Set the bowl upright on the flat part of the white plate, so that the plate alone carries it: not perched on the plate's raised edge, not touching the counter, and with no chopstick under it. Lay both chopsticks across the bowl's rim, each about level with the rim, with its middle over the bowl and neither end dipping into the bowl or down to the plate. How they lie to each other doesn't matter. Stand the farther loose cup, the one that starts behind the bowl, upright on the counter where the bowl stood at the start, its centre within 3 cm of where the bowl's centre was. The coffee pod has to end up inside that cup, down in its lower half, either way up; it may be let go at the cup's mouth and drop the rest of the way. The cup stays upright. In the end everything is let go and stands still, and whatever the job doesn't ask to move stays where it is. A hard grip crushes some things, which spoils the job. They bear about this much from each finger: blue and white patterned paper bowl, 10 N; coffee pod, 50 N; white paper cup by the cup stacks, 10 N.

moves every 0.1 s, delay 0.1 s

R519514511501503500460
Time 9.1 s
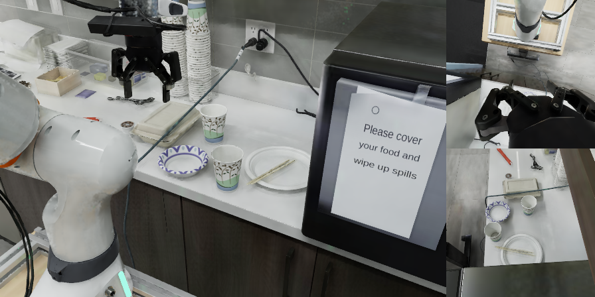C531 R460598456499598480406506533088e420512358

R538527522501506500460
R555540531501508500461
R566548535500509501478
R569550537499509501494
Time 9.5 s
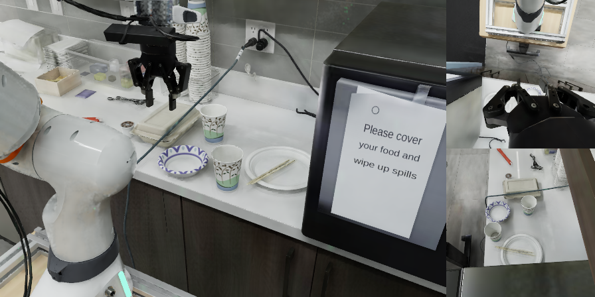C531 R469604461498599484408505539051e423509365

R570548539498509501500
R570545541499508501500
R571544542499508501500
R571544542499508500500
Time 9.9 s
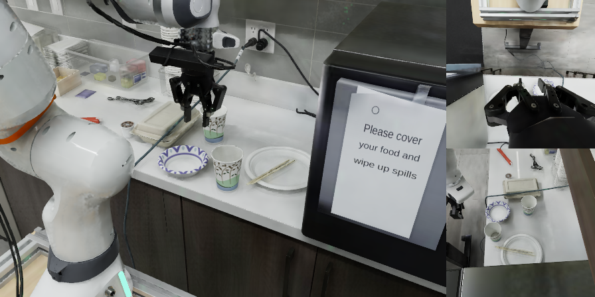C531 R487620471495599486413502549048e434503387

R572544541499507500500
R571544542500507500500
R571545542501507500500
R568547542501508501500
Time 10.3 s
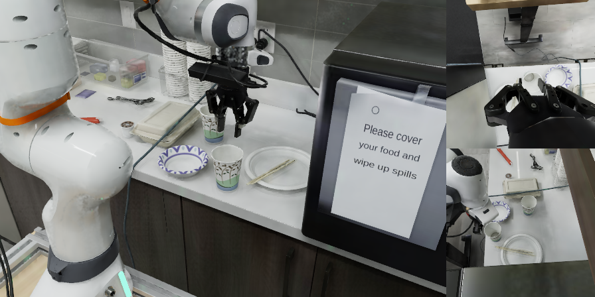C531 R507633482494599487418502557048e449506408

R564549542502508502500
R557553540502507502500
R552556537502506502500
R543555532502506502500
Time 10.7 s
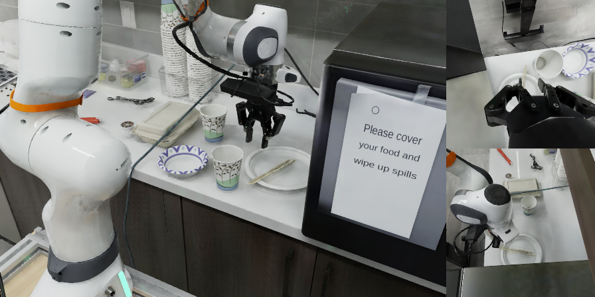C531 R524648491493599488423502564048e463515425

R536553528503505502500
R526539522503503501500
R519525517502502501500
R511511514
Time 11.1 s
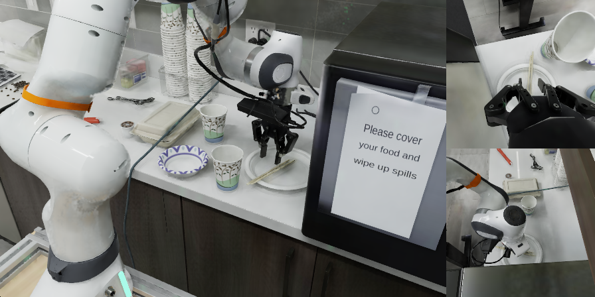C531 R534664497492599489426502567048e472525436

R507502512
R505498509
R503497507
R502498506
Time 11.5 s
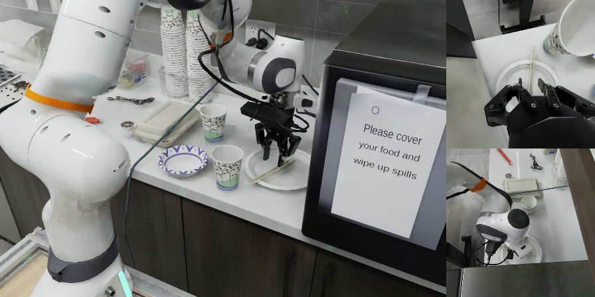C531 R536666499493599489426502567048e474528438

R502498505
R502498505
R502498504
R501499503
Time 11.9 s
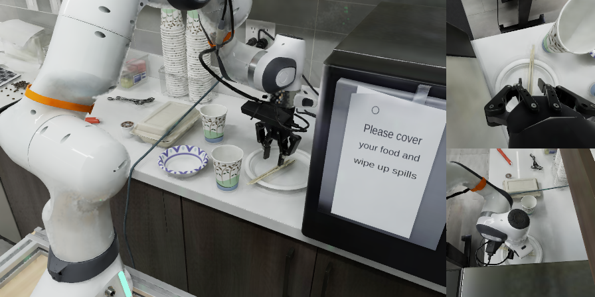C531 R536665500492599491427501568048e474528438

hold
hold
hold
hold
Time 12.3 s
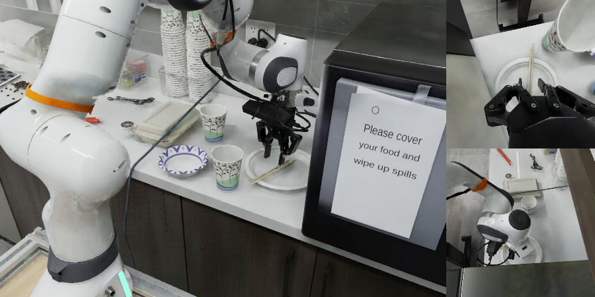C531 R536665500492599491427500568048e475529438

hold
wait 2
R499507507
R499514515
R499521514
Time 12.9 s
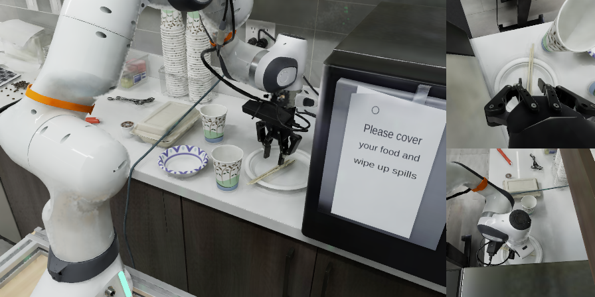C531 R536666501491599491426500568048e475529438

R500527510
R501528505
R502526503
R502521502
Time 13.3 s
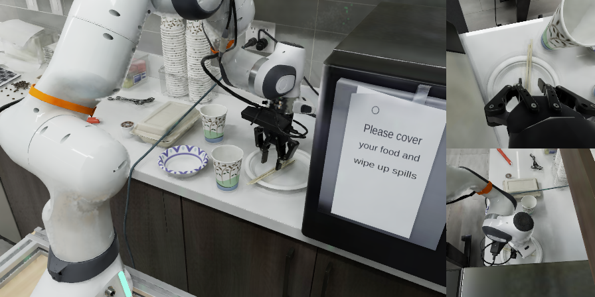C531 R535673503490599490426499567048e477533441

R502516503501502498500
R502510503502502498500
R502506503502502498500
R502505503
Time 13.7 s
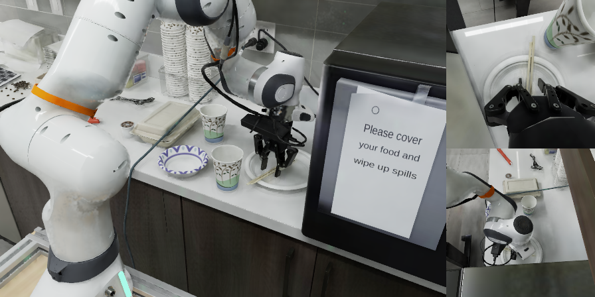C531 R535678502490599490426499568048e478536443

R502504502
R502504502501501498484
R502503502501501498484
R502502502501501498485
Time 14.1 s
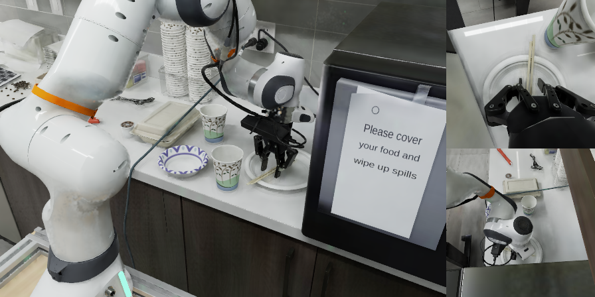C531 R535678503490599490426499568040e478537443

R502502503
R502502503
R502502502
hold
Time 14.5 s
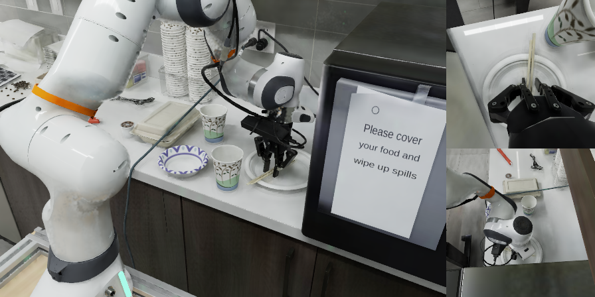C531 R535679503490599491426499568032e478537443

hold
hold
hold
R499499499500500500468
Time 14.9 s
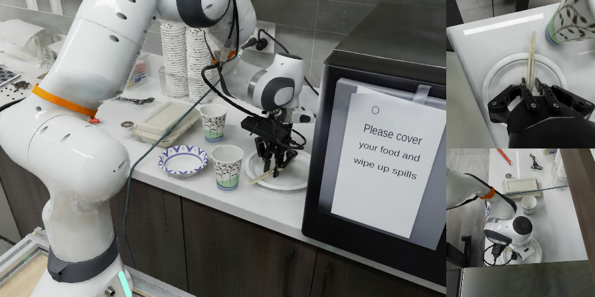C531 R535679503491599492427499568032e478537444

R499499499500500500468
R499499499500500500470
R499499498500500500486
R499499498500500500490
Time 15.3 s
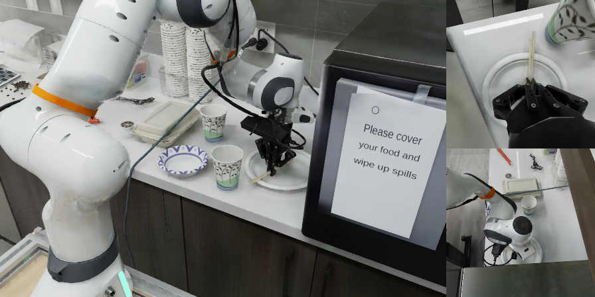C531 R535679504491599492427499569010e478537444

R499499498500500500490
R499499498500500500490
R499499498
R499499498
R499499498
R499499498
R500494498
R500489498
R503477497
R505466495
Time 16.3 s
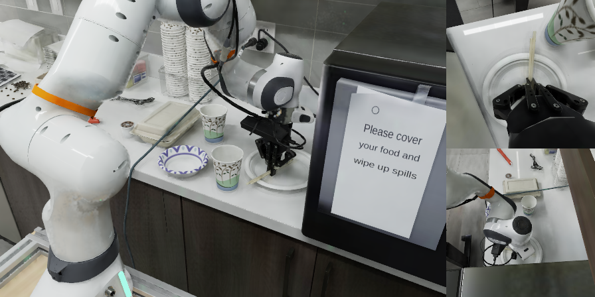C531 R535678503491599492427499569010e478536443

R510450504
R513437512
R516429520
R518426527498498500490
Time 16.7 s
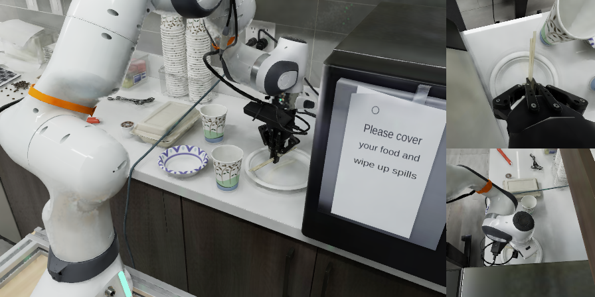C531 R537669505491599493428498569010e476532440

R500434526498494499490
R482443524499489498490
R457464515499484498490
R439479506499481498490
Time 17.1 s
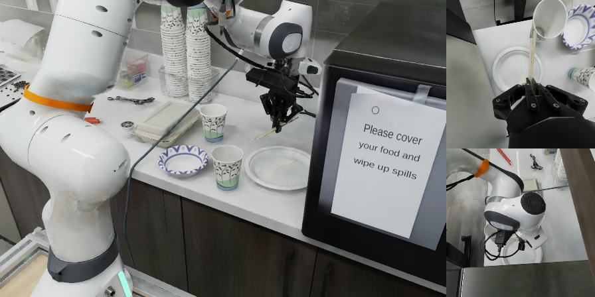C531 R537646514492600495425497566010e472526436

R428491496500479498490
R426495491501478497490
R427496488502478496491
R428495488502478496491
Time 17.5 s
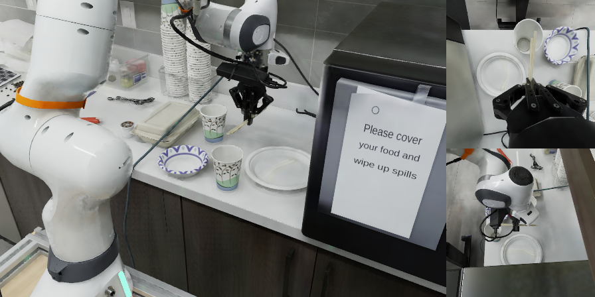C531 R515644517493600495414497551010e463519433

R429494489503477496491
R430493490503477496491
R431494491503477496491
R431494491503478496491
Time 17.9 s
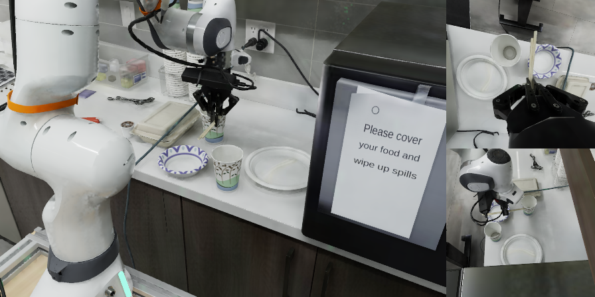C531 R492644515496600497406497533010e454513427

R441511493503480497491
R451527494502482497491
R473543496501487497491
R490553499500492498491
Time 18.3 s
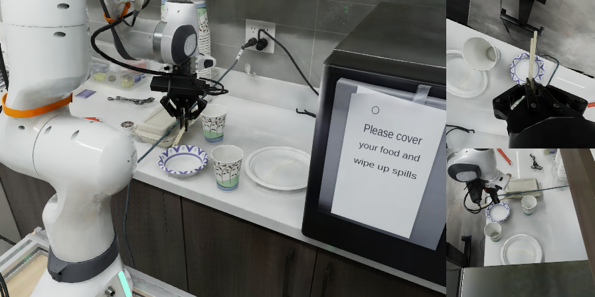C531 R472648513498600500401498517010e448510424

R502545503500495499491
R506535506500497499491
R507521508
R508511509
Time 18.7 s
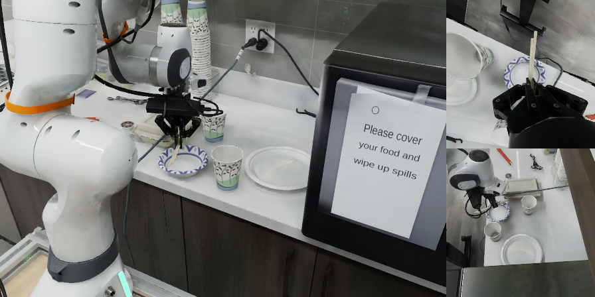C531 R469660511498600500401498513010e450513429

R507503509
R507501509
R507500509
R507501509
R507501509
R507501509
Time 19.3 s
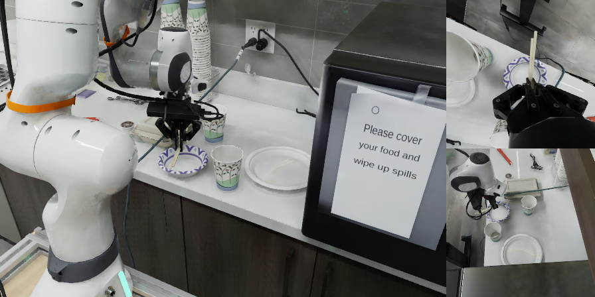C531 R469662511498600500401498513010e451514431

R506501508
R504502506
R501503504
R500502502
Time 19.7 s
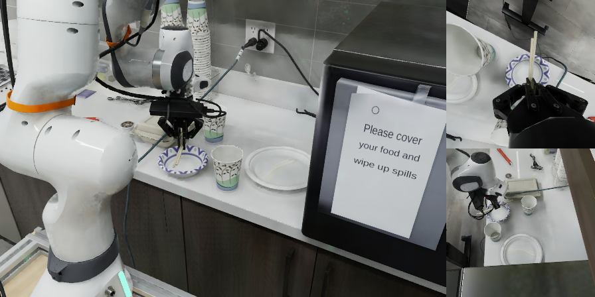C531 R471662513500600501401500511010e451515431

hold
hold
R500498498
R500498498
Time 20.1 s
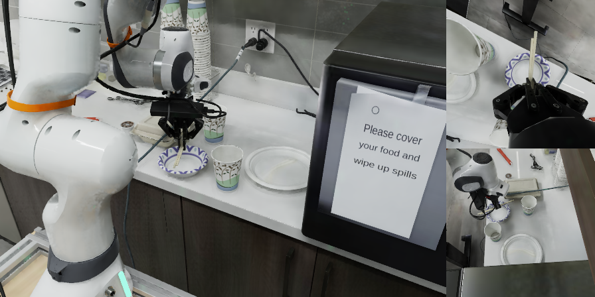C531 R471663514500600500401499511010e451515433

R500498498
R500498498
R500498498
R499498499
R499498499
R499506501
R499514503
R498520504
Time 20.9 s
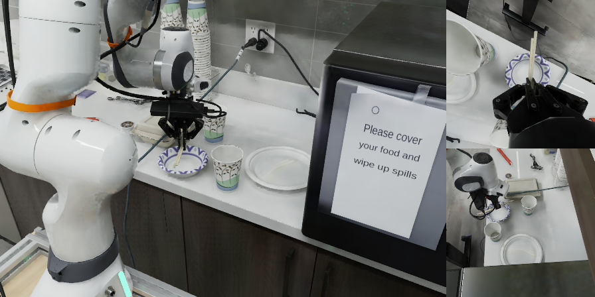C531 R471663513500600500401500511010e452516433

R498526505
R499526507
R500525508
R501520508
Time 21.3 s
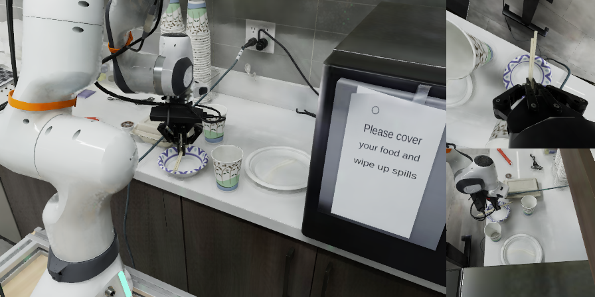C531 R470667513499600499401500510010e452517436

R501517508
R501513507
R501511507
R500509506
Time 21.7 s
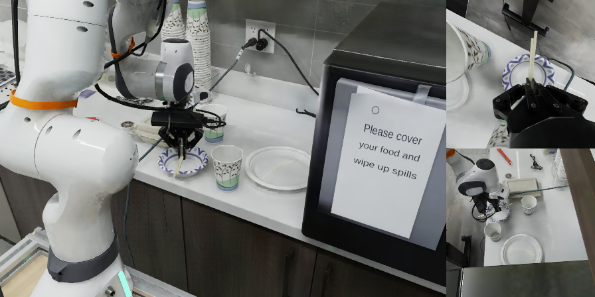C531 R470671513499600498401499510010e453519438

R500509506
R500508506
R500507506
R501507506502501500514
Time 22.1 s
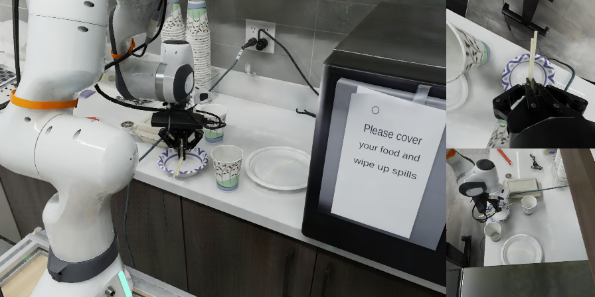C531 R470671513499600498401499510010e453520439

R501507506502501500513
R500507505501501500513
R500505503
R500503502
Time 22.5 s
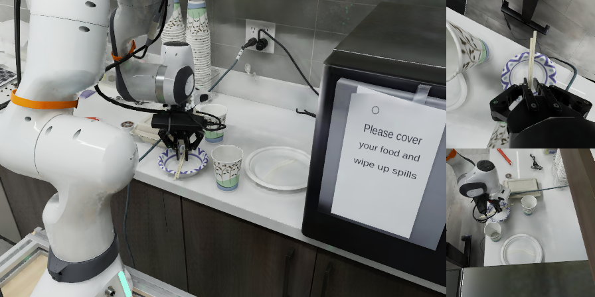C531 R470673514499600500401499511023e454521440

hold
hold
R500498499
R500498499
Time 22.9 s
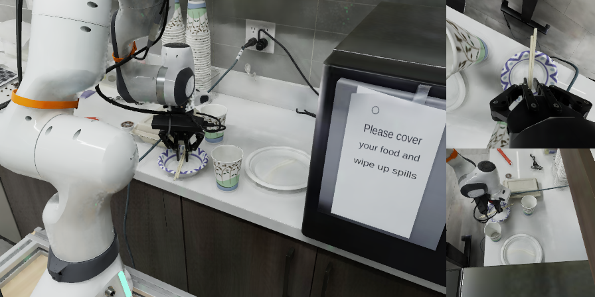C531 R470674515499600500401499511023e454521440

R500498499
R500498499
R500491499
R500484499
R491474494501494493510
R482466489501487487510
R470471481501482482509
R460478474502480480500
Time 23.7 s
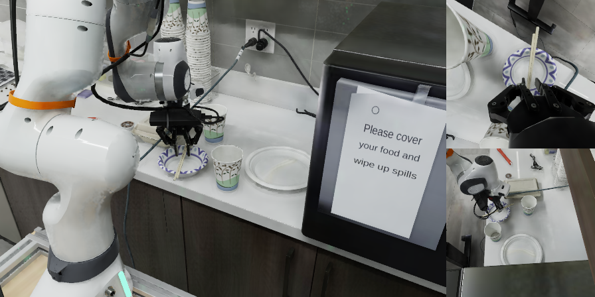C531 R469669516508600501400508503033e450519439

R458487472503479479500
R460495472503478479500
R466499475503478479500
R471501478502478479500
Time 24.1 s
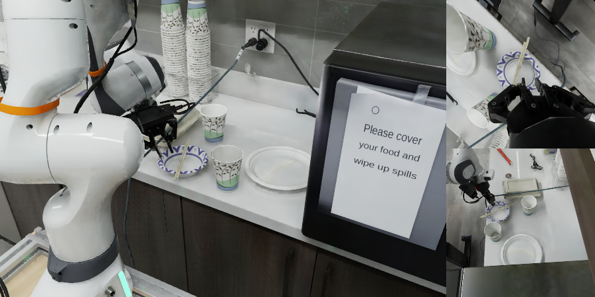C531 R457666511532594509408533481033e439515434

R482499483501485486500
R491497487500492492500
R499496491499497497500
R505496492
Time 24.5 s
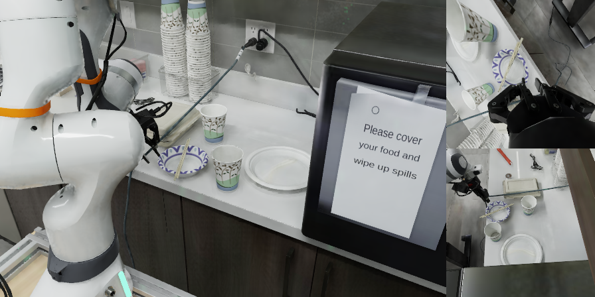C531 R449667508542589518417546468033e433515434

R506496492
R504496492
R503496492
R502496492
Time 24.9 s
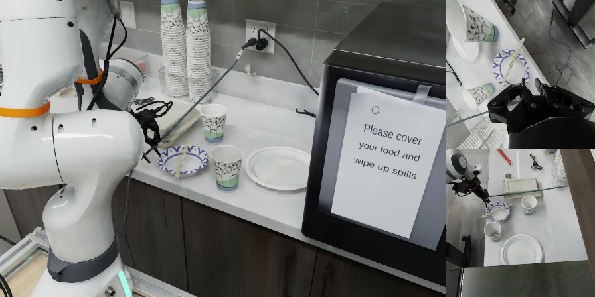C531 R450667508543589518417546468033e432515434

R502496493
R502496494
R501496496
R500497498
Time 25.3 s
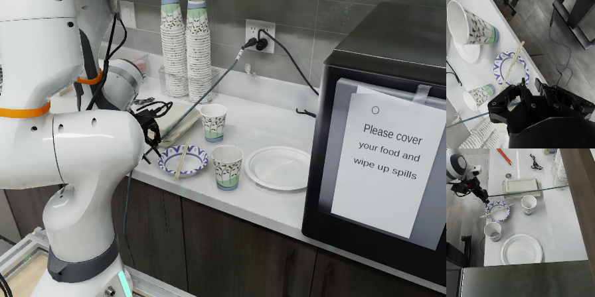C531 R451667506543589517417547468033e433514433

hold
hold
hold
hold
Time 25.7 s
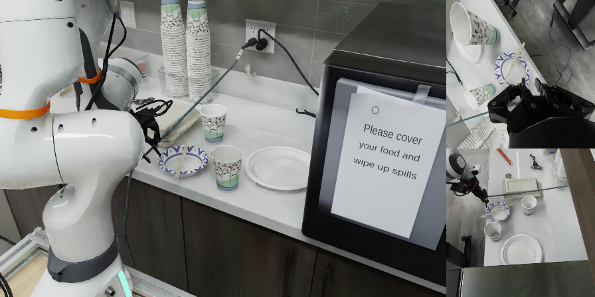C531 R451666506543588517418547467033e433513432

hold
hold
hold
hold
hold
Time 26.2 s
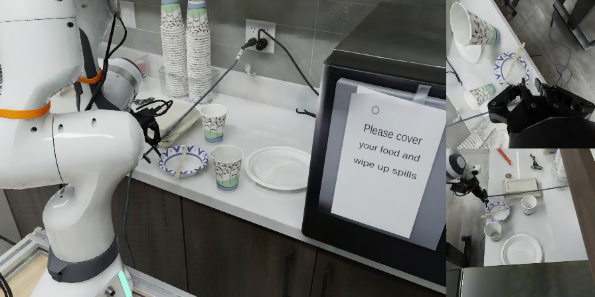C531 R451666506543589517418546467033e433514432

hold
R504509502
R508516503
R510521504
R511524506
R508523510
R507522511
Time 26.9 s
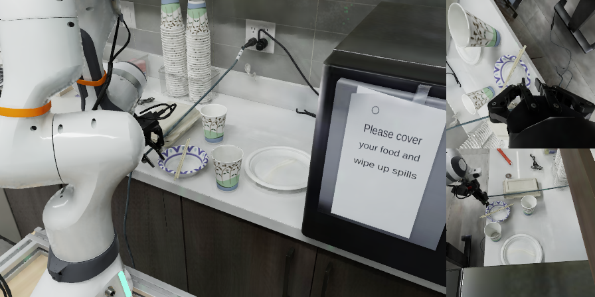C531 R454669505544588516418547466033e433515434

R505519511
R503516510
R502513510502501501493
R502511509502501501493
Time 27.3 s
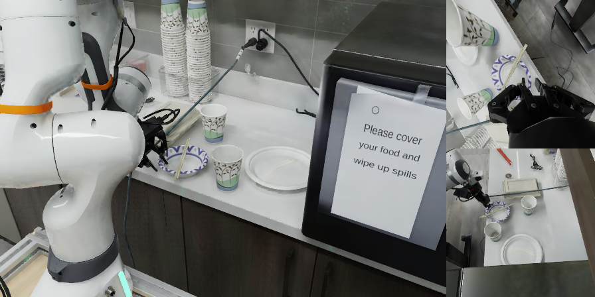C531 R455673505544588515419547466032e433518438

R502510509503501501494
R501509508503501501500
R501508507502501501494
R500508507502501501494
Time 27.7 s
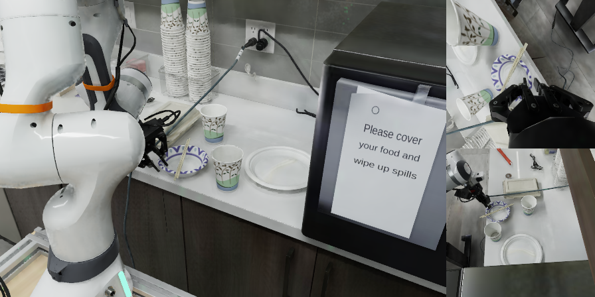C531 R456674506545588516419547466026e433518440

R500507507502500502494
R500507507
R501507506502500501493
R501505504501501500493
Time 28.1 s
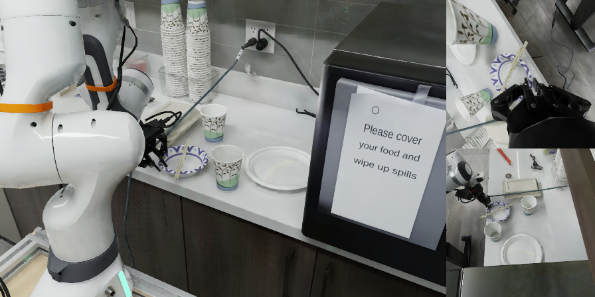C531 R456675507544589517418547466019e433519441

R499503503501500500494
R498501501
R498500499
R498500499
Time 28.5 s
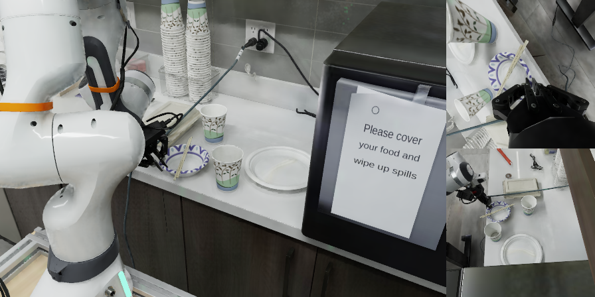C531 R456676508544588517418547467013e433520442

R498500498
R499500498
hold
hold
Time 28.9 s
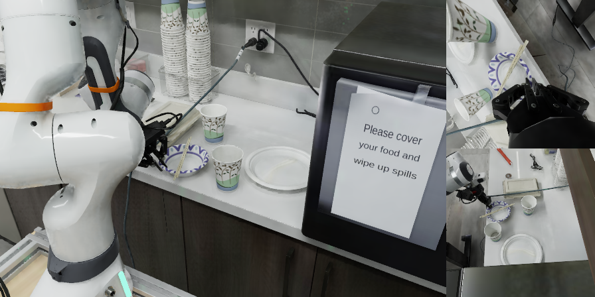C531 R456676508543588518418547467013e432520442

R500498498
R500497498
R500493498
R500490498
R500488498
R500487498
R500487498
R500487498
R500488498
R500488497
R500489496
R501492495
R502495495
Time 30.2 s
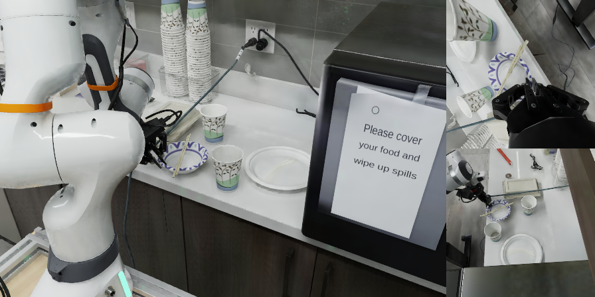C531 R455674509543588518418547467013e433519440

R502498496
R502501498
R501502500
R501502502
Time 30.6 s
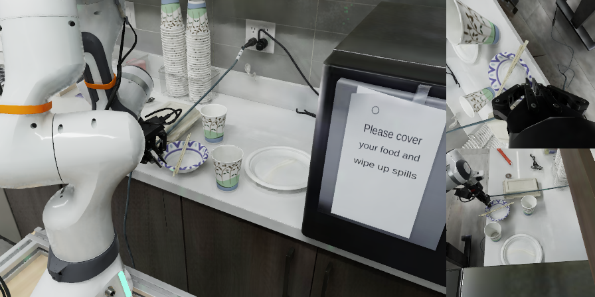C531 R456672507543588518418547467013e433518438

R500502502
R500502502
R500502502
R500502502
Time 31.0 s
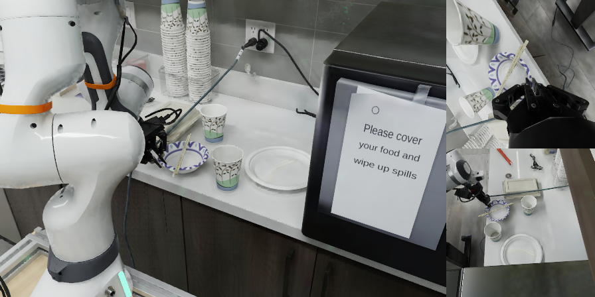C531 R456672507543588517418547467013e433518438

R500502502
R500502502
R500502502
R500495502
R500489502
R500477502
R500465502500500500500
R500450500
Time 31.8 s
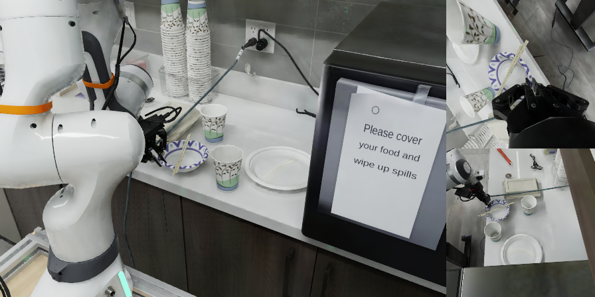C531 R456671508544589516418547467013e434517437

R500439496500500501500
R499432491
R498430488
R503431489501502502500
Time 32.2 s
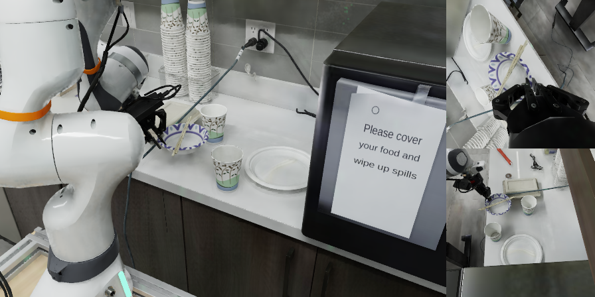C531 R456658511544589515418546467013e436511428

R508434490501504502500
R527450497501509502500
R543466504501514502500
R557483511501518501500
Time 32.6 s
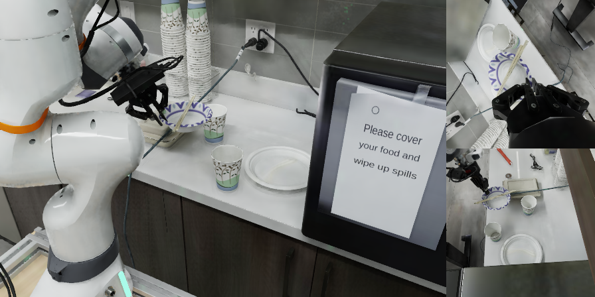C531 R461637510543589513415545472013e439505411

R565493518501520500500
R568499523500521500500
R568503526500521500500
R569505525499521499500
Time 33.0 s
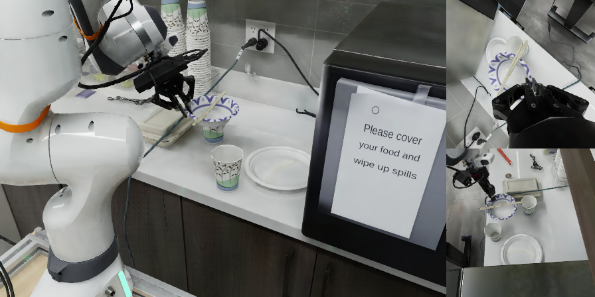C531 R479633511544590505411544490013e441506413

R570506522499521498500
R571507517499521498500
R572508513500521498500
R573508508500521498500
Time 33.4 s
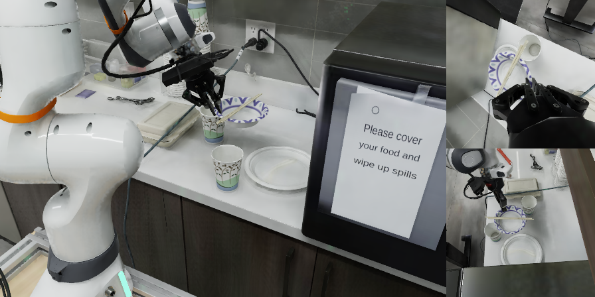C531 R499634515543590494411544510013e444510423

R574508505500521498500
R568516504500519498500
R562524505500517498500
R544538507500511498500
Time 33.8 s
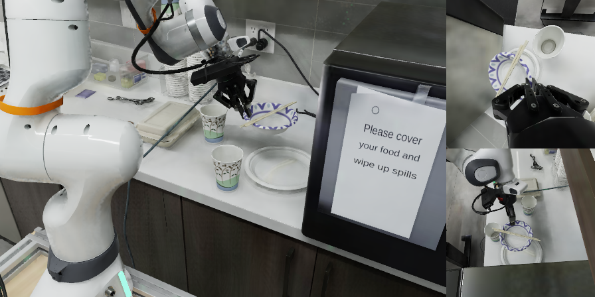C531 R520637513541590485415543529013e449515433

R528549509500507498500
R516556511500503498500
R509559512501502498500
R507554512502502497500
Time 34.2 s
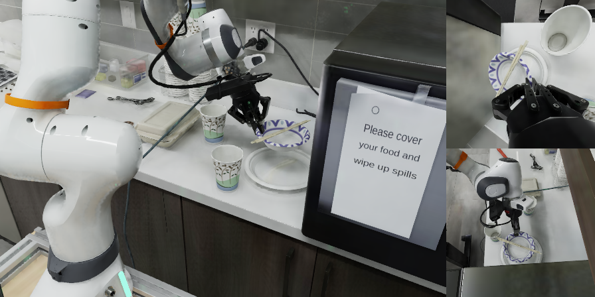C531 R527651512539590480416544533013e452522442

R507548511503502497500
R508534511503502497500
R508522511503502498500
R508511511503502498500
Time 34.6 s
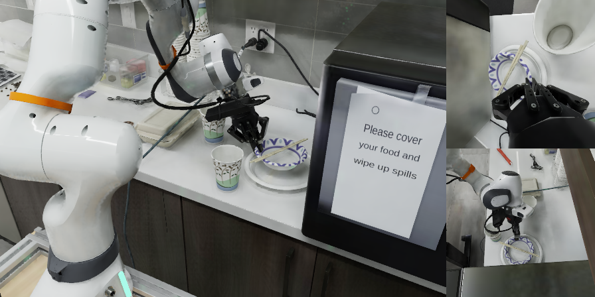C531 R527666513539590480417544533013e454530450

R507505511503502498500
R506502510503501498500
R505501509503501498500
R505501508503501498500
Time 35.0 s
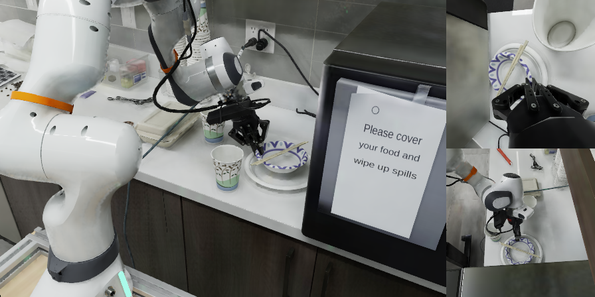C531 R527668513539590480417544533013e454531451

R505501508503502498500
R505501508503502498500
R505502507502501498500
R505502505
R504501502
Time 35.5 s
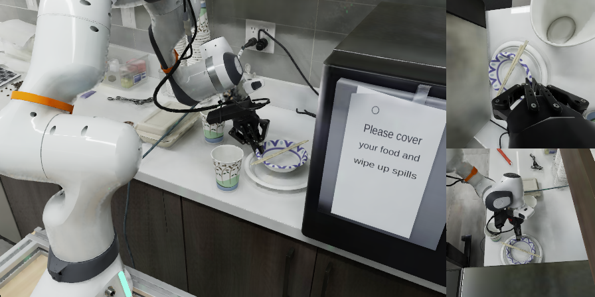C531 R528668515540590481417544535013e454532452

R503500500
R502499499
R501498499
R501498499
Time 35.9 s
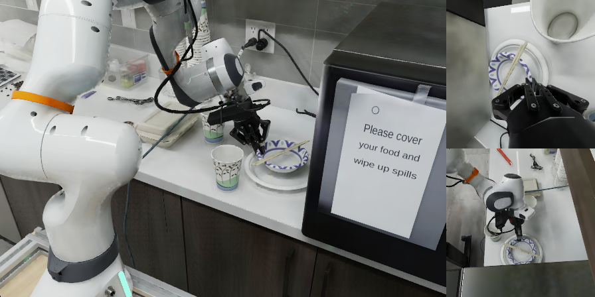C531 R529669515540590481418544536013e455533452

hold
hold
hold
hold
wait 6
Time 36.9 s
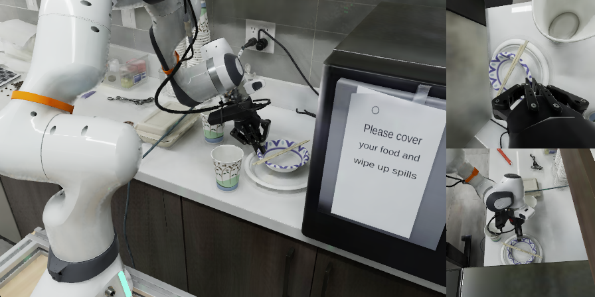C531 R529668515541589481418545535013e455533452

R499505497
R500510495500501499500
R500514494
R500517494
R499516496
R499514497
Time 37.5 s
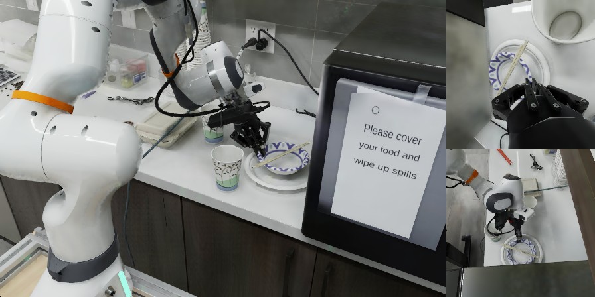C531 R529671514541589481418546536013e455534453

R499511498
R500508499
R500506499
R500506499
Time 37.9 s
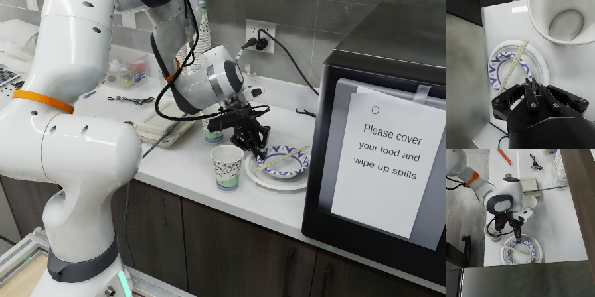C531 R529673514541589481418545536013e455535454

R500505499
R500505499
R500505499500500499510
R500505499500500499510
R500504499500500499509
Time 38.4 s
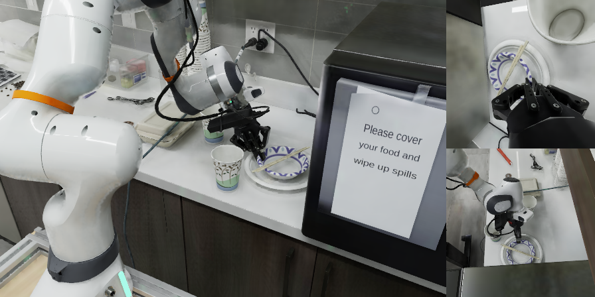C531 R529673514542589481419546536018e455535454

R500503499
hold
hold
hold
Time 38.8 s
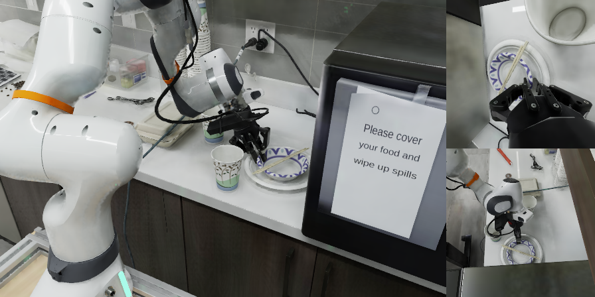C531 R529675514542589481419546535023e454536455

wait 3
R496492502
R493485503
R489478504
R487472504
R487458501502509502500
R488447498504517503500
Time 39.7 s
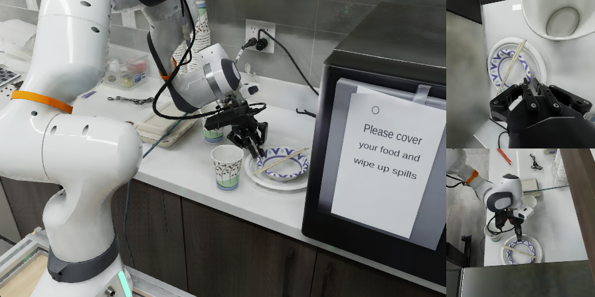C531 R527671517543588482419547536023e453534454

R490442495507526505500
R490442495510531507500
R486451500511534508510
R483460505512535508510
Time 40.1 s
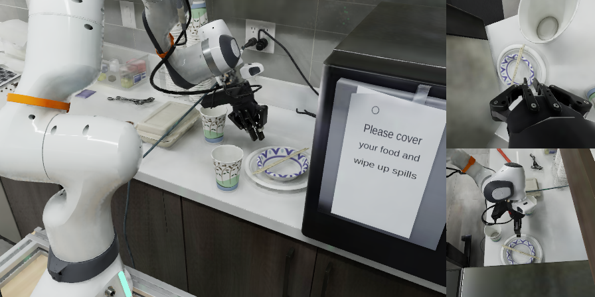C531 R526655516538590480430542558023e452527447

R476473512512536508510
R471482518512536508500
R463491525512536508500
R457497530512536508500
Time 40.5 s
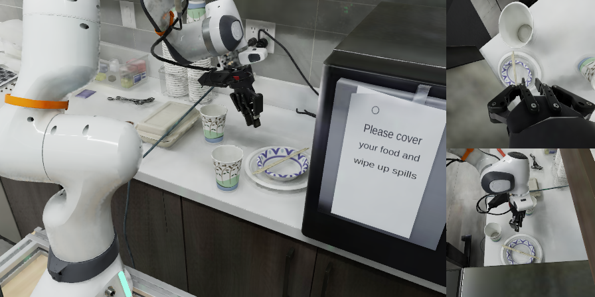C531 R522646519527594481455530584033e451523443

R453500534512535509500
R452502536512535509500
R453504537512535509500
R454506537511535508500
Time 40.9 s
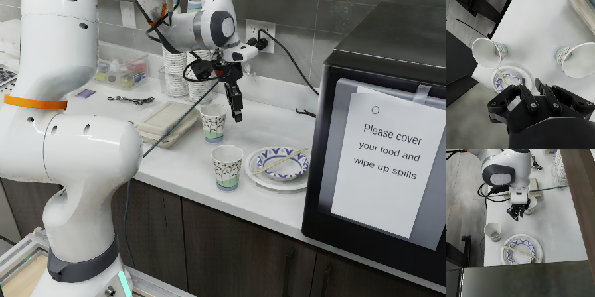C531 R511646527517598486483517597033e449523444

R455507538512535508500
R455507540512535508500
R460506538513535508500
R464505535513535508500
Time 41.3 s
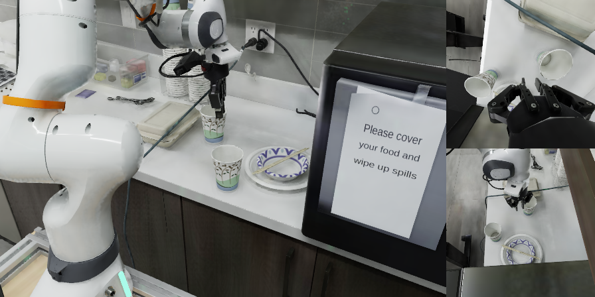C531 R499647535509599493519505598033e447524446

R473504528510524507500
R479504521506514505500
R485503514503506504500
R487502512502503504500
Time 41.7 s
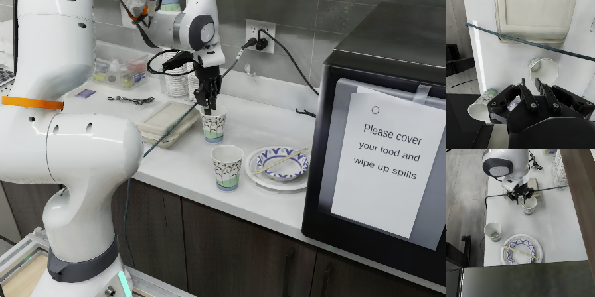C531 R490648543505600501545496589033e444525447

R490502510502502504500
R492501510502501504500
R492501509502501504500
R493501509502501504500
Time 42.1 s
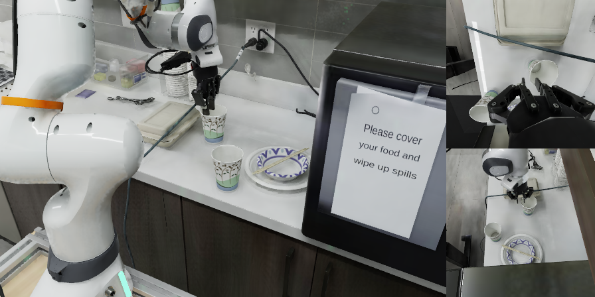C531 R489648543505600502546496589033e444525447

R493501509502501504500
R494501508502500504500
R496501507
R499501504
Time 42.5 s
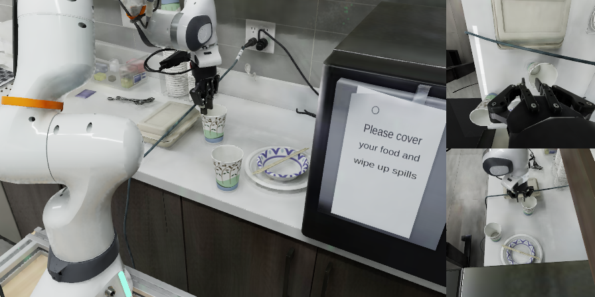C531 R488649545503600503548496588033e444525447

hold
R502500499
hold
hold
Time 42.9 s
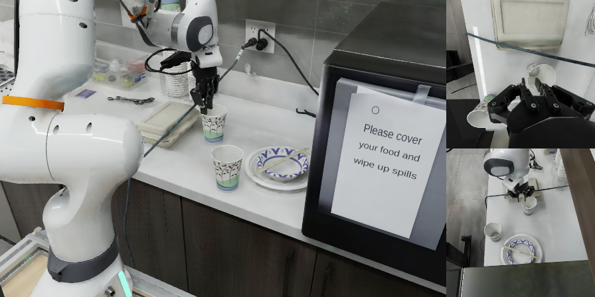C531 R488649546502600504547496588033e444526448

R499499499
R498499499
R498499499
R499499499
hold
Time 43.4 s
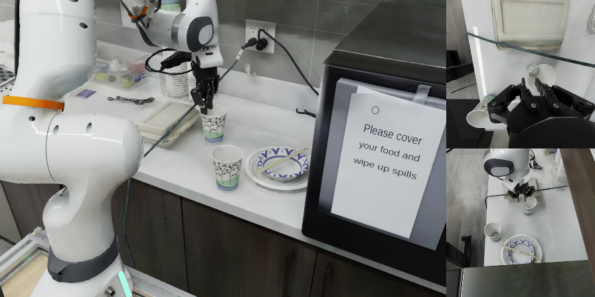C531 R488649546501600504547496588033e444526448

hold
R500508501
R500516503499499500500
R500524503
R501530504
R503529505
R504526506
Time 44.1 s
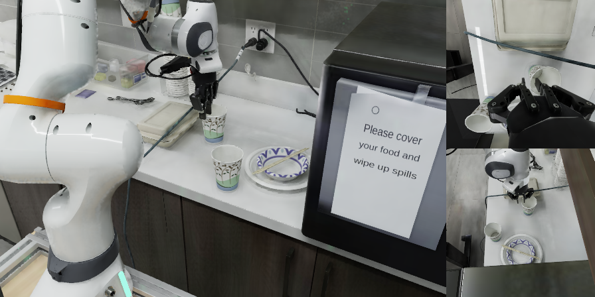C531 R487654545500600502546498589033e445528450

R504520506
R504516506
R504511506
R503509505
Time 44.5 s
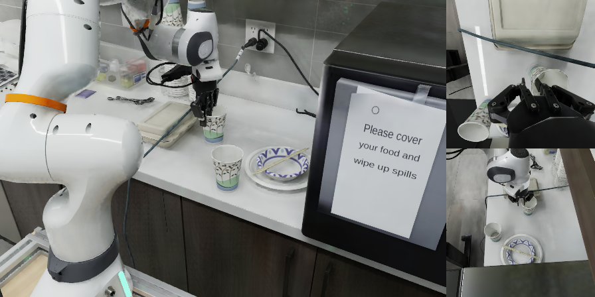C531 R487660546500600501546499589033e445531453

R503506505502499499479
R503504505502499499479
R503503505502500499480
R503503504
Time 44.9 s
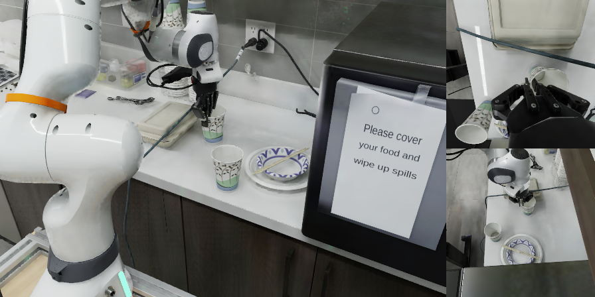C531 R487661546500600502546498589014e445532453

R502505502
R502504502
R501503502
hold
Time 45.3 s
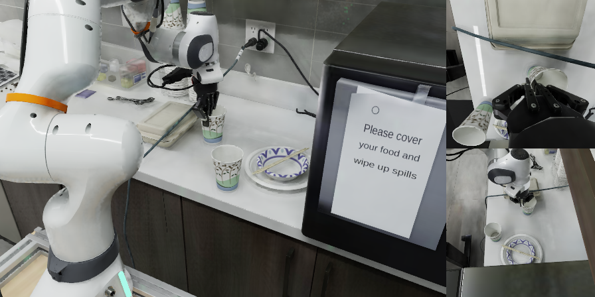C531 R488662547501600503546497589012e445532454

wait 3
R499498497
R497497494
R491497482
R484496470
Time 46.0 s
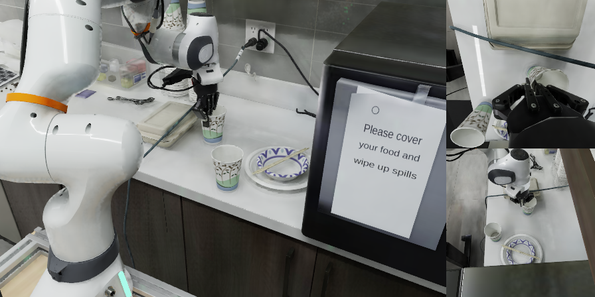C531 R488662547501600503546497589012e445532454

R478494458
R472492448498500501500
R469491441
R469491440
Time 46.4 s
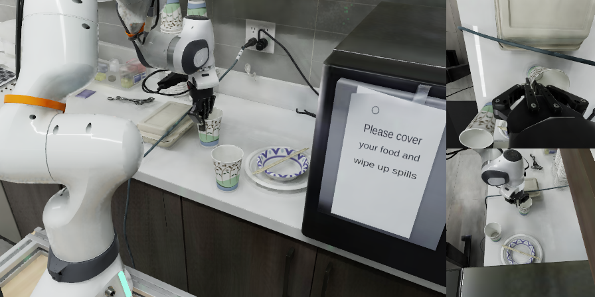C531 R484663540501600504546496589012e444528450

R471491439
R472490439498500500500
R473490440
R474490441
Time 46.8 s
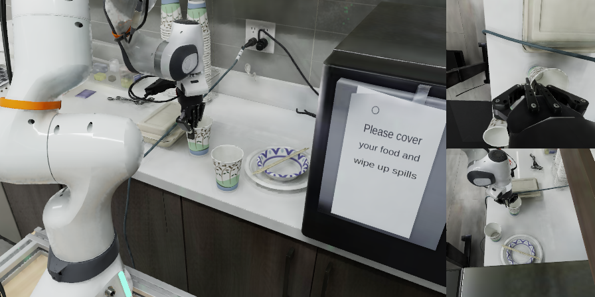C531 R476662527499600503545498589012e442521442

R474490441497501499500
R474490441497501498500
R478490450
R482491458
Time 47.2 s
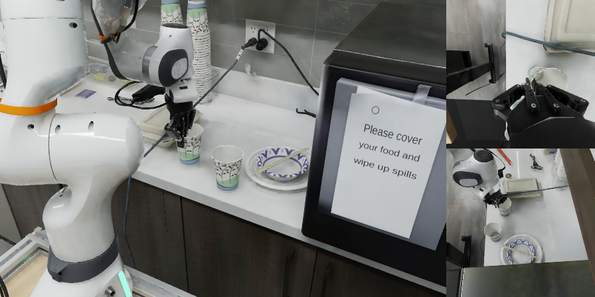C531 R469661513499600501546500589012e440515434

R488492469
R492493477
R496494483500500498526
R497495486500500498526
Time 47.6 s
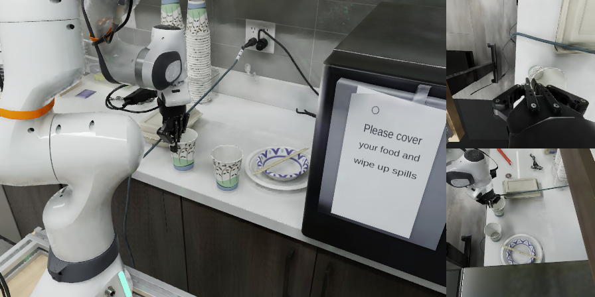C531 R466660507498600501546500589013e440512429

R498495488499500498524
R497495489499500498512
R497495489
R497495489
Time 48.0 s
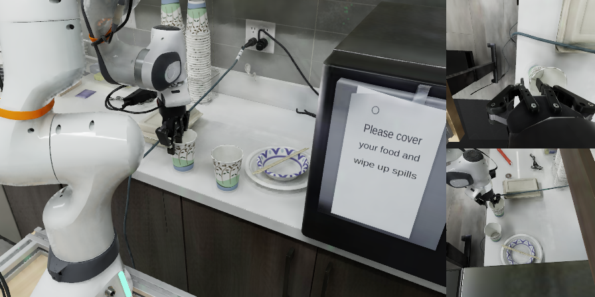C531 R466660506499600501546500589038e440512428

R497495490
R498496493
R499497496
R500499498
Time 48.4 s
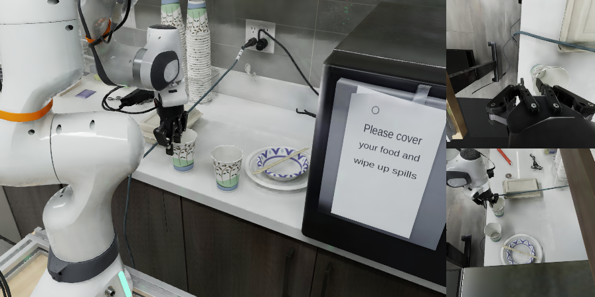C531 R465659504500600500546500589038e440511426

hold
R501495500
R500490500
R499477500
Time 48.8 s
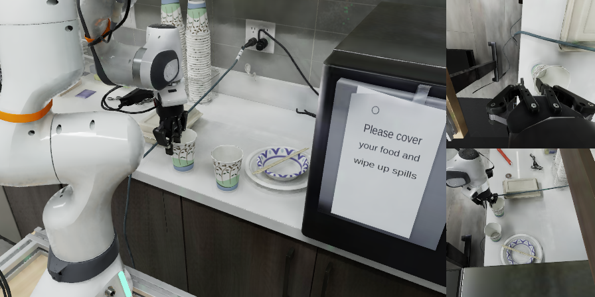C531 R465658503500600500546499589038e440510424

R498466498
R487457504
R477453510
R460462518
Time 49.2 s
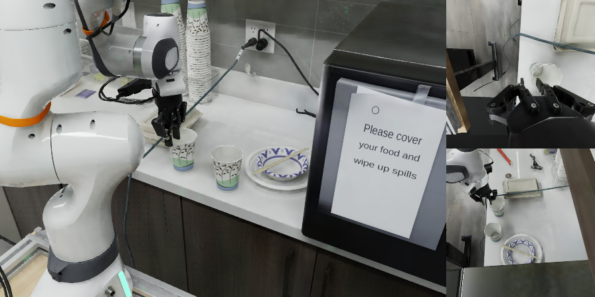C531 R464650504501600501546499589038e441507419

R448473525
R441484530499500501500
R439492532
R439495533
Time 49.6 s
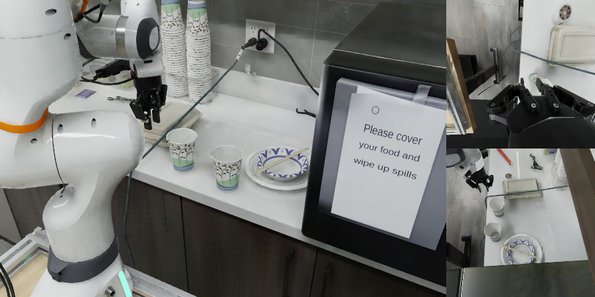C531 R449640509500600503546498589038e439506412

R440497535497501500500
R444499535497502500500
R448501534497502500500
R462504528497501500500
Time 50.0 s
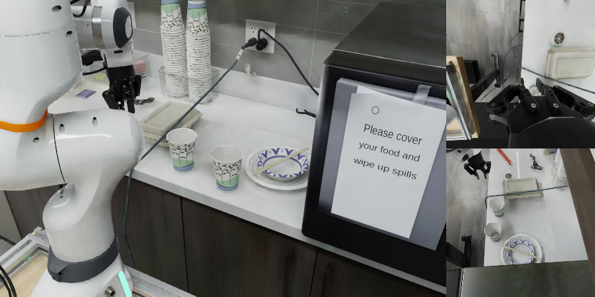C531 R431636517500600503547497588038e436506415

R473506522497501500500
R484507516497500501500
R490507513497500501500
R493506510497500501500
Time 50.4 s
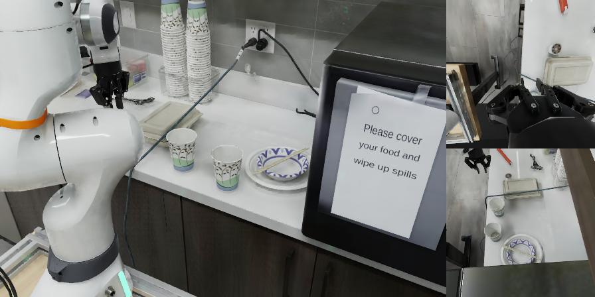C531 R424636521501600503547497588038e433507418

R493506509497501501500
R493506508497501501500
R493506508497500501500
R493506508497500501500
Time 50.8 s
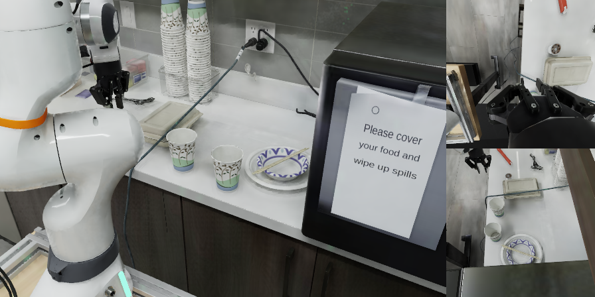C531 R423636521501600503547497588038e433508419

R494506508497500501500
R495505506
R497504504
hold
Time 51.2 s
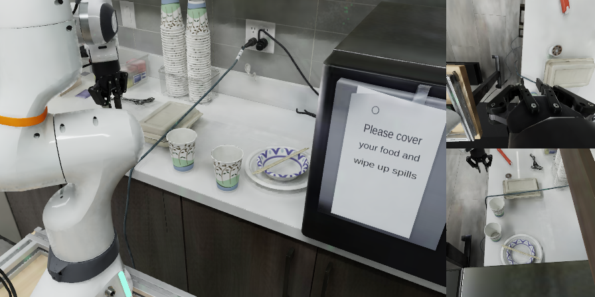C531 R422638523501600500547499588038e432509422

hold
R502497498
R501496497
R500497497
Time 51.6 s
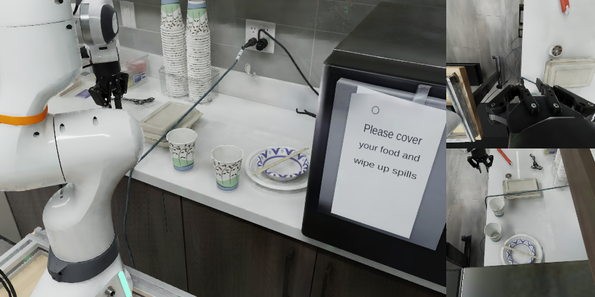C531 R422638524501600500548500588038e431510424

R500497497
R500497497
R500497497
R500497497
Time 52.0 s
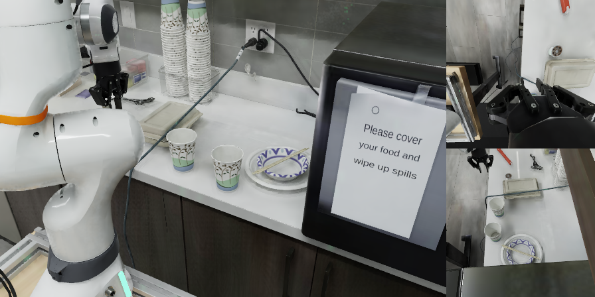C531 R422638524501600500547500588038e431509423

R500498497
R500500497
R500501497
R500502497
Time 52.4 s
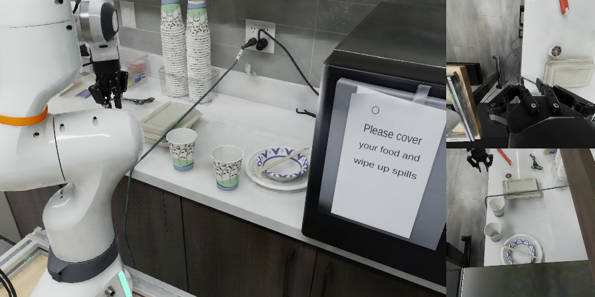C531 R422637524500600500547500588038e432509423

hold
hold
hold
hold
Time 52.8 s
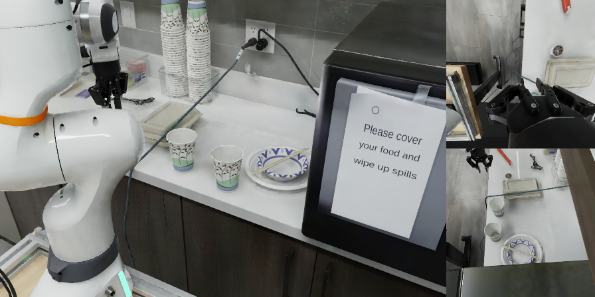C531 R422638523500600499547500588038e432509423

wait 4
R499506520501500500540
R498512538500499500540
R497518555500498500540
R496525568499498500529
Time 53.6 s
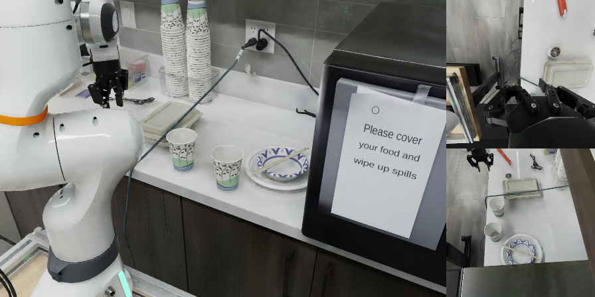C531 R421637526499600501547499588059e431510425

R496532573498498499517
R496537573497498499500
R496543569497498499500
R495546566497498499500
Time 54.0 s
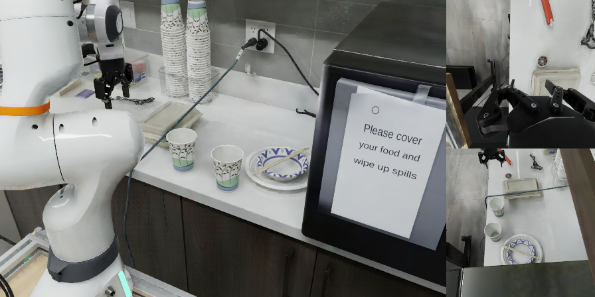C531 R420643544499600503545498589082e428518438

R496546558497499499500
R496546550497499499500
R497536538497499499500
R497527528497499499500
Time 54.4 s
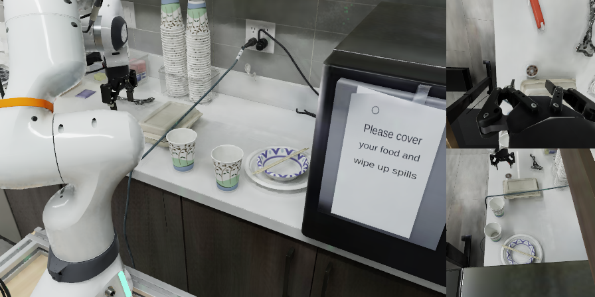C531 R419654558499600503545498589082e426530452

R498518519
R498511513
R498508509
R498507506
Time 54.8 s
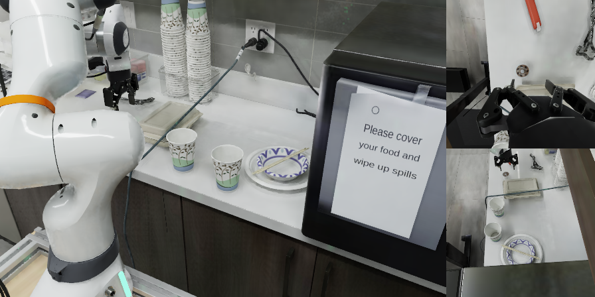C531 R419659563500600502544498590082e425536457

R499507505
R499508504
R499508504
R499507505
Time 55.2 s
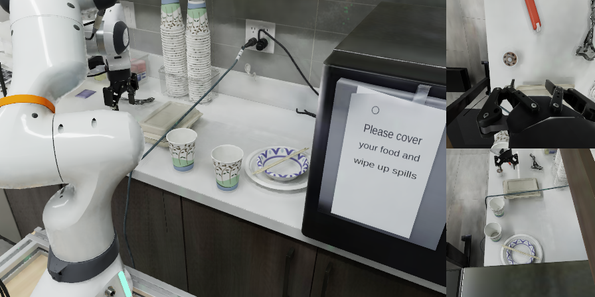C531 R419659563500600501544499590082e425537457

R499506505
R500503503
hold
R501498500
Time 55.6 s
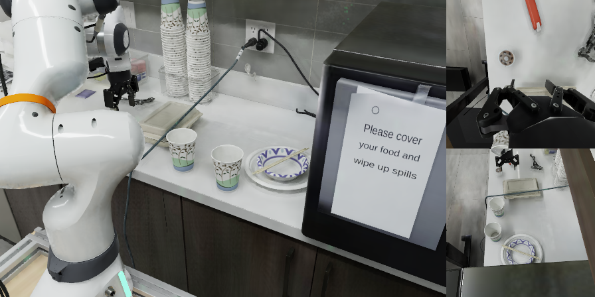C531 R419661565500600500544500590082e425540459

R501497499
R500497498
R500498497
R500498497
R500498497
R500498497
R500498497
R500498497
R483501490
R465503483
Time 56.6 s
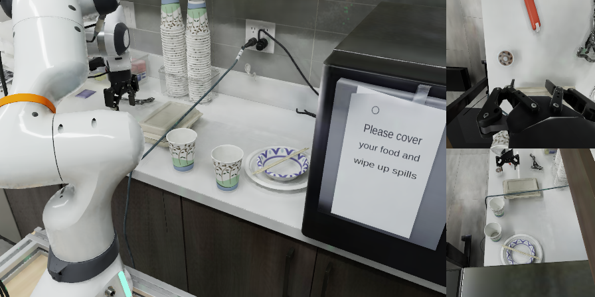C531 R419661565500600500544500590082e425540459

R453505478
R448506476
R455509480
R464512483502503499500
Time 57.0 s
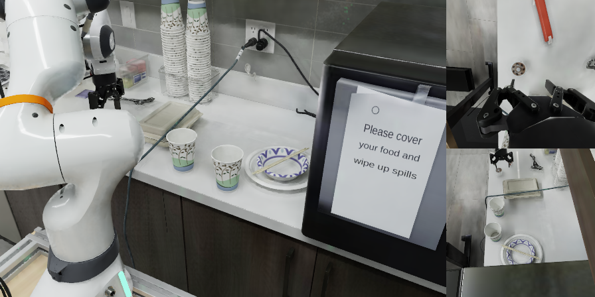C531 R405662559499600498542502591082e420538457

R479519490502503499500
R491525495502503499500
R498527500502503499500
R501529503503503499500
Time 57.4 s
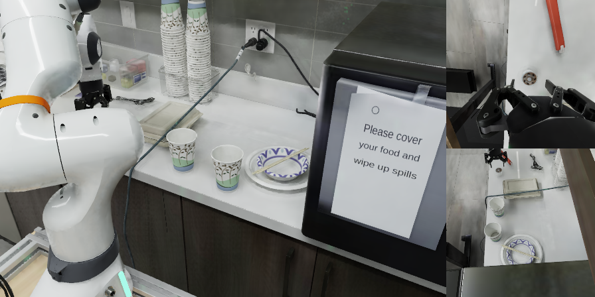C531 R398666555500600498542502591082e417538456

R500528505503503500500
R499526505502503500500
R499520505502503500500
R498515506502502500500
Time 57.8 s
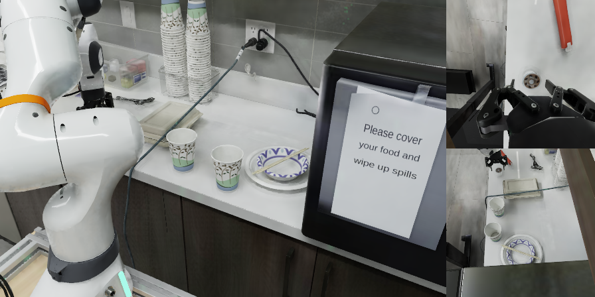C531 R398672554500600498542502591082e416541458

R498512507502502500500
R498510508502502500500
R497509508502502500488
R497509508503502500488
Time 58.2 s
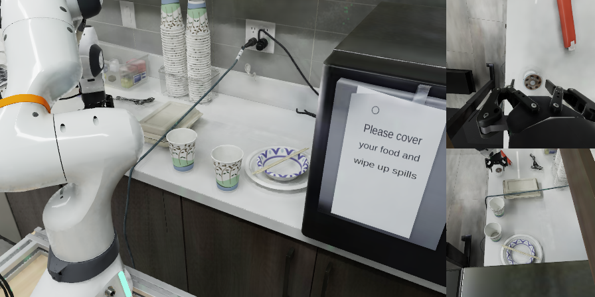C531 R399674554500600498542502591082e416542458

R497509508503502500489
R497508508502502500500
R498508507502502500500
R498507506
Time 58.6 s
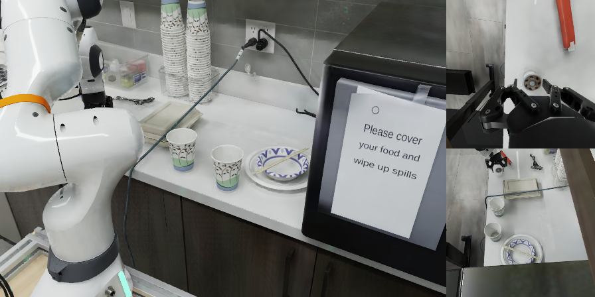C531 R398674554500600499543501590070e416542458

R499505506
R499503505
R500500504
R500499502
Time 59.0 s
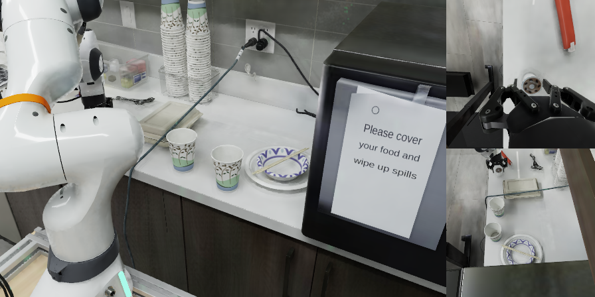C531 R398676556500600500544500590070e416543459

R501499500500500500460
R501499499500500500460
R501499498500500500460
R501499498500500500460
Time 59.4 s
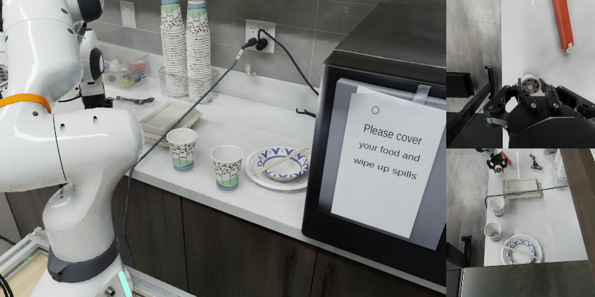C531 R398676556500600501544500590052e416544459

R501497497499500500460
R501497497499500500460
R501497497
R500497496
R500497496
R500498496
R500488496
R500479496
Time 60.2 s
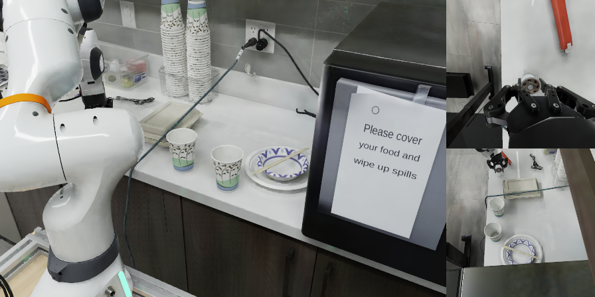C531 R398676557499600501545500590051e416544459

R508458492
R517441487
R535432476
R550431464
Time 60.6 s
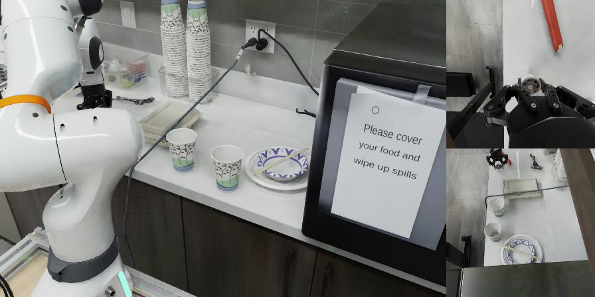C531 R399666557499600500545500589051e418538456

R561435455
R566440449500497498490
R568448445500497498490
R569455443500496498490
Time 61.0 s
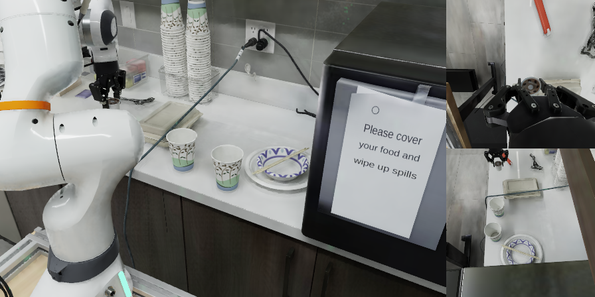C531 R415646550498600500547500588051e425524445

R571466442500496498490
R573475441500496498490
R575485441500497499490
R575493442500497499490
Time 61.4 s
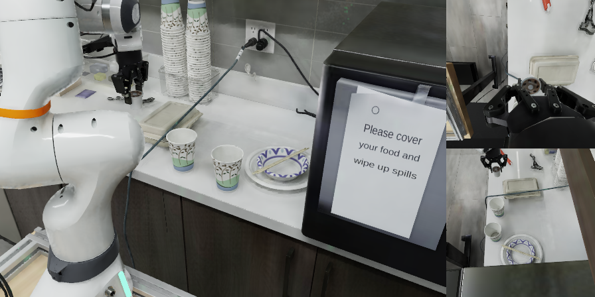C531 R434636538499600500547500588051e432514432

R573500445500496499490
R570504449501496499490
R558511457502496498490
R547516464502496498490
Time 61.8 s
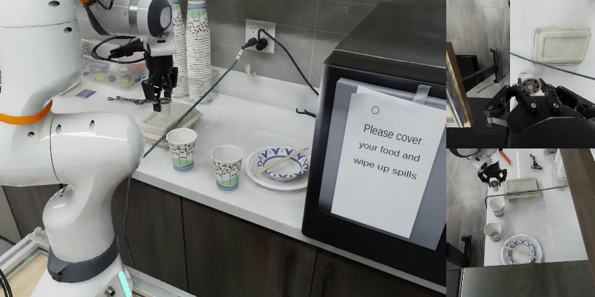C531 R460635522498600498547502588051e439509422

R530515474502496498490
R518511482502496498490
R510506488502497498490
R507502492502497498490
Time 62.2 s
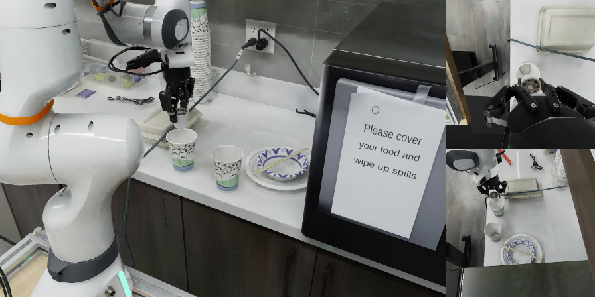C531 R469639515499600499547502588051e442508420

R505501493502496499490
R505500494502496499490
R505500494502497499490
R504499495502497499490
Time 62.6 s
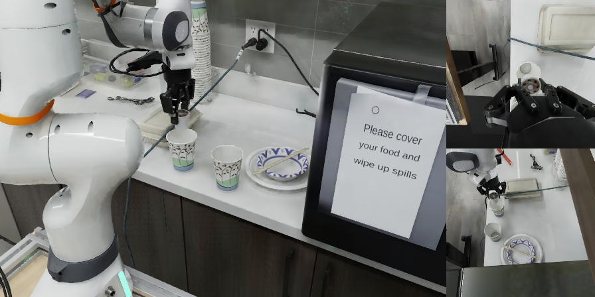C531 R470640514499600499547502588051e442508420

R504499495502497499490
R503499495501497499490
R501498495
R500498497
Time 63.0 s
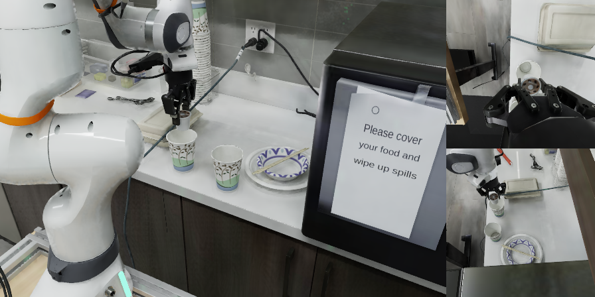C531 R471640514499600500545501589051e442508420

hold
hold
hold
hold
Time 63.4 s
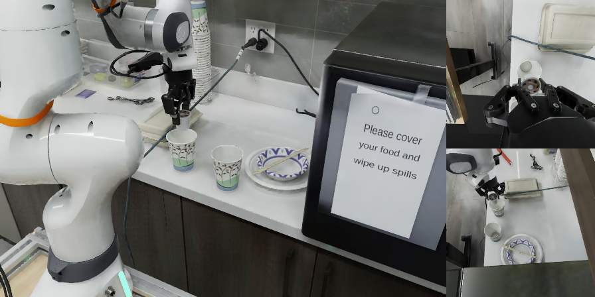C531 R471639513499600500544500590051e442507418

hold
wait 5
R497508506
R494514511
R495521511
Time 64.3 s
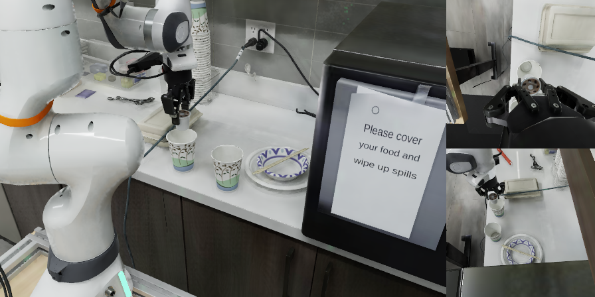C531 R471639513500600500544500590051e442507418

R496526510
R497526508
R497524507
R496520507
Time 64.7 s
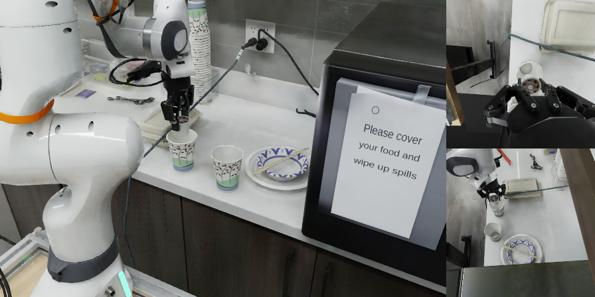C531 R470645514502600500542500591051e442509423

R496517507501503502490
R495512507501503503490
R495510507501502503490
R495508506501502503490
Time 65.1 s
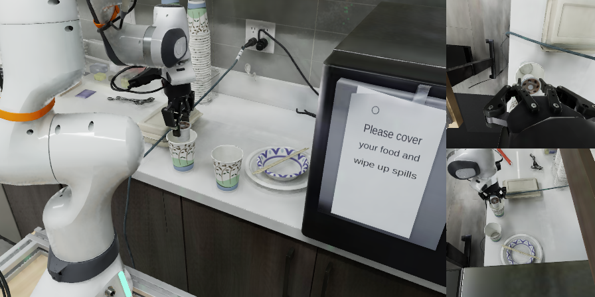C531 R471649514502600499543500590051e441511426

R495507506501502503490
R495506506501502503517
R496505506501502503517
R496505506501502503517
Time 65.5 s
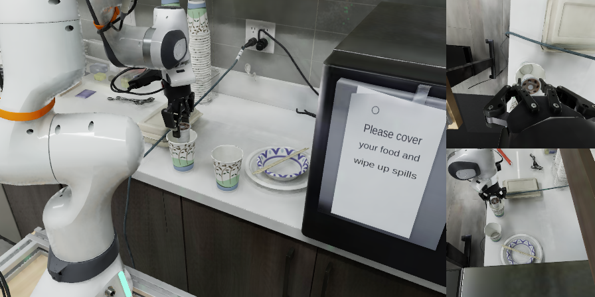C531 R470650514502600499543499590054e441511427

R496505506501502503511
R497504505
R499503504
R501501503
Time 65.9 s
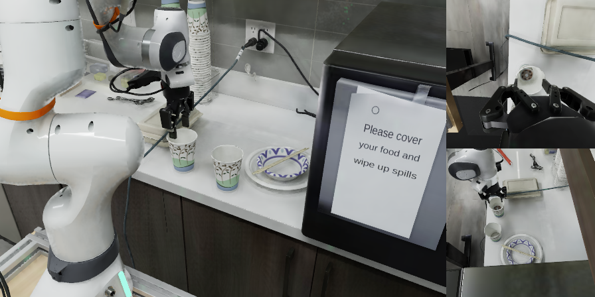C531 R469651515500600500544500590068e441511428

R502500502
hold
hold
hold
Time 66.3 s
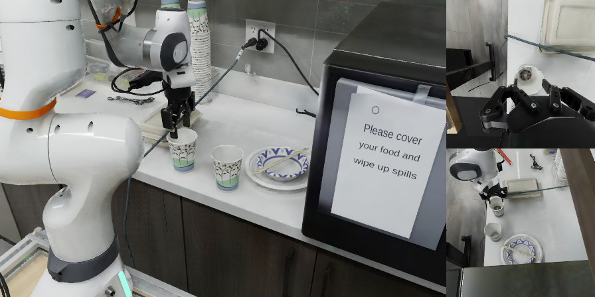C531 R470652516500600500544500590068e441512428

R499486499
R499472499
R499459495
R499449488
R501450482
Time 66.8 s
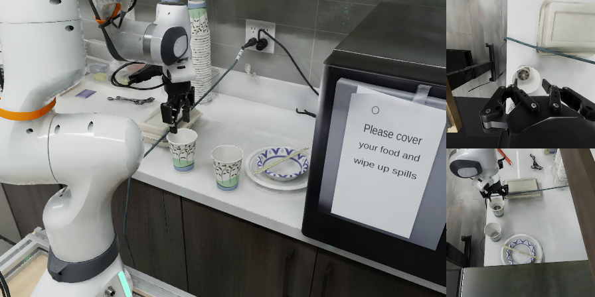C531 R469647517499600501544500590068e441511426

R503454478
R504466477
R503476477498501497500
R503486479498501497500
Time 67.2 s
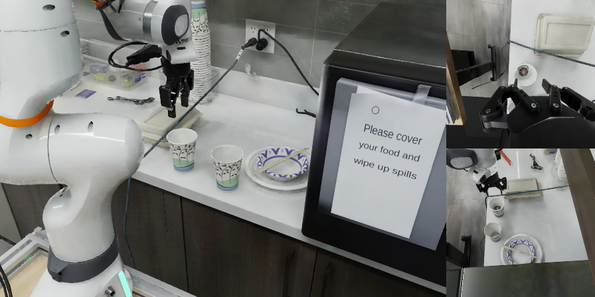C531 R469635516497600502543499590068e442507417

R502491481498502497500
R503494483498502497500
R503495484498502497500
R503495484498502497500
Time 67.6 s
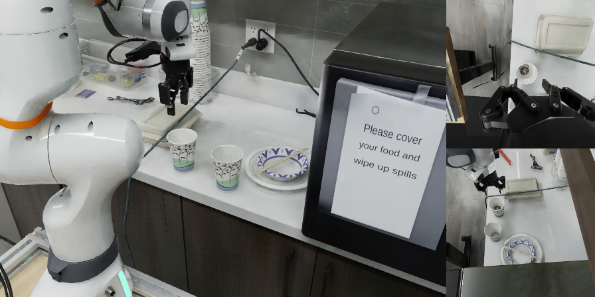C531 R469633515497600502543499590068e442506415

R503495484498502497500
R503495485498501497500
R502495487
R501496491
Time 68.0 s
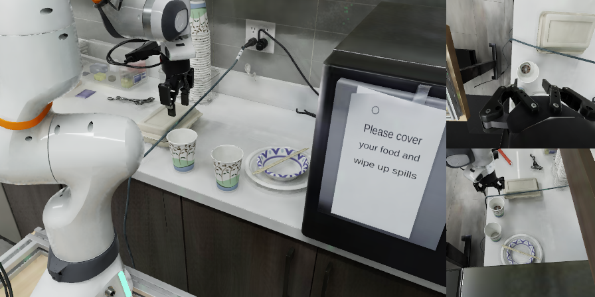C531 R470632513499600500544500590068e442506414

R500497495
hold
hold
R499502503
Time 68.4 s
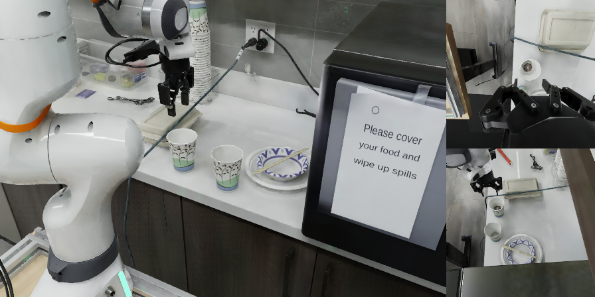C531 R470631510500600500544500590068e443505411

R499502503
R500502502
R501502502
R502502502
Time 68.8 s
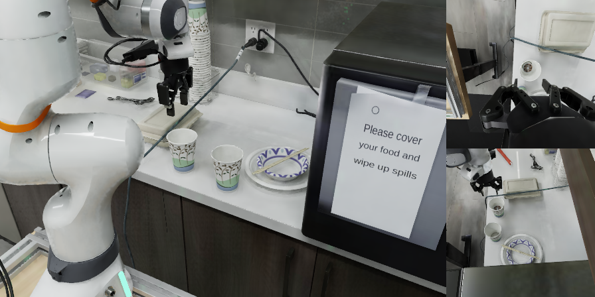C531 R469631510500600500544500590068e443505411

R502502502
R501502502
R501502502
R501502502
R501501503
R501500503
R501500503
R501499503
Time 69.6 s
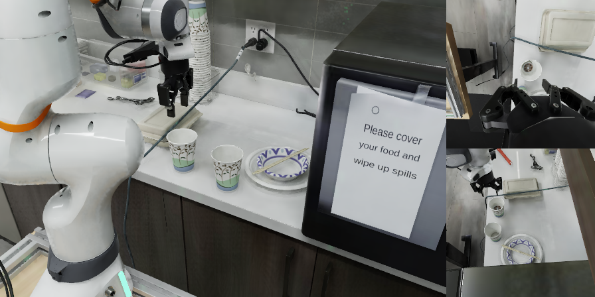C531 R470632510500600500544500590068e443505411

R500499502
R500500502
hold
hold
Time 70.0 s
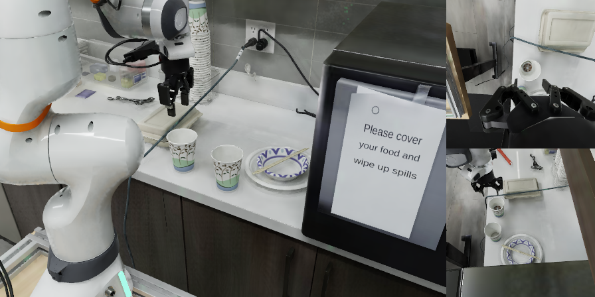C531 R470631511500600500544500590068e443505411

hold
hold
hold
hold
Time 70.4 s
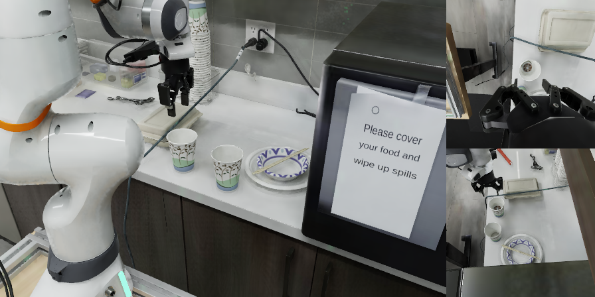C531 R470632511500600500544500590068e443505412

hold
hold
hold
hold
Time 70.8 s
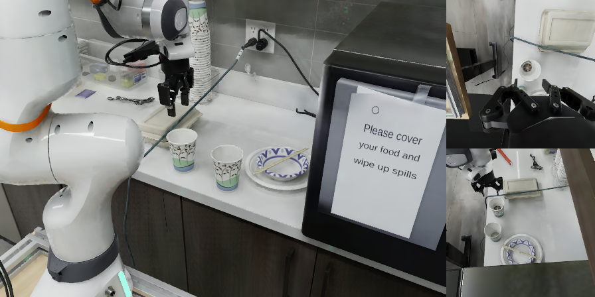C531 R470632511500600500544500590068e443505412

hold
hold
hold
hold
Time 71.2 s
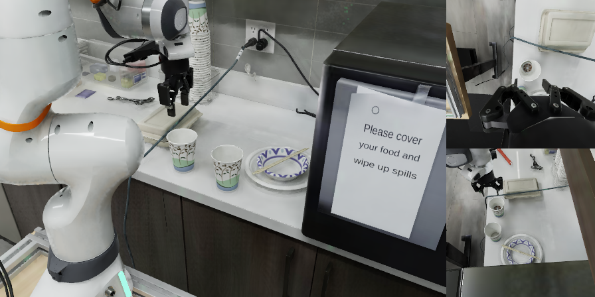C531 R470632511500600500544500590068e443505412

done
